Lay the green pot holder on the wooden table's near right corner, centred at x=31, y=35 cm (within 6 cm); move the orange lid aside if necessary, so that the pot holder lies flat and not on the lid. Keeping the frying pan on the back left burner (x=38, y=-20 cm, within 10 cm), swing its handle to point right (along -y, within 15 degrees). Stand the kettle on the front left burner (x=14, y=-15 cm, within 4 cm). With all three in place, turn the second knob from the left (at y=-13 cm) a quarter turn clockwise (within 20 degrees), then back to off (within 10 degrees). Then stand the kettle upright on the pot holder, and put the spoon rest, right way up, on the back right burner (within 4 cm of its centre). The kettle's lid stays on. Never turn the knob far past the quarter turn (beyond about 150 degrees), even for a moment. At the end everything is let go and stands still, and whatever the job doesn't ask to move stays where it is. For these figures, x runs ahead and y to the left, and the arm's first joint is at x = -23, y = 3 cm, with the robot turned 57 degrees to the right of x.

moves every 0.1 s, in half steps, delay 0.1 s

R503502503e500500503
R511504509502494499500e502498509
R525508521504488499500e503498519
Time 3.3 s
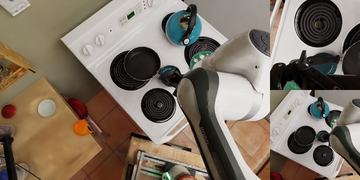C577 R541644282481598498415484550090e554561165

R545514535506480498500e506496532
R567520548507472496500e510496546
R587526560509464495500e515494561
R601532570510458494500e518496574
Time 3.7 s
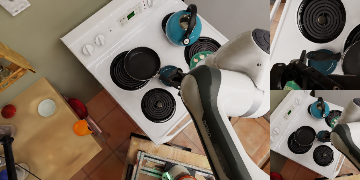C577 R546646286481598499411484542090e555561168

R611538576510454494500e523498583
R623544577509450492500e526500590
R633548577511446491500e532504594
R641554574509442489500e533508595
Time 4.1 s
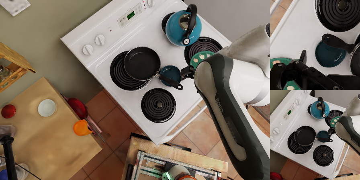C577 R562652295484599501403484520090e558560177

R646558571508440488500e537512594
R651560564508440488500e540514594
R651562558505440488500e542518590
R649562550504440486500e544522586
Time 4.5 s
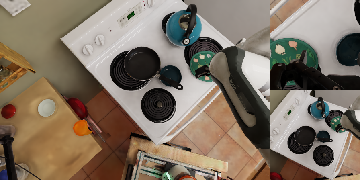C577 R582661303489599502401489491090e563561189

R645562542504442486500e541524580
R636560534502446487500e541526573
R625554528500450487500e539526564
R613548522500456487500e536524556
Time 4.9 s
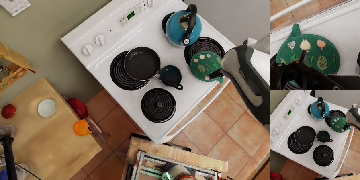C577 R603671307494600501407495464090e568564199

R596538521499462490500e532522547
R575528518501468492500e525518536
R553516516500476494500e519514526
R534506513500486494500e510508515
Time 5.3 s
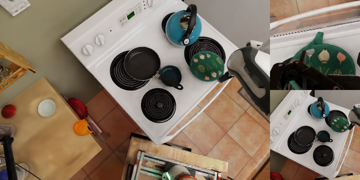C577 R615678308498600499414498449090e573567206

R522498510502492496500
R516494510502494496500
R514494507502496496500
R514494507
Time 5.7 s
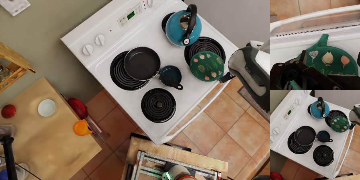C577 R617679309498600499416498446090e573568207

R514494507
R511494507
R508498504
R504500502
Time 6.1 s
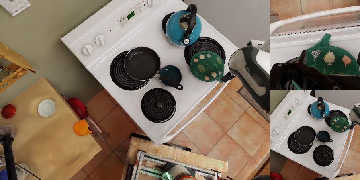C577 R618678309500600500417500445090e573568207

hold
hold
hold
hold
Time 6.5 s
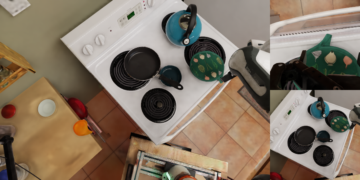C577 R619678309500600500417500445090e574568207

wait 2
R503522495500500500460
R505546488500500500460
R506564485500500500460
R503572482498500501468
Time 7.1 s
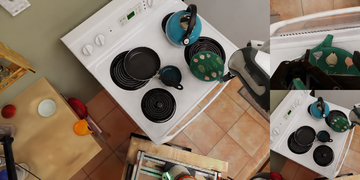C577 R620681310500600500417500445072e574568208

R501566483498500501478
R498544486500500500488
R498532488
R498526488
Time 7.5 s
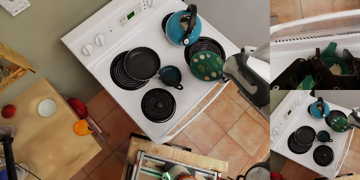C577 R620690309500600499417500445045e576570212

R497524487
R497524487
R497524487
R495522488
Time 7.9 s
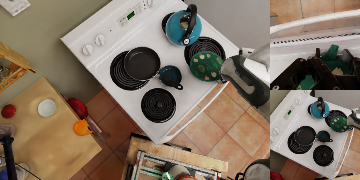C577 R620694309500600500417500444045e576571213

R497520490
R497518490
R495514488
R495510488
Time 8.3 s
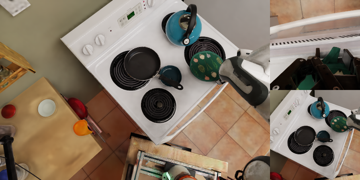C577 R621696309500600500417500444045e577572214

R495506488
R495504488
R495504488
R495504488
R495504488
R495504488
R495504488
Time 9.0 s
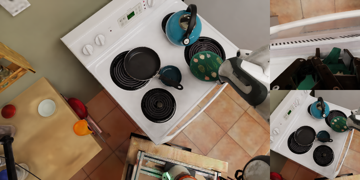C577 R621697309501600500417501444045e577572214

R495504488
R495504488
R495504491
R496504493
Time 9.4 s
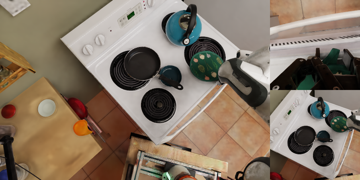C577 R620697308501600501417501445045e577571214

R495504494
R496504495
R496504495
R497504497
R497504497
R497504497
R497504497
R497504497
R497504497
R497504497
R497504497
R497504497497500503460
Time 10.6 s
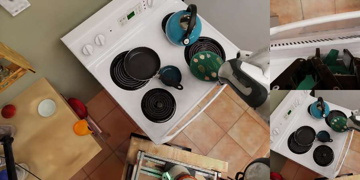C577 R620697307501600501417501445045e576571213

R497504497497500503460
R499504498498500501460
R501506502500500503468
R500500503498500501478
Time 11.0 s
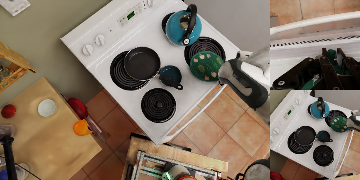C577 R620696307501600500417500444018e576571213

R500500500500500500488
R500500500500500500492
R500500500500500500492
R500500500500500500492
R497476505
R492450509
R487418516
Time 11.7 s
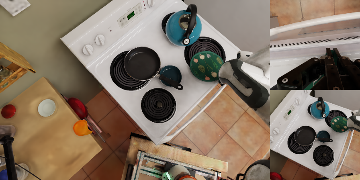C577 R620696306501600500417500444008e576570212

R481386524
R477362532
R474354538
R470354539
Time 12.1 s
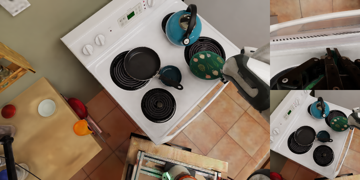C577 R618686307500600500418500443008e574568209

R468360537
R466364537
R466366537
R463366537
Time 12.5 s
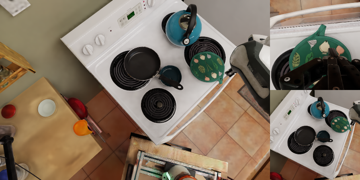C577 R614669310500600500418500443000e571566204

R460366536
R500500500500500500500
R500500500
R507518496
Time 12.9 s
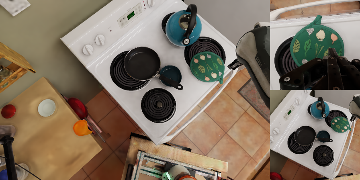C577 R609658312499600500418499442000e569565201

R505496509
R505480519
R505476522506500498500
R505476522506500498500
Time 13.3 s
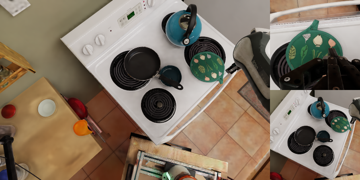C577 R609662310499600498418497443000e570565202

R505476522506500498500
R504478517
R503482513
R501488507
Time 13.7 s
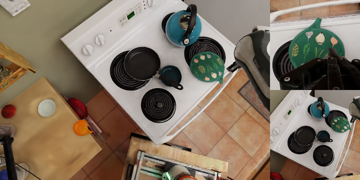C577 R610660312499600500418499443000e570565202

R500496503
hold
hold
hold
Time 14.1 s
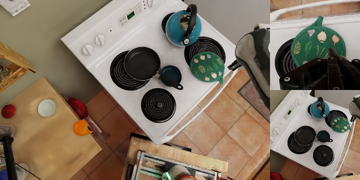C577 R610659313500600501418500443000e570565202

R506526492498502501540
R514548486498502501540
R523576481498502501540
R527596480498502501533
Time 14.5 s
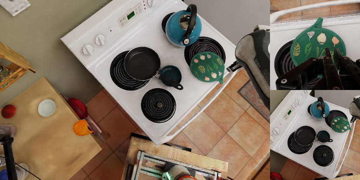C577 R611661312500600500418500443017e570565202

R530602480500502500524
R532604479500502500514
R532602479500502500505
R530596477
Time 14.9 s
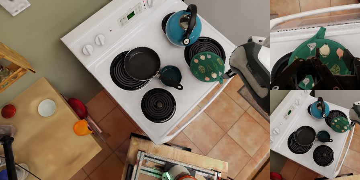C577 R615674309500600499417499444046e572567205

R526586481
R520574486
R515560490503502500500
R510544494
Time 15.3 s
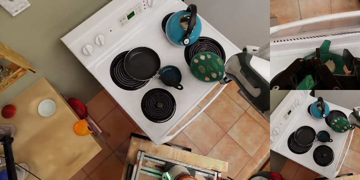C577 R619686306500600498417499445045e574568209

R506536495
R503532497
R502530499
R502532499
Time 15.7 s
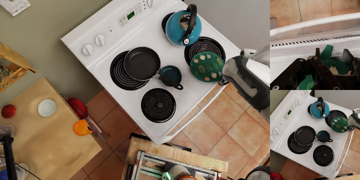C577 R620691305500600498416499445045e575569210

R502532499
R502528499
R502526499
R502524499
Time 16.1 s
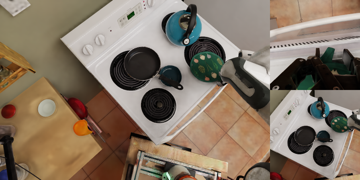C577 R620694305500600498416499445045e576570212

R500520497
R499516498
R499512498
R500510500
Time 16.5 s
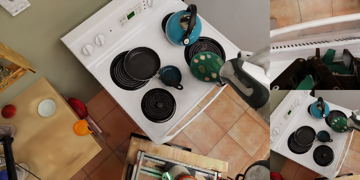C577 R620695305500600498416499445045e576570212

R500510500
R500510500
R499510498
R499506498
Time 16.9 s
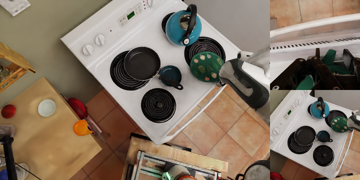C577 R620696305500600498416500445045e576571212

R497504500
R496500501
R496498501
R496498501
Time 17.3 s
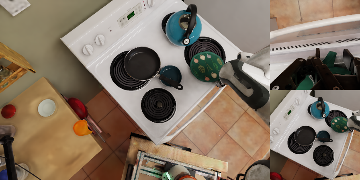C577 R620697305500600499416499445045e576571212

hold
hold
hold
hold
R500498500500500500460
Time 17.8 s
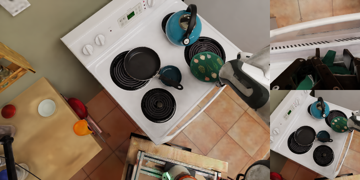C577 R620697305499600499416499445045e576571212

R500498500500500500460
R500498500500500500460
R499500498498500501468
R496502498498500501478
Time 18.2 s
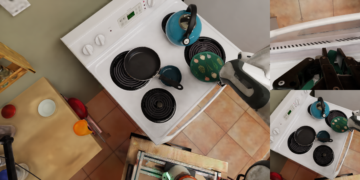C577 R620696305500600500416500446018e576570212

R496502498498500501487
R496502498497500500492
R496502498497500500492
R491476502497500500492
R488450507
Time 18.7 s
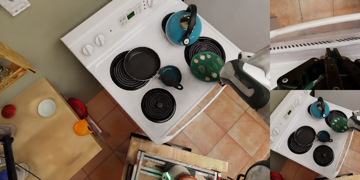C577 R620696305500600500416500446008e576570212

R483418514
R484390521
R484374524
R482368523
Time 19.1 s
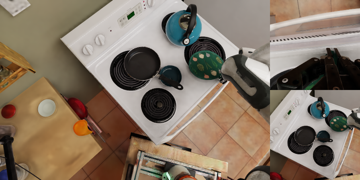C577 R617688307499600499417498444008e575569210

R481372521
R480376520
R478380521
R477380519500506497492
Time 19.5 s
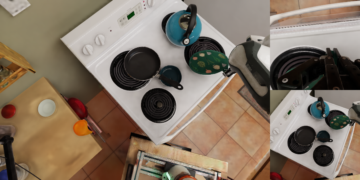C577 R613671311498600499418498443008e572566205

R474380519500506497492
R471378519499506496492
R464368522499506496492
R458358525499506496492
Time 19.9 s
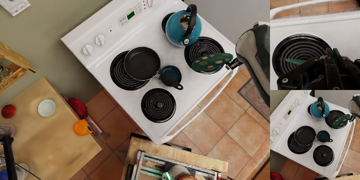C577 R607655313498600499418498443008e569565202

R458352528499506496492
R459350526499506496492
R472374523499508496492
R483398520499508496492
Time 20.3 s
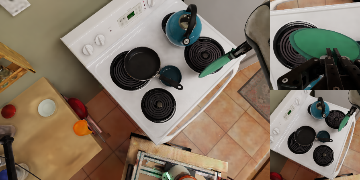C577 R598635317497600499418497442008e567564201

R499436514499508496492
R510466512498508494492
R516484510498508494492
R519494510498508494492
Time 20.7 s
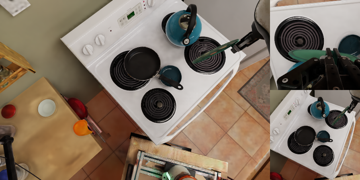C577 R594625318497600500418498442008e567564201

R519494510498508494492
R519492510498508494492
R516492507499506496492
R512494505
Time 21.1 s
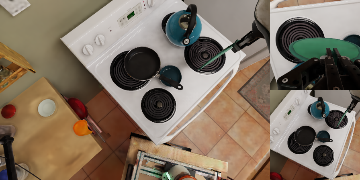C577 R595625318498600499417498444008e567565202

R507496502
R504498499
hold
hold
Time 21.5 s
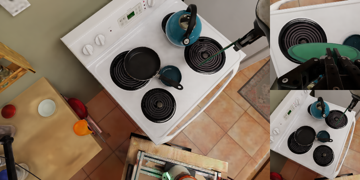C577 R596625319499600499416499445008e568565204

hold
hold
hold
hold
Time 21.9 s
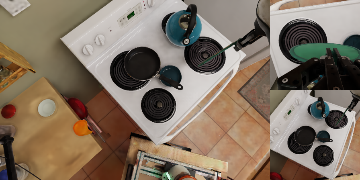C577 R597625319499600499416499446008e568565204

hold
hold
hold
hold
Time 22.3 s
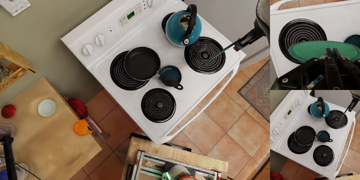C577 R596625319499600499416499446008e568565204

hold
hold
hold
hold
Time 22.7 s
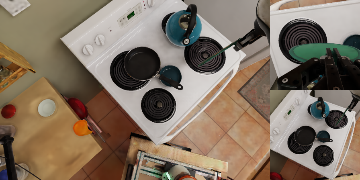C577 R597625319499600499416499446008e568565204

hold
hold
hold
hold
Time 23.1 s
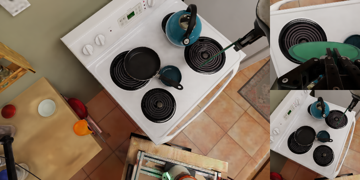C577 R597625319499600499416499446008e568565204

hold
hold
hold
hold
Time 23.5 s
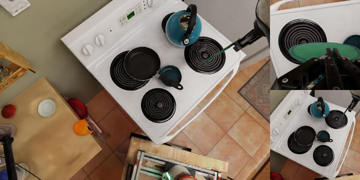C577 R596625319499600499416499446008e568565204

hold
hold
hold
hold
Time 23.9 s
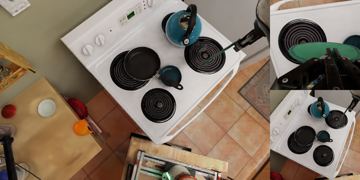C577 R596625319499600499416499445008e567565203

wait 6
R491500505e497500500
R463502513503494500492e493500498
R420504523505486503492e485498497
R367506534508476504492e476496494
R315508535511468507492e467494489
R269508530512462508492e462492483
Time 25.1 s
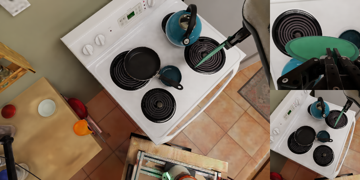C577 R584625322498600501421499439008e565565203

R230508515515456511492e458490475
R201508493514452514492e457490468
R287506483511466509492e470492473
R272506462509464511492e471492469
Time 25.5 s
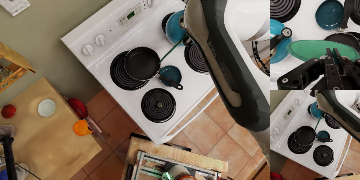C577 R543627325491599506437499422008e559564201

R247504439510460515492e472490464
R304504448509470514492e480492470
R266504418509462514492e479492463
R243502382509456516492e481490459
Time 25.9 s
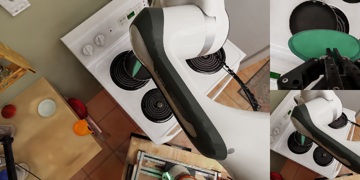C577 R508627318483598508454499411008e555563197

R303500402507466515492e487492466
R278500368507460515492e491492461
R271498334507458518492e496492459
R331498371504468515492e500494469
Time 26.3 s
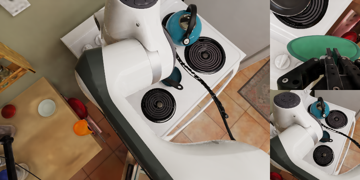C577 R473627300474596506474499403008e552562192

R321498334504464517492e504494465
R323498309503462519492e509494464
R314496270500456521492e510494463
R368496321500468516492e510494471
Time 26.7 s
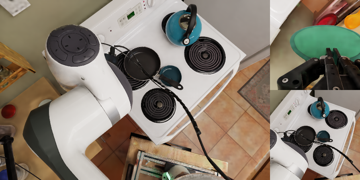C577 R443627274464593501495499400008e551561187

R384496316500468516492e514496473
R403494317500470516492e516496476
R406494299497468515492e518496477
R417494296497468515492e517496480
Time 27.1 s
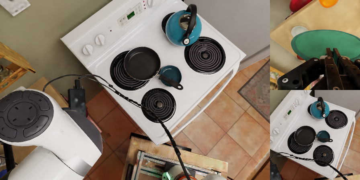C577 R423627244457590494513500401008e552561183

R437494320498472513492e517498483
R458496363498480510492e515498490
R476496413498488507492e510498494
R490496457498494504492e507500496
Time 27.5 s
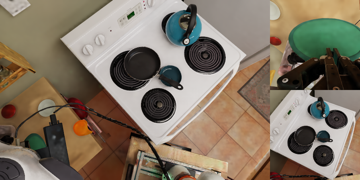C577 R413626217454587486528500404008e554560181

R496496485
R497496497
R497496497
R496496495
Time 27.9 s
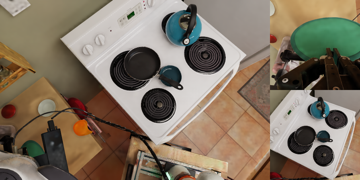C577 R412626214453587485529500404008e555560180

R495496494
R495496494
R496498495
R496498495
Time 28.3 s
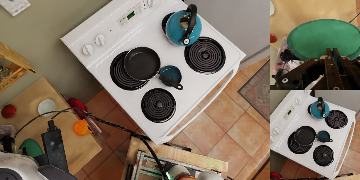C577 R412626214453587485529499404008e555560180

hold
hold
hold
hold
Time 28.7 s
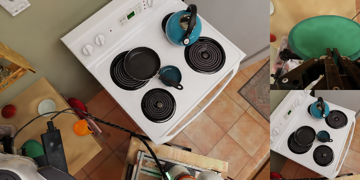C577 R412626213453587485530499404008e555560180

hold
hold
hold
hold
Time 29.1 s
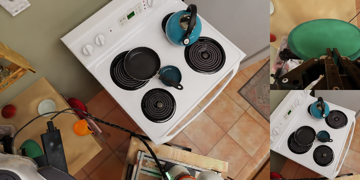C577 R412626213453587485530499405008e555560180

hold
hold
hold
hold
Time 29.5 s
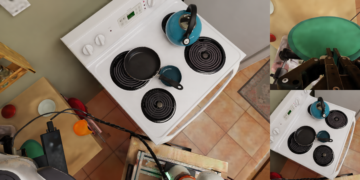C577 R412626213453587485530500405008e555560180

hold
hold
hold
hold
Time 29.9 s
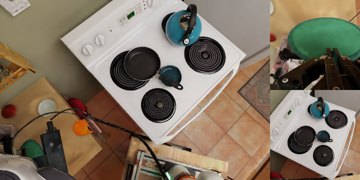C577 R412626213453587485530500405008e555560180

hold
R485520497498500504492
R467542491498500510492
R452566486498500513492
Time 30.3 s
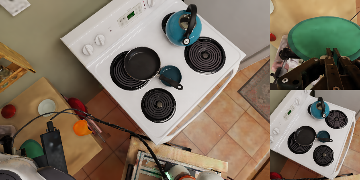C577 R411626213451586484530499404008e554560181

R443586482498500513492
R446584483496498511492
R445586481496498511492
R446584483498498513492
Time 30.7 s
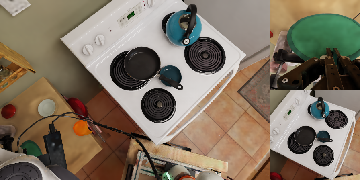C577 R404635211445582483529499404008e549561182

R462584485499498508492
R478586490501498502492
R513574500504498492492
R539560509506500485492
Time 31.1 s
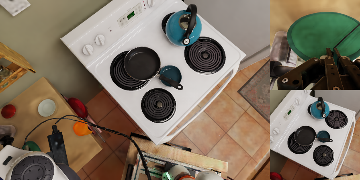C577 R398647210442580482529499404008e542562183

R560550515509500479492
R575546521511500475492
R583548521510500471492
R592552516507500468492
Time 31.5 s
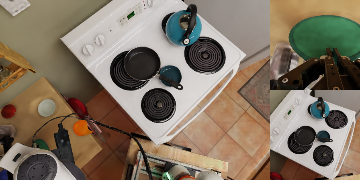C577 R403654212448584485530501405008e541563184

R595564514506500466492
R593572514507500465492
R586574512509502467492
R580576511509502467492
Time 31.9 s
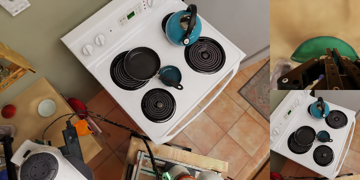C577 R413662216460591488530501405008e543562184

R573578509509502467492
R567580511507502468492
R558582513507502468492
R551586514509502467492
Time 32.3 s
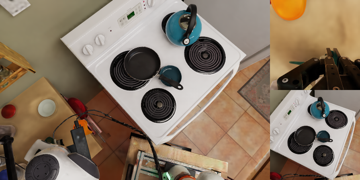C577 R422672217472596491531500405008e542563185

R543588514510502468492
R534584513510502468492
R526564509508502475492
R519554510508502478492
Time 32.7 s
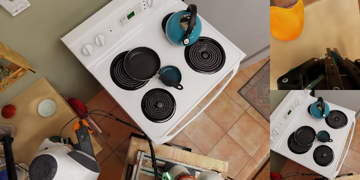C577 R428684218485599495531500405008e537564186

R512544508507502481492
R509538508506502482492
R508532506506502485492
R507528505506502485492
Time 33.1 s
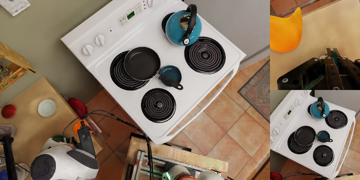C577 R430690219491600497531500405008e533566188

R507524505506502485492
R507524505506502485492
R505524506506502485492
R506524508507502486492
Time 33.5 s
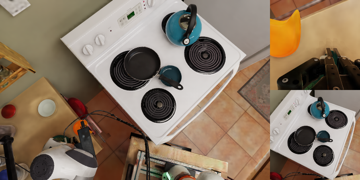C577 R430693218494600497531499405008e531567188

R505520509505502488492
R505514509505502490492
R504508507505504490492
R505506509505504490492
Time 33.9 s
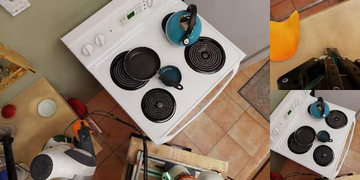C577 R430696218496600498531499405008e529567189

R505504506505502490492
R505504506505502490492
R504504505505502493492
R501504504
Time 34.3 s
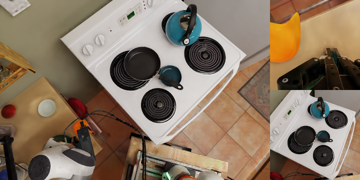C577 R431696219499600499530499405008e528568189

hold
hold
hold
hold
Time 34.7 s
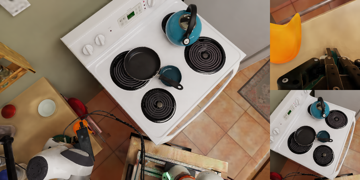C577 R431696219501600500529500404008e527568189

hold
hold
R502498499498500501532
R502498499498500501532
R502498499498500501531
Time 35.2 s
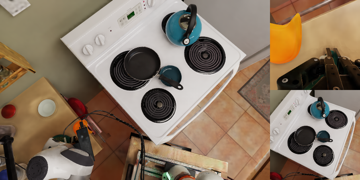C577 R431696220501600500529500404014e527568189

R502498499498500501522
R506480500498500501512
R508462501
R515430503
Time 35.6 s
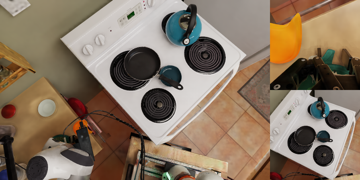C577 R431696220501600500529500404041e528568189

R522400505
R527384504
R529380504
R528398502
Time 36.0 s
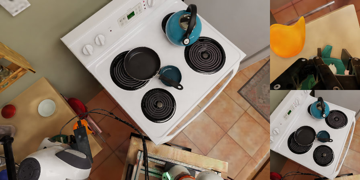C577 R432685221501600500528500404040e533565187

R524420501
R517452499
R512478498
R507492499
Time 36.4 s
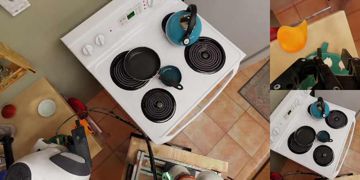C577 R435673221500600501527501404040e541563185

R507498499
R504498499
R504498499
R504498499
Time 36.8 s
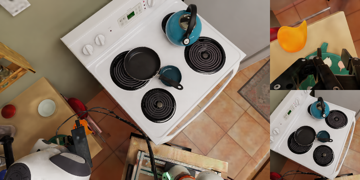C577 R435673221500600501528500404040e541563185

R503498497
R502498496
R500498494
R502498496
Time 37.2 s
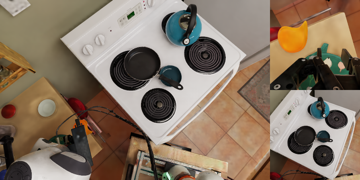C577 R436673222500600500529500404040e541563185

R502498496
R502498496
hold
hold
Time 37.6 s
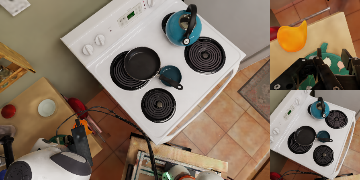C577 R436673221500600500529500404040e542563185

hold
hold
hold
hold
hold
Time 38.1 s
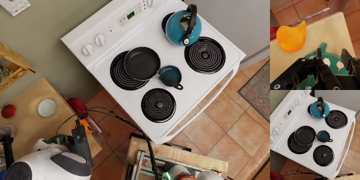C577 R436673221500600500529499404040e542563185

hold
R503500513e500500503
R517498545500510500500e502500506
R539496596500520500500e507500512
R570494651500534500500e514500520
R604492698500546500500e519500526
R641488729499554498500e524500529
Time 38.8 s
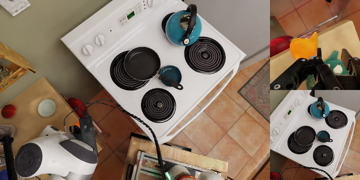C577 R442672234500600500519500402040e543563187

R677486741499560498500e530500530
R632488669499542498500e521500519
R651484663500544500500e521500516
R675482658500550500500e521500516
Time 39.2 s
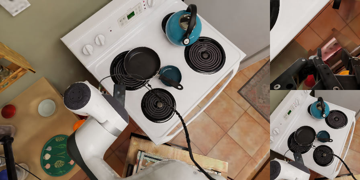C577 R467671268500600500491500400040e548562191

R720480671499560498500e527500516
R672484627499546498500e519502513
R683482615500546500500e519502513
R683482597500546500500e517502511
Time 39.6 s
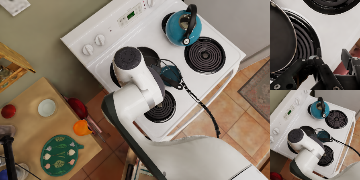C577 R497669291500600500464500407040e553562193

R700482588499548498500e519502510
R701482577499546498500e519502510
R668484557500538500500e515502508
R611486535500526500500e508502506
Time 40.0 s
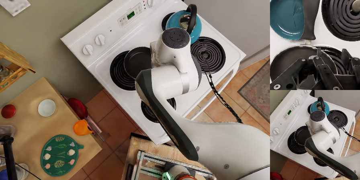C577 R528667303500600500443500418040e557562193

R550490518498512501500e501502507
R508492509
R491494508
R489496509
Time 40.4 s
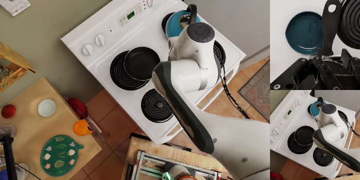C577 R539666306500600500436500423040e558562193

R495496510
R498496510
R501500510
R501504507
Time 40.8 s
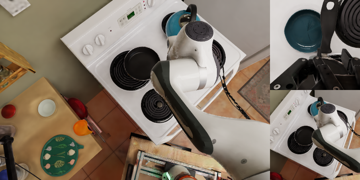C577 R538665306499600500436500423040e558562193

R501506507
R500508506
R500504503
hold
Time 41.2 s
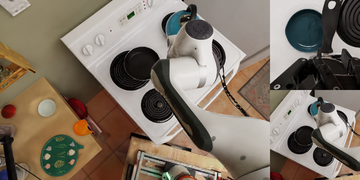C577 R538666307500600500436499423040e558562194

hold
hold
hold
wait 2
R500520497500500500520
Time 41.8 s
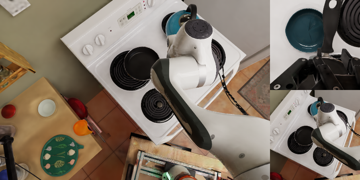C577 R538666307500600500436499423040e558562195

R500542497500500500520
R500560497500500500518
R499570498502500499508
R498568501
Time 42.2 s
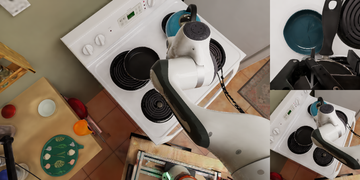C577 R538670306500600498436498423061e558563196

R500550503
R500540503
R500532503
R500530503
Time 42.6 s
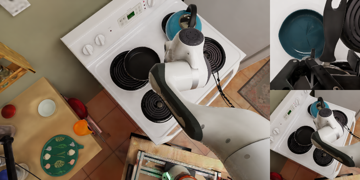C577 R538677306500600497436498423061e557564199

R501530502
R501530502
R501528502
R501526502
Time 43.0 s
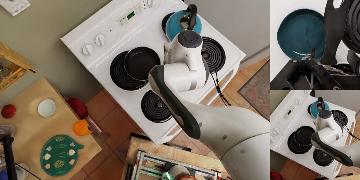C577 R538680306500600497436498423061e557564200

R501524502
R501520502
R501516502
R501512502
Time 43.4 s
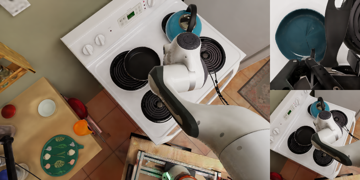C577 R538682306500600497436498423061e557564201

R501510502
R500508500
R502506499
hold
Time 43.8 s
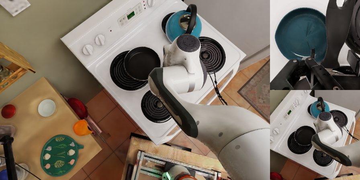C577 R538683307500600499436499423061e557564201

hold
R502496499
R502496499
R502496499
R502496499
R502496499
R502496499
R502496499
hold
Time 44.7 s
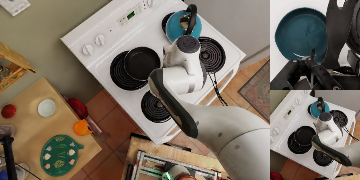C577 R538683307500600500436500423061e557564201

hold
hold
hold
hold
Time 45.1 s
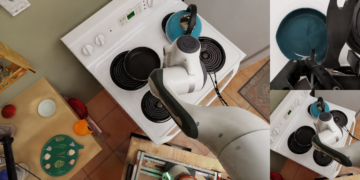C577 R538683307500600500436500423061e557564201

R499500498500500500460
R499500498500500500460
R499498498500500500460
R499498498500500500460
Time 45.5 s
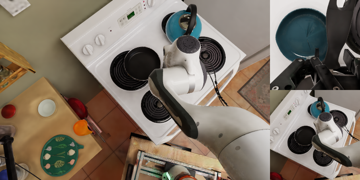C577 R538683307500600500436500423043e557564201

R499498498500500500462
R499498498500500500472
R499498498500500500474
R499498498500500500474
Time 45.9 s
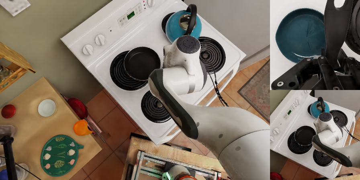C577 R538683307500600500436500423027e557564201

R502498506500490500474
R506498513500482500490
R511498525498466501490
R515498540498456501490
R517500554498448501490
R519500565498444501490
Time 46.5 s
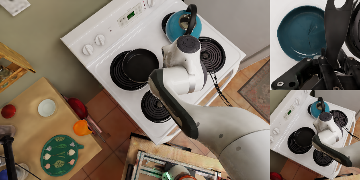C577 R539682307501600500447501415027e557564201

R512502573498444501490
R509504576497442500490
R502506580496442501490
R497506581496442501490
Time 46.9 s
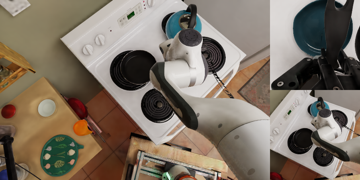C577 R540682314501600501472502404027e556566206

R492508580496442501490
R486508580496442501490
R480508579496442501490
R475508579496442501490
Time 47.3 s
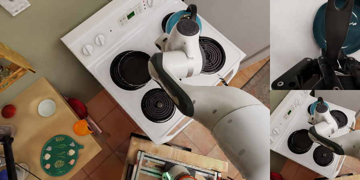C577 R539682322501600501498501400027e555569212

R471508580496440501490
R468510580496440501490
R464510578496440501490
R459510576497442503490
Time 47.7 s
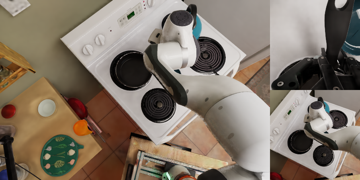C577 R534681330501600501526501403027e554573219

R455510574497442503490
R456510569496446501490
R465512558496458501490
R469512550494464502490
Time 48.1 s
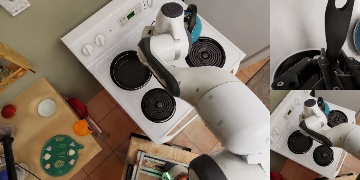C577 R527681337501600502550501413027e552577225

R473512546495468504490
R477512541497470503490
R478510536497474503490
R483512533496476501490
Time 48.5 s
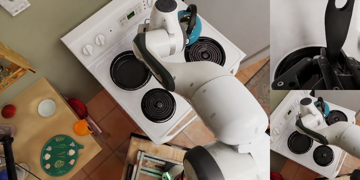C577 R523681341501600501561501421027e551580229

R485512529496478501490
R485512529496480501490
R485512529497480503490
R488512526497482503490
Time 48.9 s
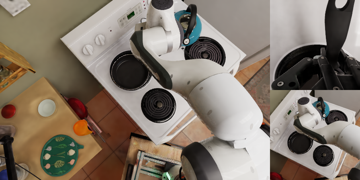C577 R520681343501600501567500426027e550582231

R492514522497486503490
R497514518496490501490
R500514516496494501490
R502514514496494501490
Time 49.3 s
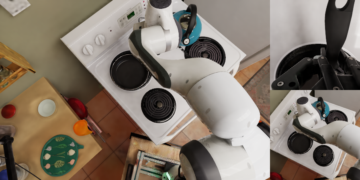C577 R519681345501600502570501429027e550583232

R502514514496494501490
R500512513497494503490
R501510510
R501506507
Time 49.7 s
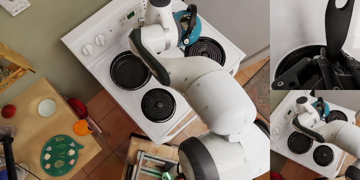C577 R519682346501600500572499431027e550585233

hold
hold
R497498497
R496498495
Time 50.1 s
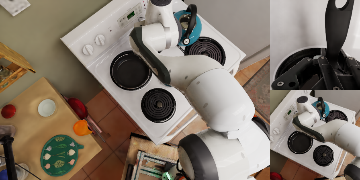C577 R520683347501600500573500431027e550586234

R496498495
R496498495
R496498495
R496498495
R496498495
R499498496
R499498496
R500498497
R500498497
R500496497500502500540
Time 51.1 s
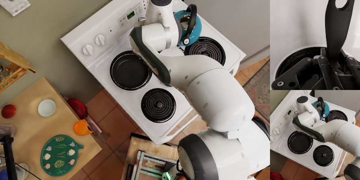C577 R519683347500600500573500431027e550586234

R500496497500502500540
R500496497500502500540
R503498497500500497540
R503476497500500497540
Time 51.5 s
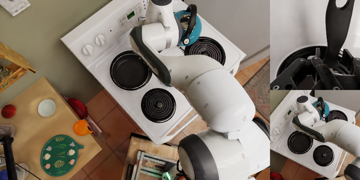C577 R519682347499600500572500431049e550586234

R503456497500500497532
R504432499500500497522
R505418503502500499513
R513416510505498496500
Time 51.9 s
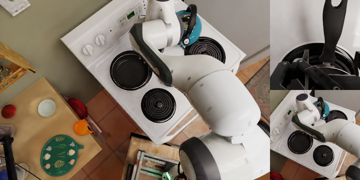C577 R519676346500600500572500431084e550584232

R520420514508496494500
R532434523512492493500
R546444529517486489500
R561456535520482483500
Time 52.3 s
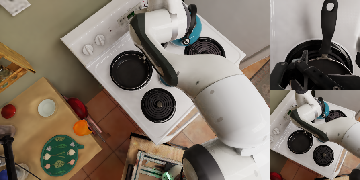C577 R521664347500600503573502432085e551581229

R570464540524480482500
R578466546529476481500
R585468548532474479500
R576474538529478481500
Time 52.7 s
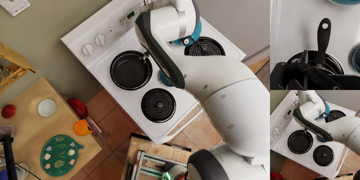C577 R529657352506599514578504438085e553578226

R578472536530476480500
R579468538532474479500
R570472533529476481500
R574468532530476480500
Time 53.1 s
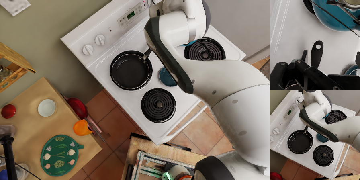C577 R539652359511595528584506447085e555575223

R577466535532476479500
R568470531527478480500
R571468532527476480500
R572466533529474478500
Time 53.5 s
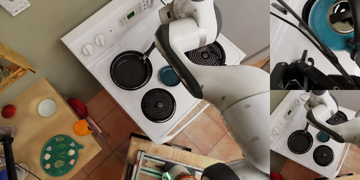C577 R550646364515589542589507455085e558573219

R565470531527476480500
R563472528526478481500
R552476524523480483500
R544480521518482485500
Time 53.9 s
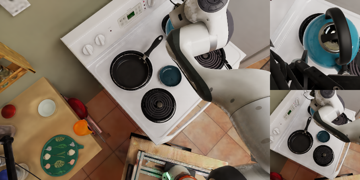C577 R559641369516582554593505464085e560572217

R535482517517484486500
R529486515515486487500
R519492510509488489500
R516494507508490491500
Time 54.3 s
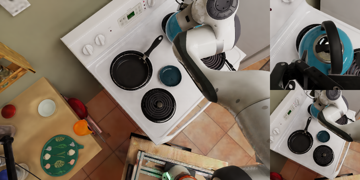C577 R564639372516577561595504470085e561571217

R515494508508490491500
R516492510509490489500
R518492509509490489500
R519492510509490489500
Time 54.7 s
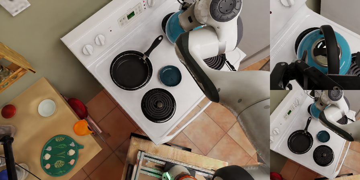C577 R566637373516575564596503472085e562571217

R515496506508492491500
R511498504506492492500
R505502503505494493500
R504502502503494495500
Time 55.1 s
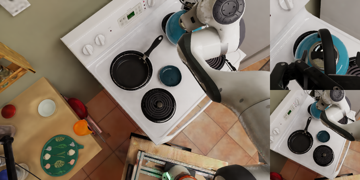C577 R568636374516573566596502474085e562571217

R501502502503494495500
R501502502503494495500
R503502500503496495500
hold
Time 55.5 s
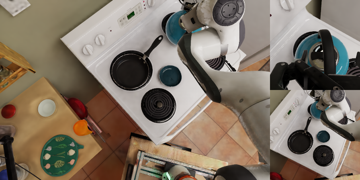C577 R568636374516573567597501475085e562571217

hold
hold
R497498500
R496498501
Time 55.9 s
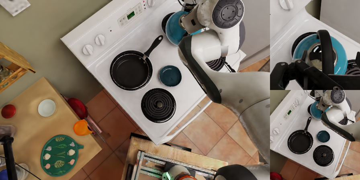C577 R569637374517572568597500476085e562571217

hold
hold
hold
R504522507
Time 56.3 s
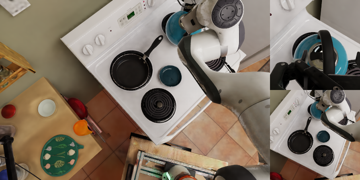C577 R568636374517572568597500477085e562571217

R506542513
R508558525
R507562536
R506558542
R504540539
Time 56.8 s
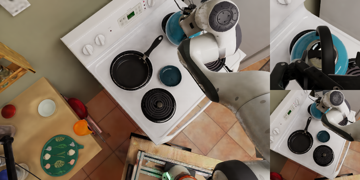C577 R570643374517572567597499476085e562572219

R504528541
R502518543
R502516543
R502516543e514528538
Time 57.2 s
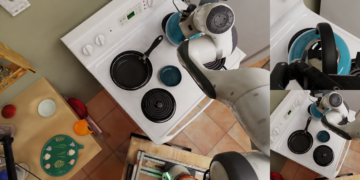C577 R570648376517573567597499476085e563575222

R503516544e515530537
R504516541
R505516540
R504514539
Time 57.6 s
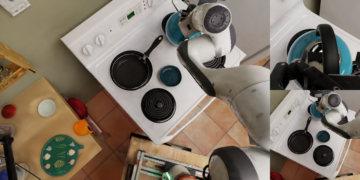C577 R571650378517572567597498476085e564576224

R501510536
R500506531
R500504528
R501504526
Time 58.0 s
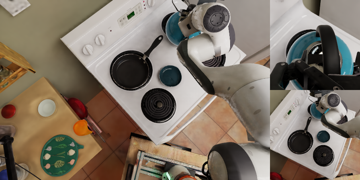C577 R571651380518572567597498476085e564577226

R499504524
R499504524
R501504523
R501504517
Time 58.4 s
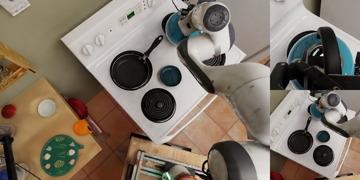C577 R571651381517572567597499476085e564578227

R501502510
hold
hold
R499498496
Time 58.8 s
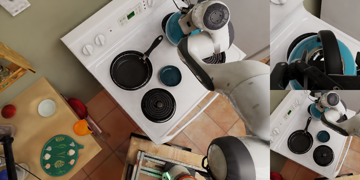C577 R571652384517572568597500476085e565580228

R499498496
R500500494
R500500494
R500500494
R500500494
R500500494
R500500494
R500500494499500498460
R500500494499500498460
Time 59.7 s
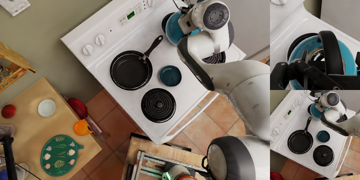C577 R571651384517572568597500476084e565580229

R499498493497500500460
R499498493498500501460
R499498493498500501460
R499500493498500501460
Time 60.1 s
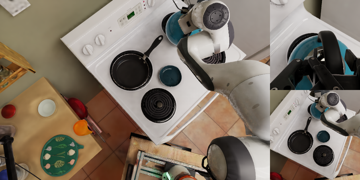C577 R571651384517572568597500476048e565580228

R499500493498500501460
R500500494498500501467
R499476496498500501472
R500452497498500501472
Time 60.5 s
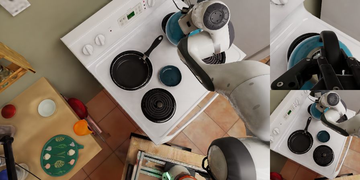C577 R571651383517572568597500476028e565579228

R500432497500500500472
R503412503
R504414507e511488483
R503422513507498499490e512492487
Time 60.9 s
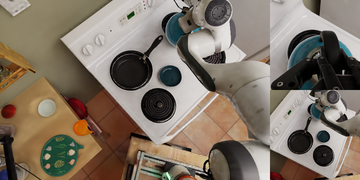C577 R571649381517574565597500475028e565578226

R504436517509496498490
R507446520507496496490
R507450523509496495490
R507450523509498495490
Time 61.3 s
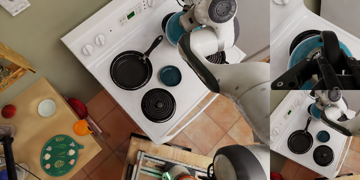C577 R570646380516575564597501475028e566577225

R507452523509498495490
R504464517506498498490
R502480512
R501496504
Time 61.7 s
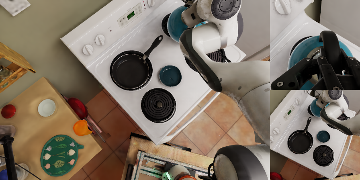C577 R571640383517572567597500476028e566577225

R498506501
R498510501
R498508501
R498508501
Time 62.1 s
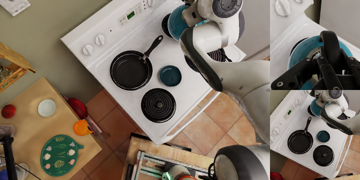C577 R571639383517572567597500476028e567577225

R498506501
R498504501
hold
hold
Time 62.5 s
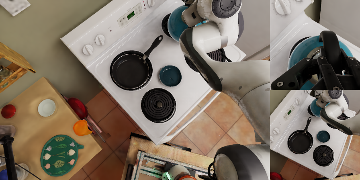C577 R571640383517573567597500476028e567577225

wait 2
R503498476503506500490
R508498451503512500490
R511498420503518500490
R513496395502522499490
R515494375502524499490
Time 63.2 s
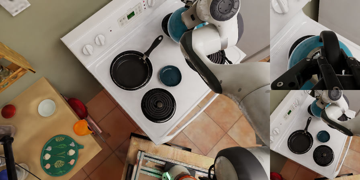C577 R572641380519573566596500473028e566575223

R512490365503524500490
R509492359501526502490
R508492357501526502490
R507494384501520502490
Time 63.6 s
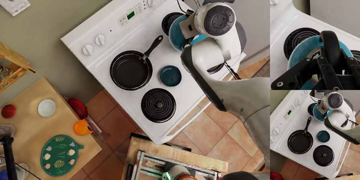C577 R572641366526572564593500463028e564569213

R505496386500522500490
R503496382502524499490
R501496374502528499490
R502494394502522499490
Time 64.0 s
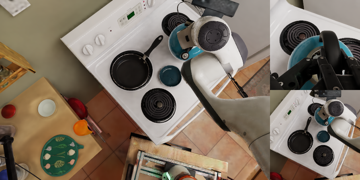C577 R571641354530573562590500455028e562565203

R499492391502522499490
R495490389502524499490
R490490380502528499490
R491490400502522496490
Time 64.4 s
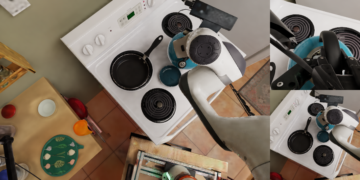C577 R570642342536573558585501447028e560562194

R486488397502522496490
R484488394505524496490
R483490386505526496490
R488488405505522496490
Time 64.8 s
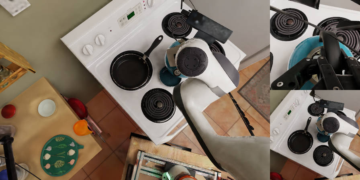C577 R566642331541574554580500439028e558561185

R484488404505522496490
R483486402505524496490
R475488393505526496490
R481488412503522497490
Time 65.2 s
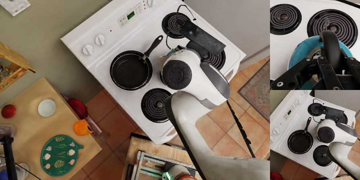C577 R561642320546573550574500433028e556560177

R475490408503522497490
R474490407503524497490
R469490401503528497490
R477490417504522499490
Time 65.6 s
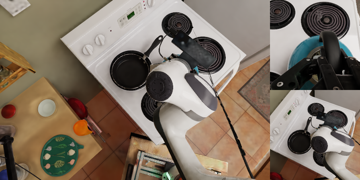C577 R555643309551573545568499426028e555560170

R474488417506522498490
R475488414506524498490
R470488405505528496490
R478488422505522496490
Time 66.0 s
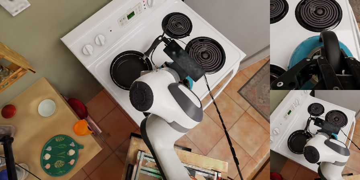C577 R547643300554574541561499420028e553561165

R477486420505522496490
R477486417505524496490
R472486408505526496490
R482484426505522496490
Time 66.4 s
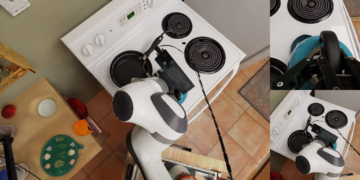C577 R540644290558574535553499415028e552562162

R486482436505518496490
R493482445506518495490
R496482446505520496490
R492482444505520496490e509502482
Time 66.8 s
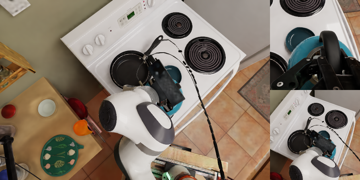C577 R535645281560574531548499412028e552562159

R492490450505518496490e508502488
R494496458506516495490
R499500467505514496490
R504504473505512496490
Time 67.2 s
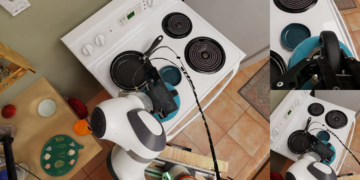C577 R531646275561574528543499410028e552562159

R510504478503510495490
R514506483503510495490
R516506484503508495490
R517508486503508495490
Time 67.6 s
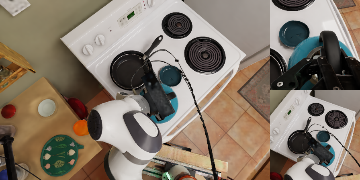C577 R530648273562574527541500409028e552562159

R518510487503508495490
R518508490503506495490
R518504490503506495490
R516504491503506495490
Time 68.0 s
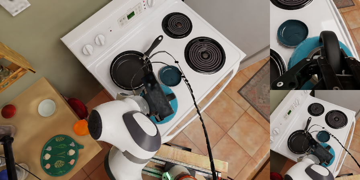C577 R530650273562574527540499408028e552562160

R516504491503506495490
R516504491503506495490
R518504490503506495490
R518504490503506495490
R516504491503506495490
R515504493502504496490
R512502495
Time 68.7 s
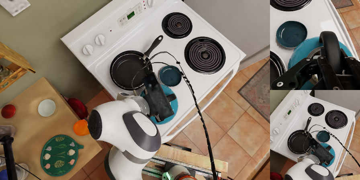C577 R530650272563573526538500408029e552562160

R509502495
R506502498
R503502497
hold
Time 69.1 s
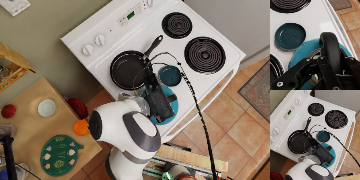C577 R532650272565572526537500407029e552562160

hold
hold
hold
R500500500500500500522
R500500500500500500522
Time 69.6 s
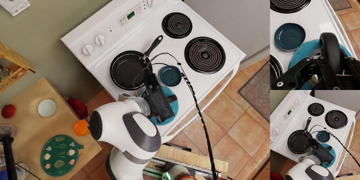C577 R532650272565572526537500407028e552562160

R499498498500500500522
R497498500501500502514
R487478498501500502505
R478458492
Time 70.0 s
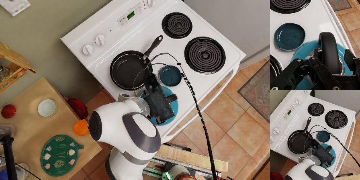C577 R532650271565571526538500407050e552562159

R465438490
R455428491500502506500
R448434500498504513500
R442446509497508518500
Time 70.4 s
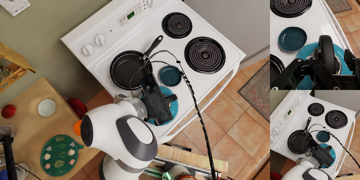C577 R529641270565571528537503407050e553562157

R444468521498512525500
R448486531498514528500
R446502548498520535500
R442512562501526541500
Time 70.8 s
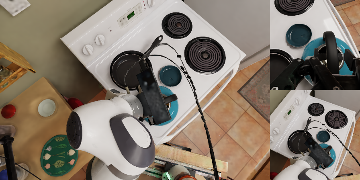C577 R522634272559576527533508406050e553562158

R434518574502528548500
R428520582504530551500
R425518584505530553500
R425516584507530555500
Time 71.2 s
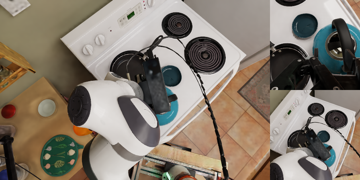C577 R516635279546586523518516403050e552561165

R425512584507530555500
R426510583507532555500
R426510583508532553500
R426510583508532553500
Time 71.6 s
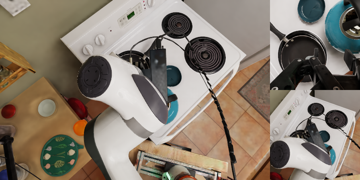C577 R507636289528594522499523403050e552561172

R428510585507530552500
R428508585507530552500
R429508586507530552500
R432506586508530553500
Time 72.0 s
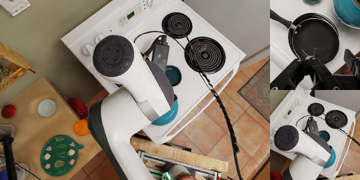C577 R498636298508597524480525405050e552561177

R433506585508532553500
R434506587508532553500
R436504585508532550500
R437504587508532550500
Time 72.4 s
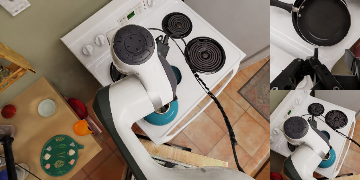C577 R489637308489595529461523411050e552561183

R439504586508532550500
R440506587507532552500
R443506585508530550500
R448506581507528546500
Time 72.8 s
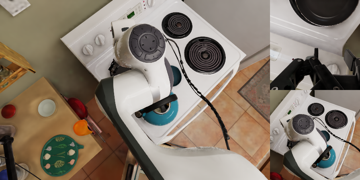C577 R480636317472589536444516419050e551562188

R459508566505524537500
R461506556504520533500
R464504551505518530500
R468502546505516527500
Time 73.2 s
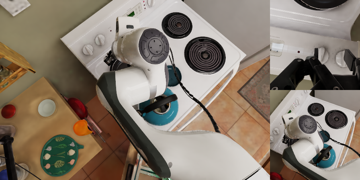C577 R475637325461582543434508425050e551563194

R472502542504514523500
R477504538502512521500
R478502536501512520500
R481502537503512519500
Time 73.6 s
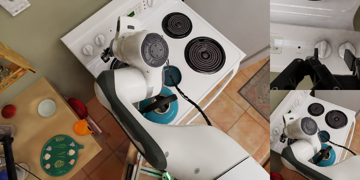C577 R472637328457577546430503429050e550563196

R480502538501510517500
R481502537503510516500
R485502531500508513500
R489502527501506510500
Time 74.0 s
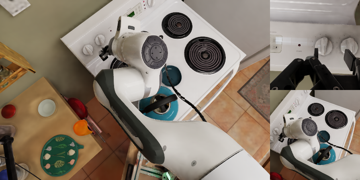C577 R470637330454575549427500432050e550564198

R492502525499506508500
R494500524501504507500
R495502522501504507500
R496504519501504507500
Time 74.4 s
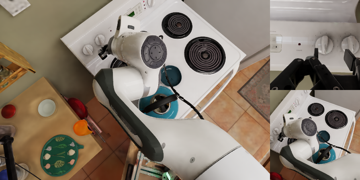C577 R469637331454574549426499433050e550564199

R499504514
R502502509
R503498503
R503496500
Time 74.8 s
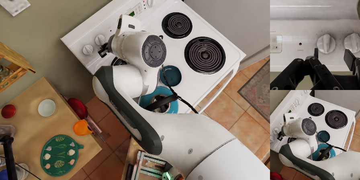C577 R468637334453572550425496434050e550565202

R502496496
R502500496
R502500496
R505500496
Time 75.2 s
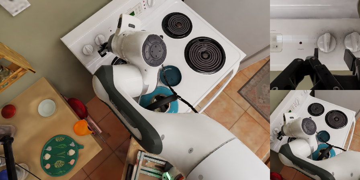C577 R468637334452572550425497434050e550565202

R505500496
R505500496
R503500495
R502500496
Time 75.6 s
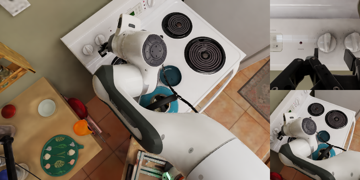C577 R468637334452572550425497434050e550565202

R502500496
R493514504499500498486
R483528511499500498486
R474544522499500498489
R466554531
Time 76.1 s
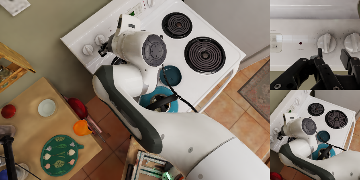C577 R468638334452572550426497433037e550566203

R467546533
R466540537
R468532537
R471526537
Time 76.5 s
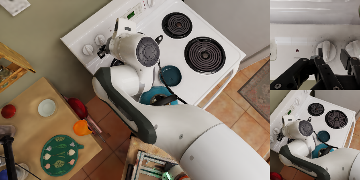C577 R465645336453573549426497433037e549568207

R476522533
R477520532
R480518530
R479518528
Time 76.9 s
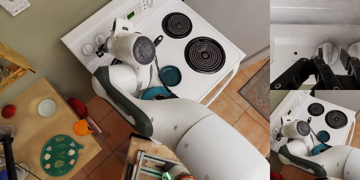C577 R463647338452573549426497432037e548569211

R479520528
R481518527
R484514524
R487510522
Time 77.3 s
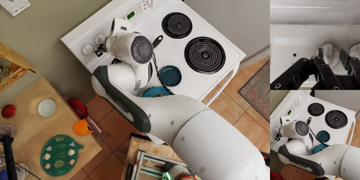C577 R462649340452573549426497432037e547571213

R489508517
R490506516
R490506513
R493506511
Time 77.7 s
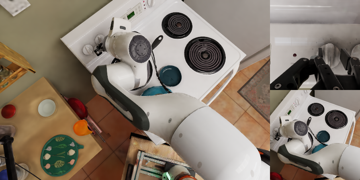C577 R461650341453573550426497433037e547572215

R497504505
hold
hold
R503498497
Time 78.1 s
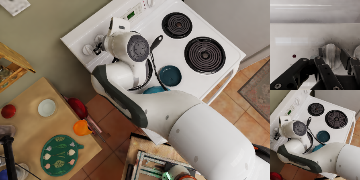C577 R460651342453573550425497434037e546573216

R503498497
R503498497
R503498497
R503498497
R503498497
R503498497
R503498497
R503498497500500500464
R503498497500500500464
R502498496500500500466
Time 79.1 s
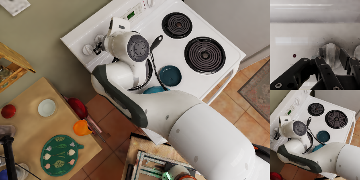C577 R460650342453573550425497434029e546573216

R502498496500500500476
R503498497500500500485
R505498496500500500485
R503498497495502507485
R502498496488506513490
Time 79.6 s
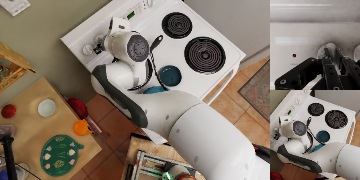C577 R460650342453572550425497434016e546573216

R502498496478510524490
R502498496472512532490
R502498496467514536490
R502498496463514537490
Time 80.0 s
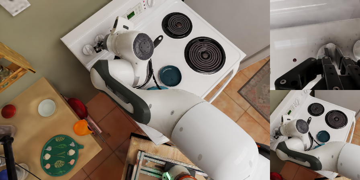C577 R460650342447571547422482440016e548573217

R502498496461514538490
R502498496461514541490
R502498496461514541490
R503498497461514541490
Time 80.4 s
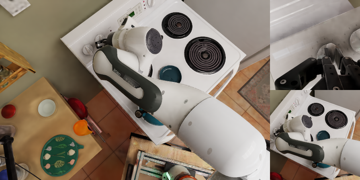C577 R459650342438567540423457453016e550574219

R503498497461514541490
R503498497462514542490
R503498497462514542490
R503498497462514542490
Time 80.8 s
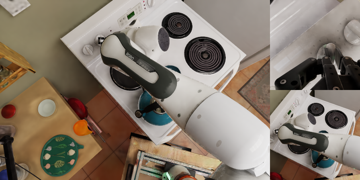C577 R459650342429561535430435469016e553575221

R503498497461514544490
R504498499461514544490
R504498499461516544490
R504498499459516545490
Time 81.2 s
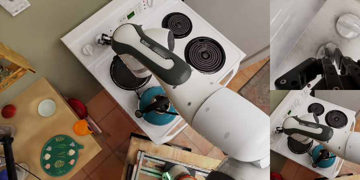C577 R459650342420551532443419488016e557576224

R504498499459516545490
R504498499459516545490
R504498499459516545490
R504498499461516544490
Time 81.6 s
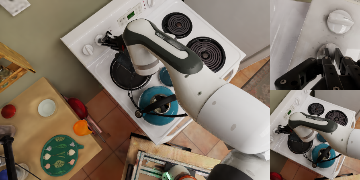C577 R459649342414540531460409508016e560578226

R506500500467514538490
R506500500472512532490
R506500500481508521490
R506500500488504513490
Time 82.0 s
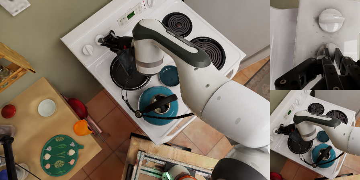C577 R459649342410531532476406523016e562579227

R506502500492502509490
R506502500492502509490
R506502500492502509490
R506502500494502508490
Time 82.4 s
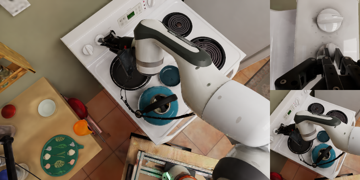C577 R459649342410529533478406525016e563579228

R506502500495500507490
R506502500
R506502500
R506502500
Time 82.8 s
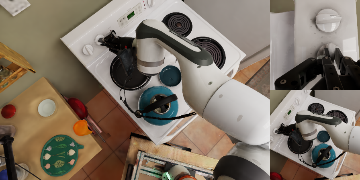C577 R459649342409527532481406527016e563580228

R506502500
R506502500
R506502500
R506502500505496493490
R507502499512494487490
R507502499522488476490
R507504499531484466490
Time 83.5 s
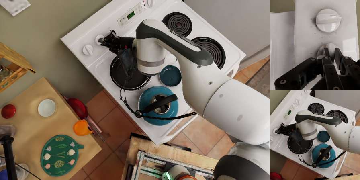C577 R459649342409528532480406526016e563580228

R507504499538482458490
R507504499541480452490
R507504499544480450490
R507504499546480449490
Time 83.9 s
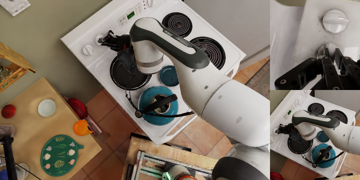C577 R459649342412537528464407510016e562579228

R507504499546482449490
R507504499545482451490
R507502499545482451490
R506502500545480451490
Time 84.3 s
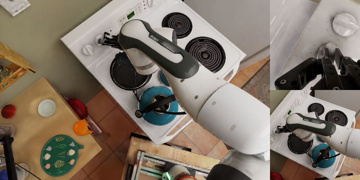C577 R459650342418549528446416489016e558577225

R506502500547480450490
R506502500547480450490
R506502500547480450490
R506502500545480451490
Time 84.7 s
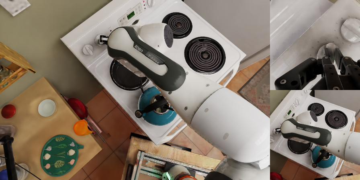C577 R459650342426560531433433469016e555576223

R506502500547480453490
R506500500547480453490
R506500500540484458490
R506500500536486465490
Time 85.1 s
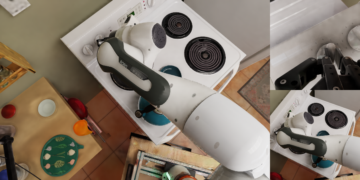C577 R459650342436568536425455452016e552574221

R504500499530488470490
R504500499528488471490
R504500499526490472490
R504500499526490475490
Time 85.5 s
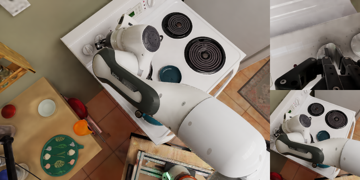C577 R460650342443571541423471443016e550573219

R504500499525490477490
R504500499525490477490
R504500499523490475490
R504500499523490475490
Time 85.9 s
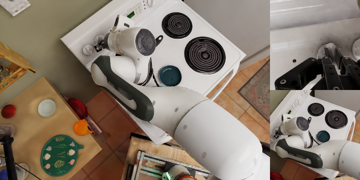C577 R460650342447572545424484437016e548573218

R503500497519494482490
R503500497515496487490
R502500499511498491490
R502500499508498494490
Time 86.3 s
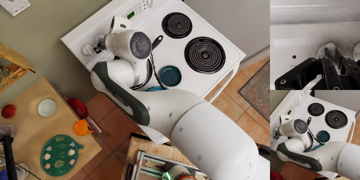C577 R460650342451573548425493434016e547573217

R502500499508498494490
R502500499506498495490
R502500499506500495490
hold
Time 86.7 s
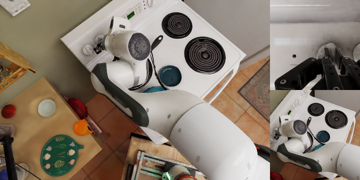C577 R460650342452573549426496433016e546573216

hold
hold
hold
hold
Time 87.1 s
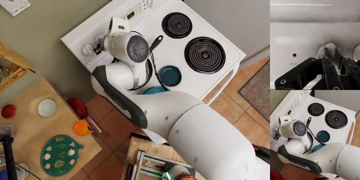C577 R460650342453572550425498434016e546572216

hold
R502500499498500501540
R503500497498500501540
R503498497498500501540
R493490498501498502539
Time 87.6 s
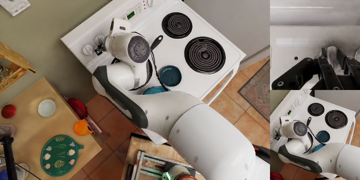C577 R462652342454573550425498434031e546572216

R497464487503498503530
R507448474503496503521
R519440460501496502512
R534438450500494500500
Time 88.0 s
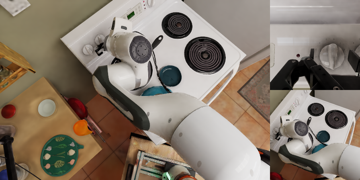C577 R463648341453572551424497435065e547571213

R543448443497488497500
R546456437499482496500
R551470436499474493500
R551480436499470493500
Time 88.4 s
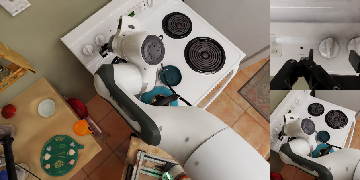C577 R469641335452573549427497432066e550566204

R555488432499464493500
R560490428501458492500
R549488437502462493500
R552486438502462493500
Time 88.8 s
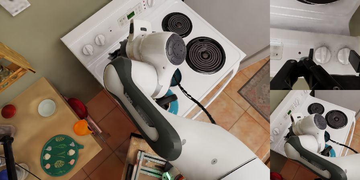C577 R479640326448576540438499422066e551563194

R552486435502460493500
R548486439503460495500
R552484438503460495500
R555482435503458495500
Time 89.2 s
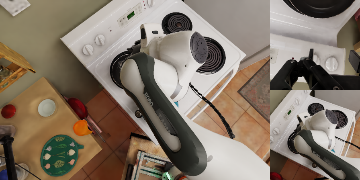C577 R488640317446579530452501412066e553561186

R548482442502460496500
R552482441503458497500
R553482439505456496500
R549486446505460496500
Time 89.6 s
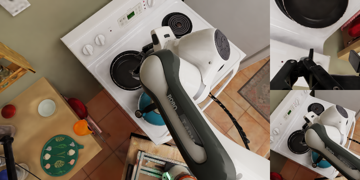C577 R498639307444581519468501405066e554560180

R553486445503458495500
R559486443504456492500
R553486448504460492500
R558486448505458493500
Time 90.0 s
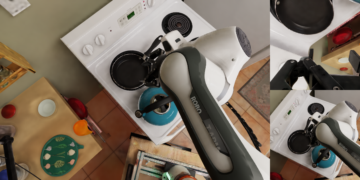C577 R507638298444583508486501401066e555560175

R560486444505456493500
R557488449505458493500
R560486450505458493500
R560486447505456493500
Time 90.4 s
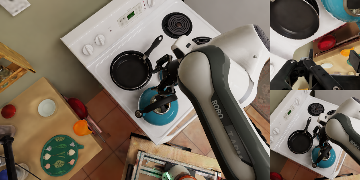C577 R516638289447585498504500400066e556560172

R554486452505460493500
R550486457503462495500
R546486464505466496500
R539488472505468496500
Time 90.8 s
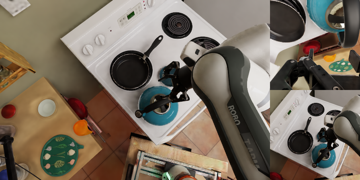C577 R525637281451587489520499402066e557560169

R533488480506472498500
R527488485504476499500
R516488494504482499500
R513488497504484499500
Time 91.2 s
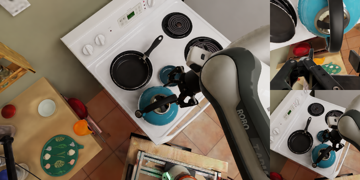C577 R530637276454587484530498405066e557560168

R512488498506484500500
R513488497506482500500
R514488498506484500500
R516488497504484499500
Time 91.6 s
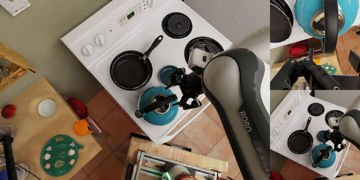C577 R532637274456588482534498406066e557560167

R513490500504486499500
R508490504504488502500
R504490507504490502500
R501490510504490502500
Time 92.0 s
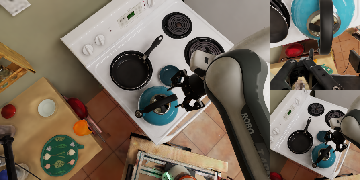C577 R534637272457588481537498407066e557561166

R501490510504490502500
R499490511504490502500
R499490511504492502500
R499490511
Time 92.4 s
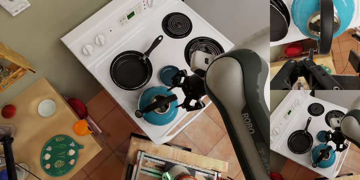C577 R534636272457588481539499408066e557560166

R501492510
R499496508
R500500506
R500504506
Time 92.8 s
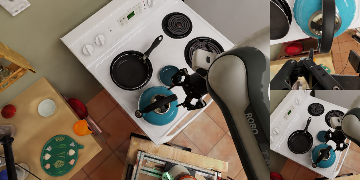C577 R534635273457588481541501409066e557560167

R498504504
R498504501
hold
hold
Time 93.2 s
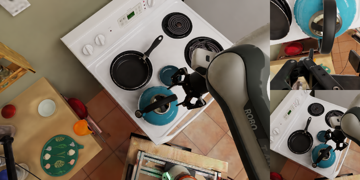C577 R534635274457588481541500409066e557560168

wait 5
R492518494
R482538491
R476554487
R471564488
R474562491
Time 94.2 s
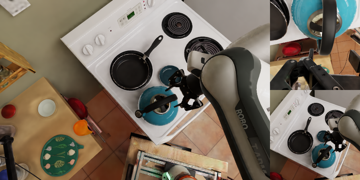C577 R533639272458588479542498409066e557560168

R478546495
R477538498505504503500
R476530499505504503500
R476528499505504506500
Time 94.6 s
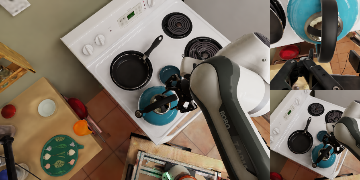C577 R531645271459589478542497409066e556560168

R475528498505504506500
R477528498505504506500
R479526500505502503500
R479524500505502503500
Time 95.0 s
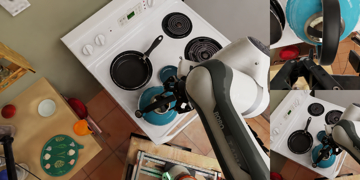C577 R530648270459589478542497409066e556560168

R479522500505502503500
R481518503507504505500
R484514503505504506500
R486512502505504506500
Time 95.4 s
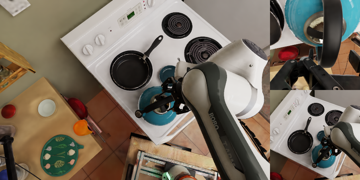C577 R529649270460589478542497409066e556560168

R487510503505504506500
R487510503507504505500
R490508501505502503500
R493504498
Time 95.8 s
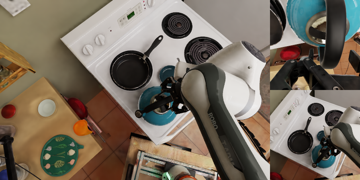C577 R527651271458588479542498409066e556560168

R497498497
R500496497
R502496499
hold
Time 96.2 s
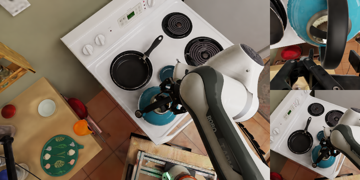C577 R527651270457588481541500409066e556561167

hold
hold
hold
R501500502497500500460
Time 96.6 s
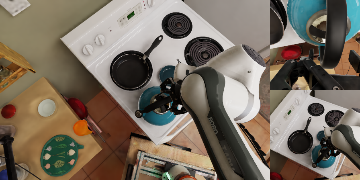C577 R527651270457588481541500409066e557561166

R501500502497500500460
R501500502497500500460
R501500502497500500460
R501500502497500500460
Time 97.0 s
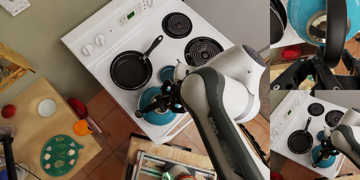C577 R527651270457588481541500409038e557561166

R501500502497500500467
R501500502497500500472
R501498502497500500472
R501476502497500500472
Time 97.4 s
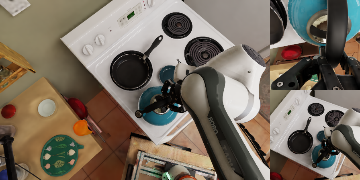C577 R527651270457588481541500409029e557561166

R501456502
R500438500
R500422500
R501426504
R501438504
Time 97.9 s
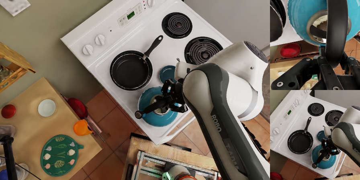C577 R527648270456588479542499409029e557560167

R503450503
R503460500
R503462497
R504462499
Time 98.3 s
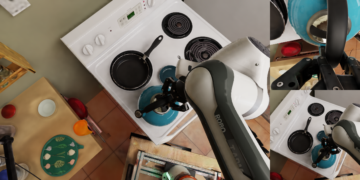C577 R527645270457588479542499409029e557560167

R503466500
R502474499
R500484497
R500496494
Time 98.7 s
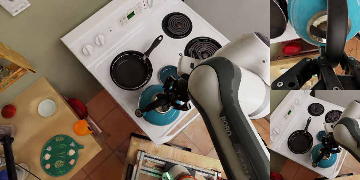C577 R527641271457588480541499409029e557561166

R500502497
R502506499
R500508500
R500508500
R500508500
R500508500
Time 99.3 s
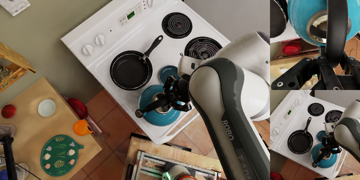C577 R527640270457588480541499409029e557561165

R500506503
R500504503
R500502506
R500500506
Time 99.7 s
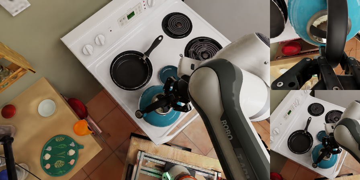C577 R527641270457588479541499409029e557561165

R500500506
R476500494
R450500482
R423500468
R401498458
R395496450
R420494458504504502490
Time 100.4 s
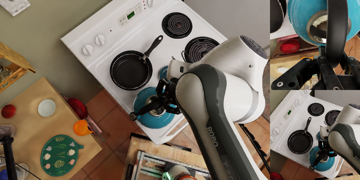C577 R518642267458588478543498410029e556561163

R425494458504506502490
R424494459504506502490
R413496456503506503490
R425496461503506503490
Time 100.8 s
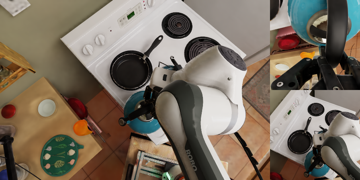C577 R507641262459589479542498409029e555562159

R421496459503506503490
R421496459503506503490
R411496457503506503490
R428496464
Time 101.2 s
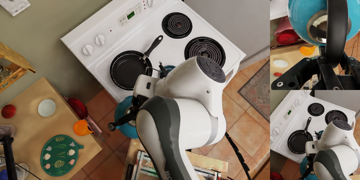C577 R496641256458588479542499409029e555563155

R425496461
R422496461501506502490
R413496459503506503490
R426494465503506503490
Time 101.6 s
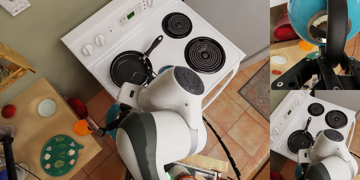C577 R485642251458589479542498409029e555563153

R425494464503506503490
R422494464501506502490
R414494460503506503490
R428494467
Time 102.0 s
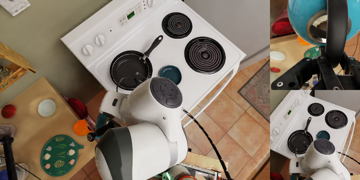C577 R475642246459589480541499409029e555564152

R422492466
R419492466
R408490465500504503490
R421488472
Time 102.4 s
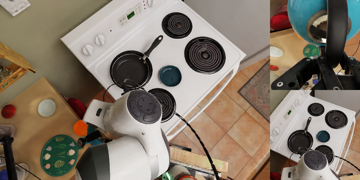C577 R465643240459589481541499409029e554564151

R414488473
R409488472500504506490
R397490471498504507490
R411490475497504505490e496490535
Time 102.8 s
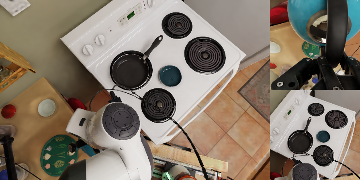C577 R455643235459590482540500409029e553564151

R409490472497504505490
R406490472497504505490
R398492469498502504490
R413490474
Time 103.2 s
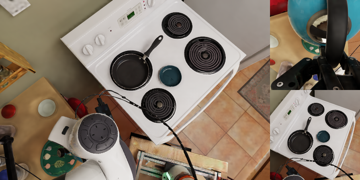C577 R444644229459589482540500408029e552563154

R409490472
R407490474
R400492472
R415492477
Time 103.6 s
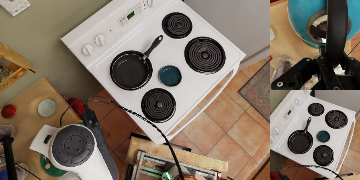C577 R433644224458589482540500408029e550563159

R413492477498502504490
R408492478
R398492476
R412490480
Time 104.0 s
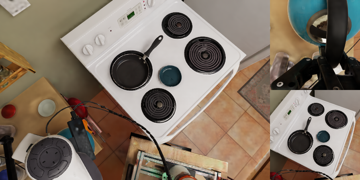C577 R423646219458589482539500408029e547562164

R423486484
R434484490
R440484493
R438484492
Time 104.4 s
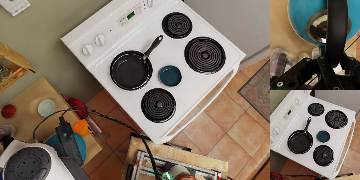C577 R414646215458589482539500408029e544562171

R438486489
R436484486
R439490486
R443496488498502504490
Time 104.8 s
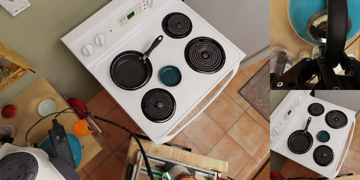C577 R409647213459589482539500408029e543562178

R446500488
R451502489497502505490
R454498489497500505490
R460496489498500507490
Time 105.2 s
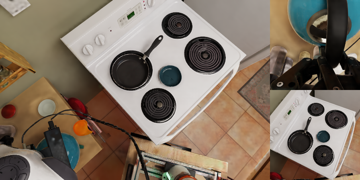C577 R405650212459590483538499407029e541563185

R465496490498500507490
R470498489498500507490
R473500489500500506490
R474502491
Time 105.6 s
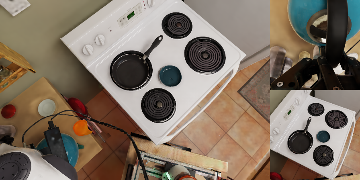C577 R403652212459589482538498407029e540564189

R477498491
R479498491
R482498491
R482498491
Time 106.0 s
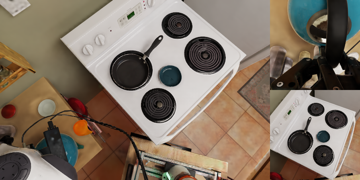C577 R402652212458589482538499407029e540564190

R482498491
R484498493
R488498492
R493498495
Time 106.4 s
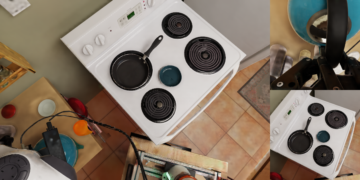C577 R401652211457589482538500407029e539565191

R495498497
R499496498
R499496498
R502496499
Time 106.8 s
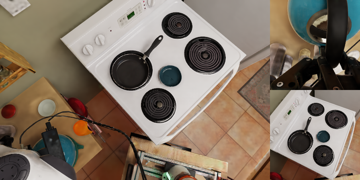C577 R400652211457588482538499407029e539565192

R502496499
R502496499
hold
R501496502
R503496503
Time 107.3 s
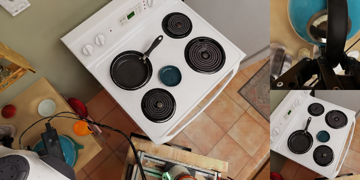C577 R400652210457588482538499408029e539565192

R503496503
R503496503500500500522
R503496503500500500522
R503496503500500500522
R508506501500500497514
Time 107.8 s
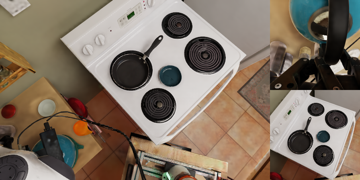C577 R399650211455588482538500407041e539565192

R527502501499500496505
R539488503498500494500
R553456510
R564432517503498495500
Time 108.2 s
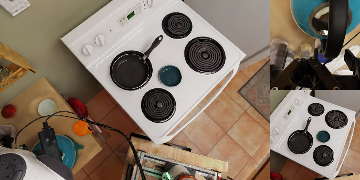C577 R399647211455587481537498407051e540564189

R560430518506496495500
R555436516507496496500
R542464512507496496500
R532488510505496496500
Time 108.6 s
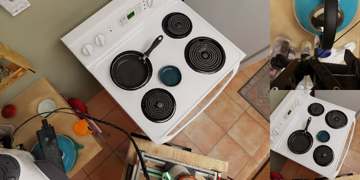C577 R405636213455587481536499407051e542562177

R522504508
R518512509
R516516510
R516516510
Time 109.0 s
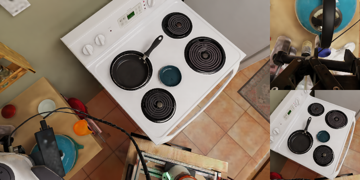C577 R406633213456588483536501407051e543562173

R512514508
R508512504
R503508500
R500504497
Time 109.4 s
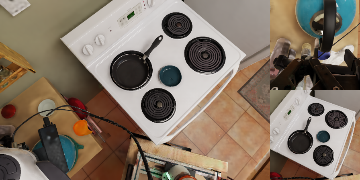C577 R408635214457588482538500407051e543562173

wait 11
R505504519503502500500e501500502
R530520566509510498500e503500503
R570542639518518493500e507498505
R625568719528528487500e514498507
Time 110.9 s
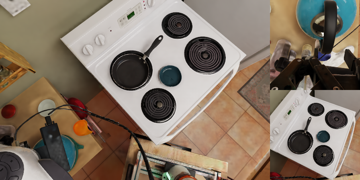C577 R410636218457589483536500407051e544562174

R608558681527522488500e511498504
R655568712531526484500e515496503
R707574733536530478500e521496498
R673558681531524481500e519496492
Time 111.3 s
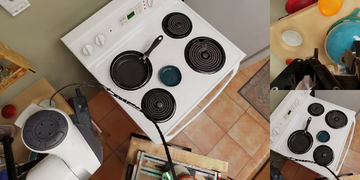C577 R428645248461592498524508403051e545562176

R729566694532528476500e524496491
R660544621524518482500e517496486
R728554640529522476500e526496481
R786564641531526471500e533496480
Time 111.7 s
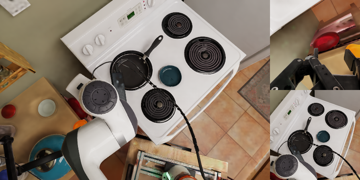C577 R457655276471595514511518402051e549561178

R738552605525520477500e527496480
R769560587521520475500e532496479
R775564556518518475500e535496476
R710548532516512479500e528498477
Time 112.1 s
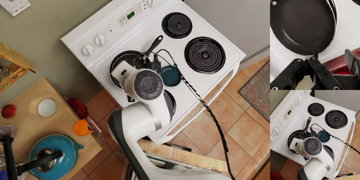C577 R496664295484595526501527404051e553560177

R719552512512512480500e531498474
R704552490510510481500e531498471
R699554476509508482500e532498470
R670548469508506485500e528500471
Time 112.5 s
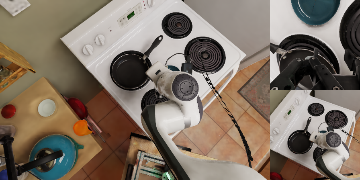C577 R529672299495595531496531405051e557560176

R615534469507502489500e519500473
R557516475505500493500e510500478
R520502486505496493500
R504496492503496495500
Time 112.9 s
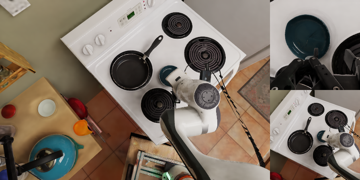C577 R548678295500595532493532406051e560560174

R502494496505496496500
R502496496505496496500
R502498496505496496500
R502498496
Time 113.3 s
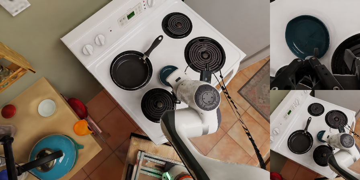C577 R548678295501594533494533406051e560560174

hold
hold
hold
hold
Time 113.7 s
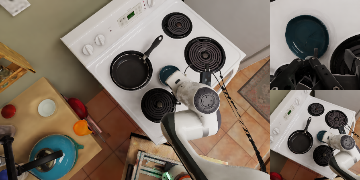C577 R548678295501594534496534406051e561560172

hold
hold
R502522509500502500486
R500544516500500500486
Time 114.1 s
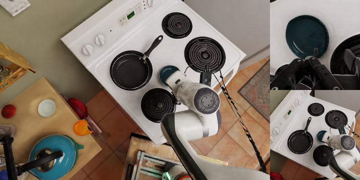C577 R548677295501594535496535406049e561560173

R500562521497500500488
R499570524
R498568528
R496550527
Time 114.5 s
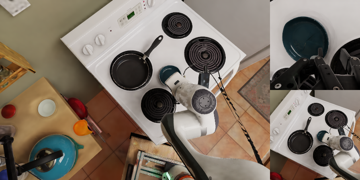C577 R549684295502594535496535406036e560560178

R496540527
R495532528
R496528527
R495528525
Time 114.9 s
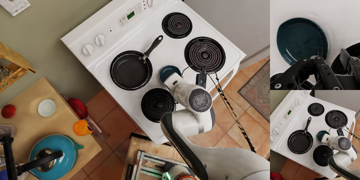C577 R549689297502594534495534406036e560560184

R495528525
R495526525
R497524524
R497522524
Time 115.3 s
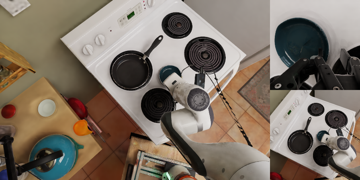C577 R549692298502594534496534406036e559561187

R497518521
R496514519
R496512519
R494510518
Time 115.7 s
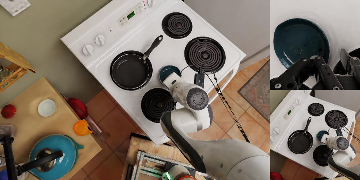C577 R549693298502594534495534406036e559561189

R496508517
R496508517
R497508515
R499508511
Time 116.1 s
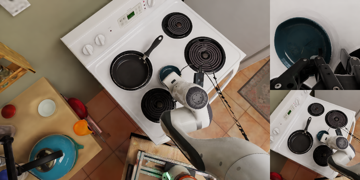C577 R548693299502594534496534406036e559561190

R500506506
hold
hold
R500498497
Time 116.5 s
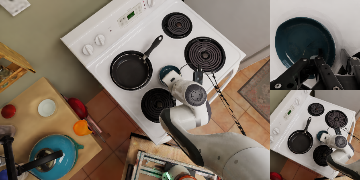C577 R548694301501594534495534406036e559562193

R500498494
R500498494
R502498496
R502498496
R500498494
R502498496
R502498496
R500498494500500500464
R500498494500500500464
R500496494500500500466
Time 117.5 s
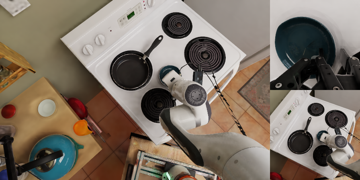C577 R548694301501594534496534406029e559562193

R500496494500500500477
R500496497502500499487
R500496497500500500488
R500498497500500500488
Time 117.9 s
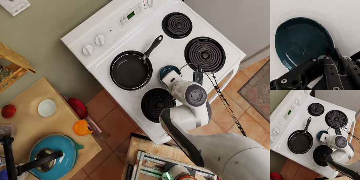C577 R548694301502594534496534406012e559562192

R500498497500500500488
R499476498
R500456500
R500440500
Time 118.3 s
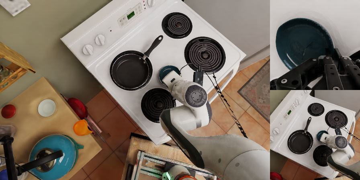C577 R548693300502594534495534406012e559561191

R497432503
R494446502
R494464505
R494482508
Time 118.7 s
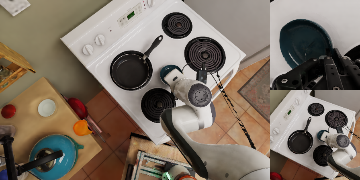C577 R549686300503594534494534406011e559560184

R495492507
R494496508
R494496508
R495496510
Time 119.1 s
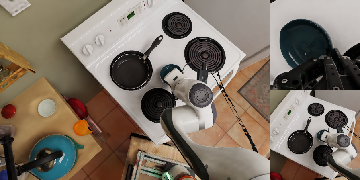C577 R549685299503594534495534406011e559560183

R498496510
R499496508
R501498507
R501502504
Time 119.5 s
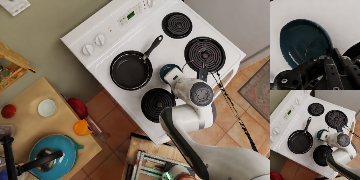C577 R548684300502594534496534406011e559560183

R500504503
R498504501
R498504501
R498504501
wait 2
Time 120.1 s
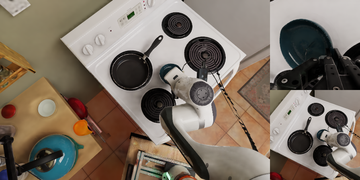C577 R548684300502594534496534406011e560560183

hold
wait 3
R505500525
R509500548503500500490
R516500575506500500490
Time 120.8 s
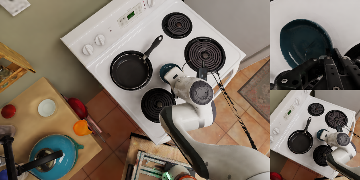C577 R548684302502594534496534406011e559561185

R522504594
R524506600506500500490
R524508606506500500490
R523510608507500502490
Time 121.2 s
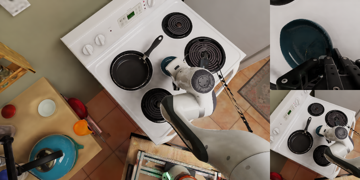C577 R550683312502594535495535407011e559562192

R525508610507498502490
R524508613508498501490
R526506614508498501490
R526506614508500501490
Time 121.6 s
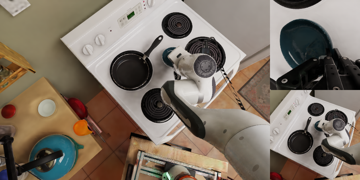C577 R553683326501593537495537407011e559565203

R526506614508500501490
R527508613508500501490
R526508611507498499490
R526508611506498500490
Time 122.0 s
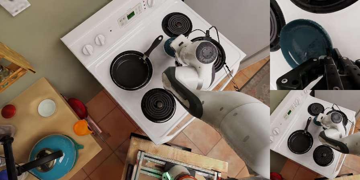C577 R556683341500591541494541409011e560570214

R526506611506498500490
R525506610
R523506608504500502490
R522506610504500502490
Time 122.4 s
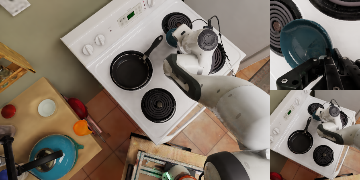C577 R559684356501590544495544410011e560576224

R522508610504500502490
R522508610504498502490
R521508605504498502490
R517508595
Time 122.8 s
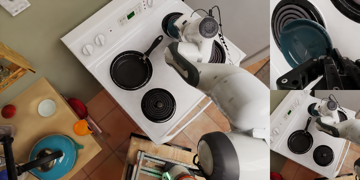C577 R562684370501589546494546411011e561583232

R514508572503498503490
R511514559
R509518548503500503490
R509520542
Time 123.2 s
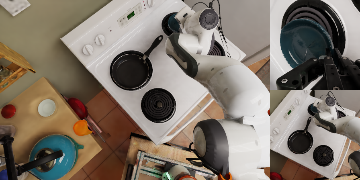C577 R564685380501588547495547412011e562590239

R508520535
R508516528
R508516519
R507516512
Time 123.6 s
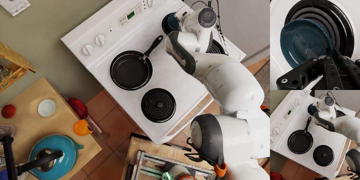C577 R564687384501588548495548412011e562594242

R506520508
R505522506
R505520506
R505514506
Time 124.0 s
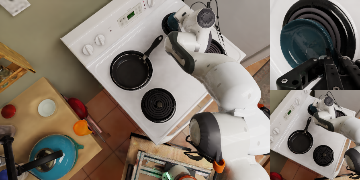C577 R564690385501588547494547412011e562596243

R505508506
R505502506
R507502505
R505502503
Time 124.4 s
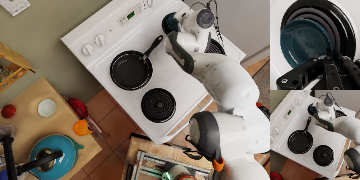C577 R564691385500588547494547412011e562597244

R504502502
hold
hold
hold
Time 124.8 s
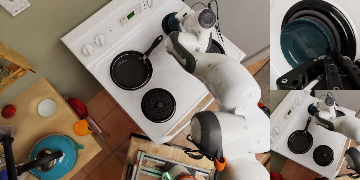C577 R565691385500588547494547412011e563597244

R498500501503498500520
R498500501503498500520
R500500500500500500519
R502502496500500500510
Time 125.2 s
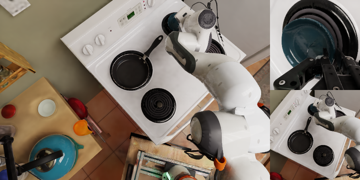C577 R565690386499587548494548413025e563598244

R501486486
R501470476
R502440459
R501414442
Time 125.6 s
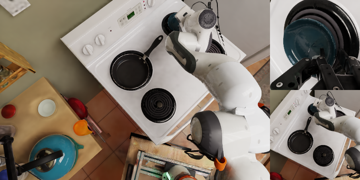C577 R565689386499587549494549413031e563596243

R499398425
R499396412494500500500
R499416412492500499500
R498436418490500501500
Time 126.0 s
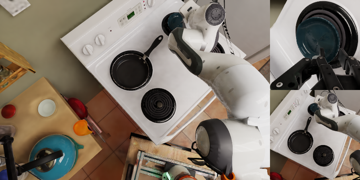C577 R565675383499586552494552415031e563589238

R500466432490500501500
R500488445490500501500
R501502455492500499500
R500506463493500501500
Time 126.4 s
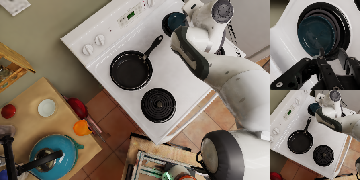C577 R565668378499586551495551414031e563583232

R501504467493500501500
R501500470494500500500
R501496473
R499494480
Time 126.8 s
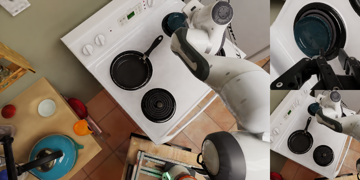C577 R565669376499587549494549413031e563582231

R500496487
R500498494
hold
R501504504
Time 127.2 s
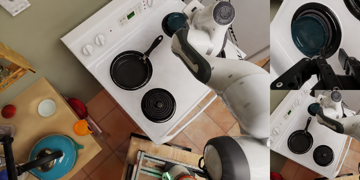C577 R565668373499588548495548412031e563580229

R502504506
R501502507
R501502507
R501502507
R501502507
R501502507
R501502507
R501502507
R501502507
R501502507
R501500507
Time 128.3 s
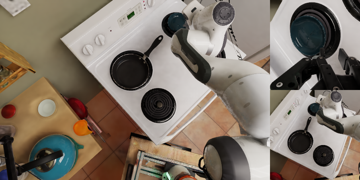C577 R565669373499588548495548412031e563580229

R501498507
R501498507
R501498504
hold
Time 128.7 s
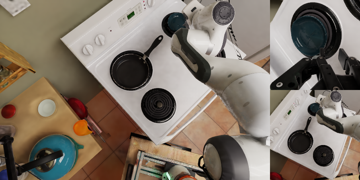C577 R565669373499588548495548412031e563581229

hold
hold
hold
hold
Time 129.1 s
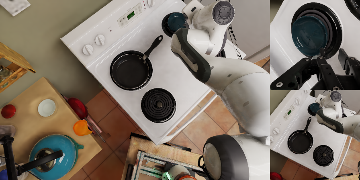C577 R565669374499588548495548412031e563581230

done
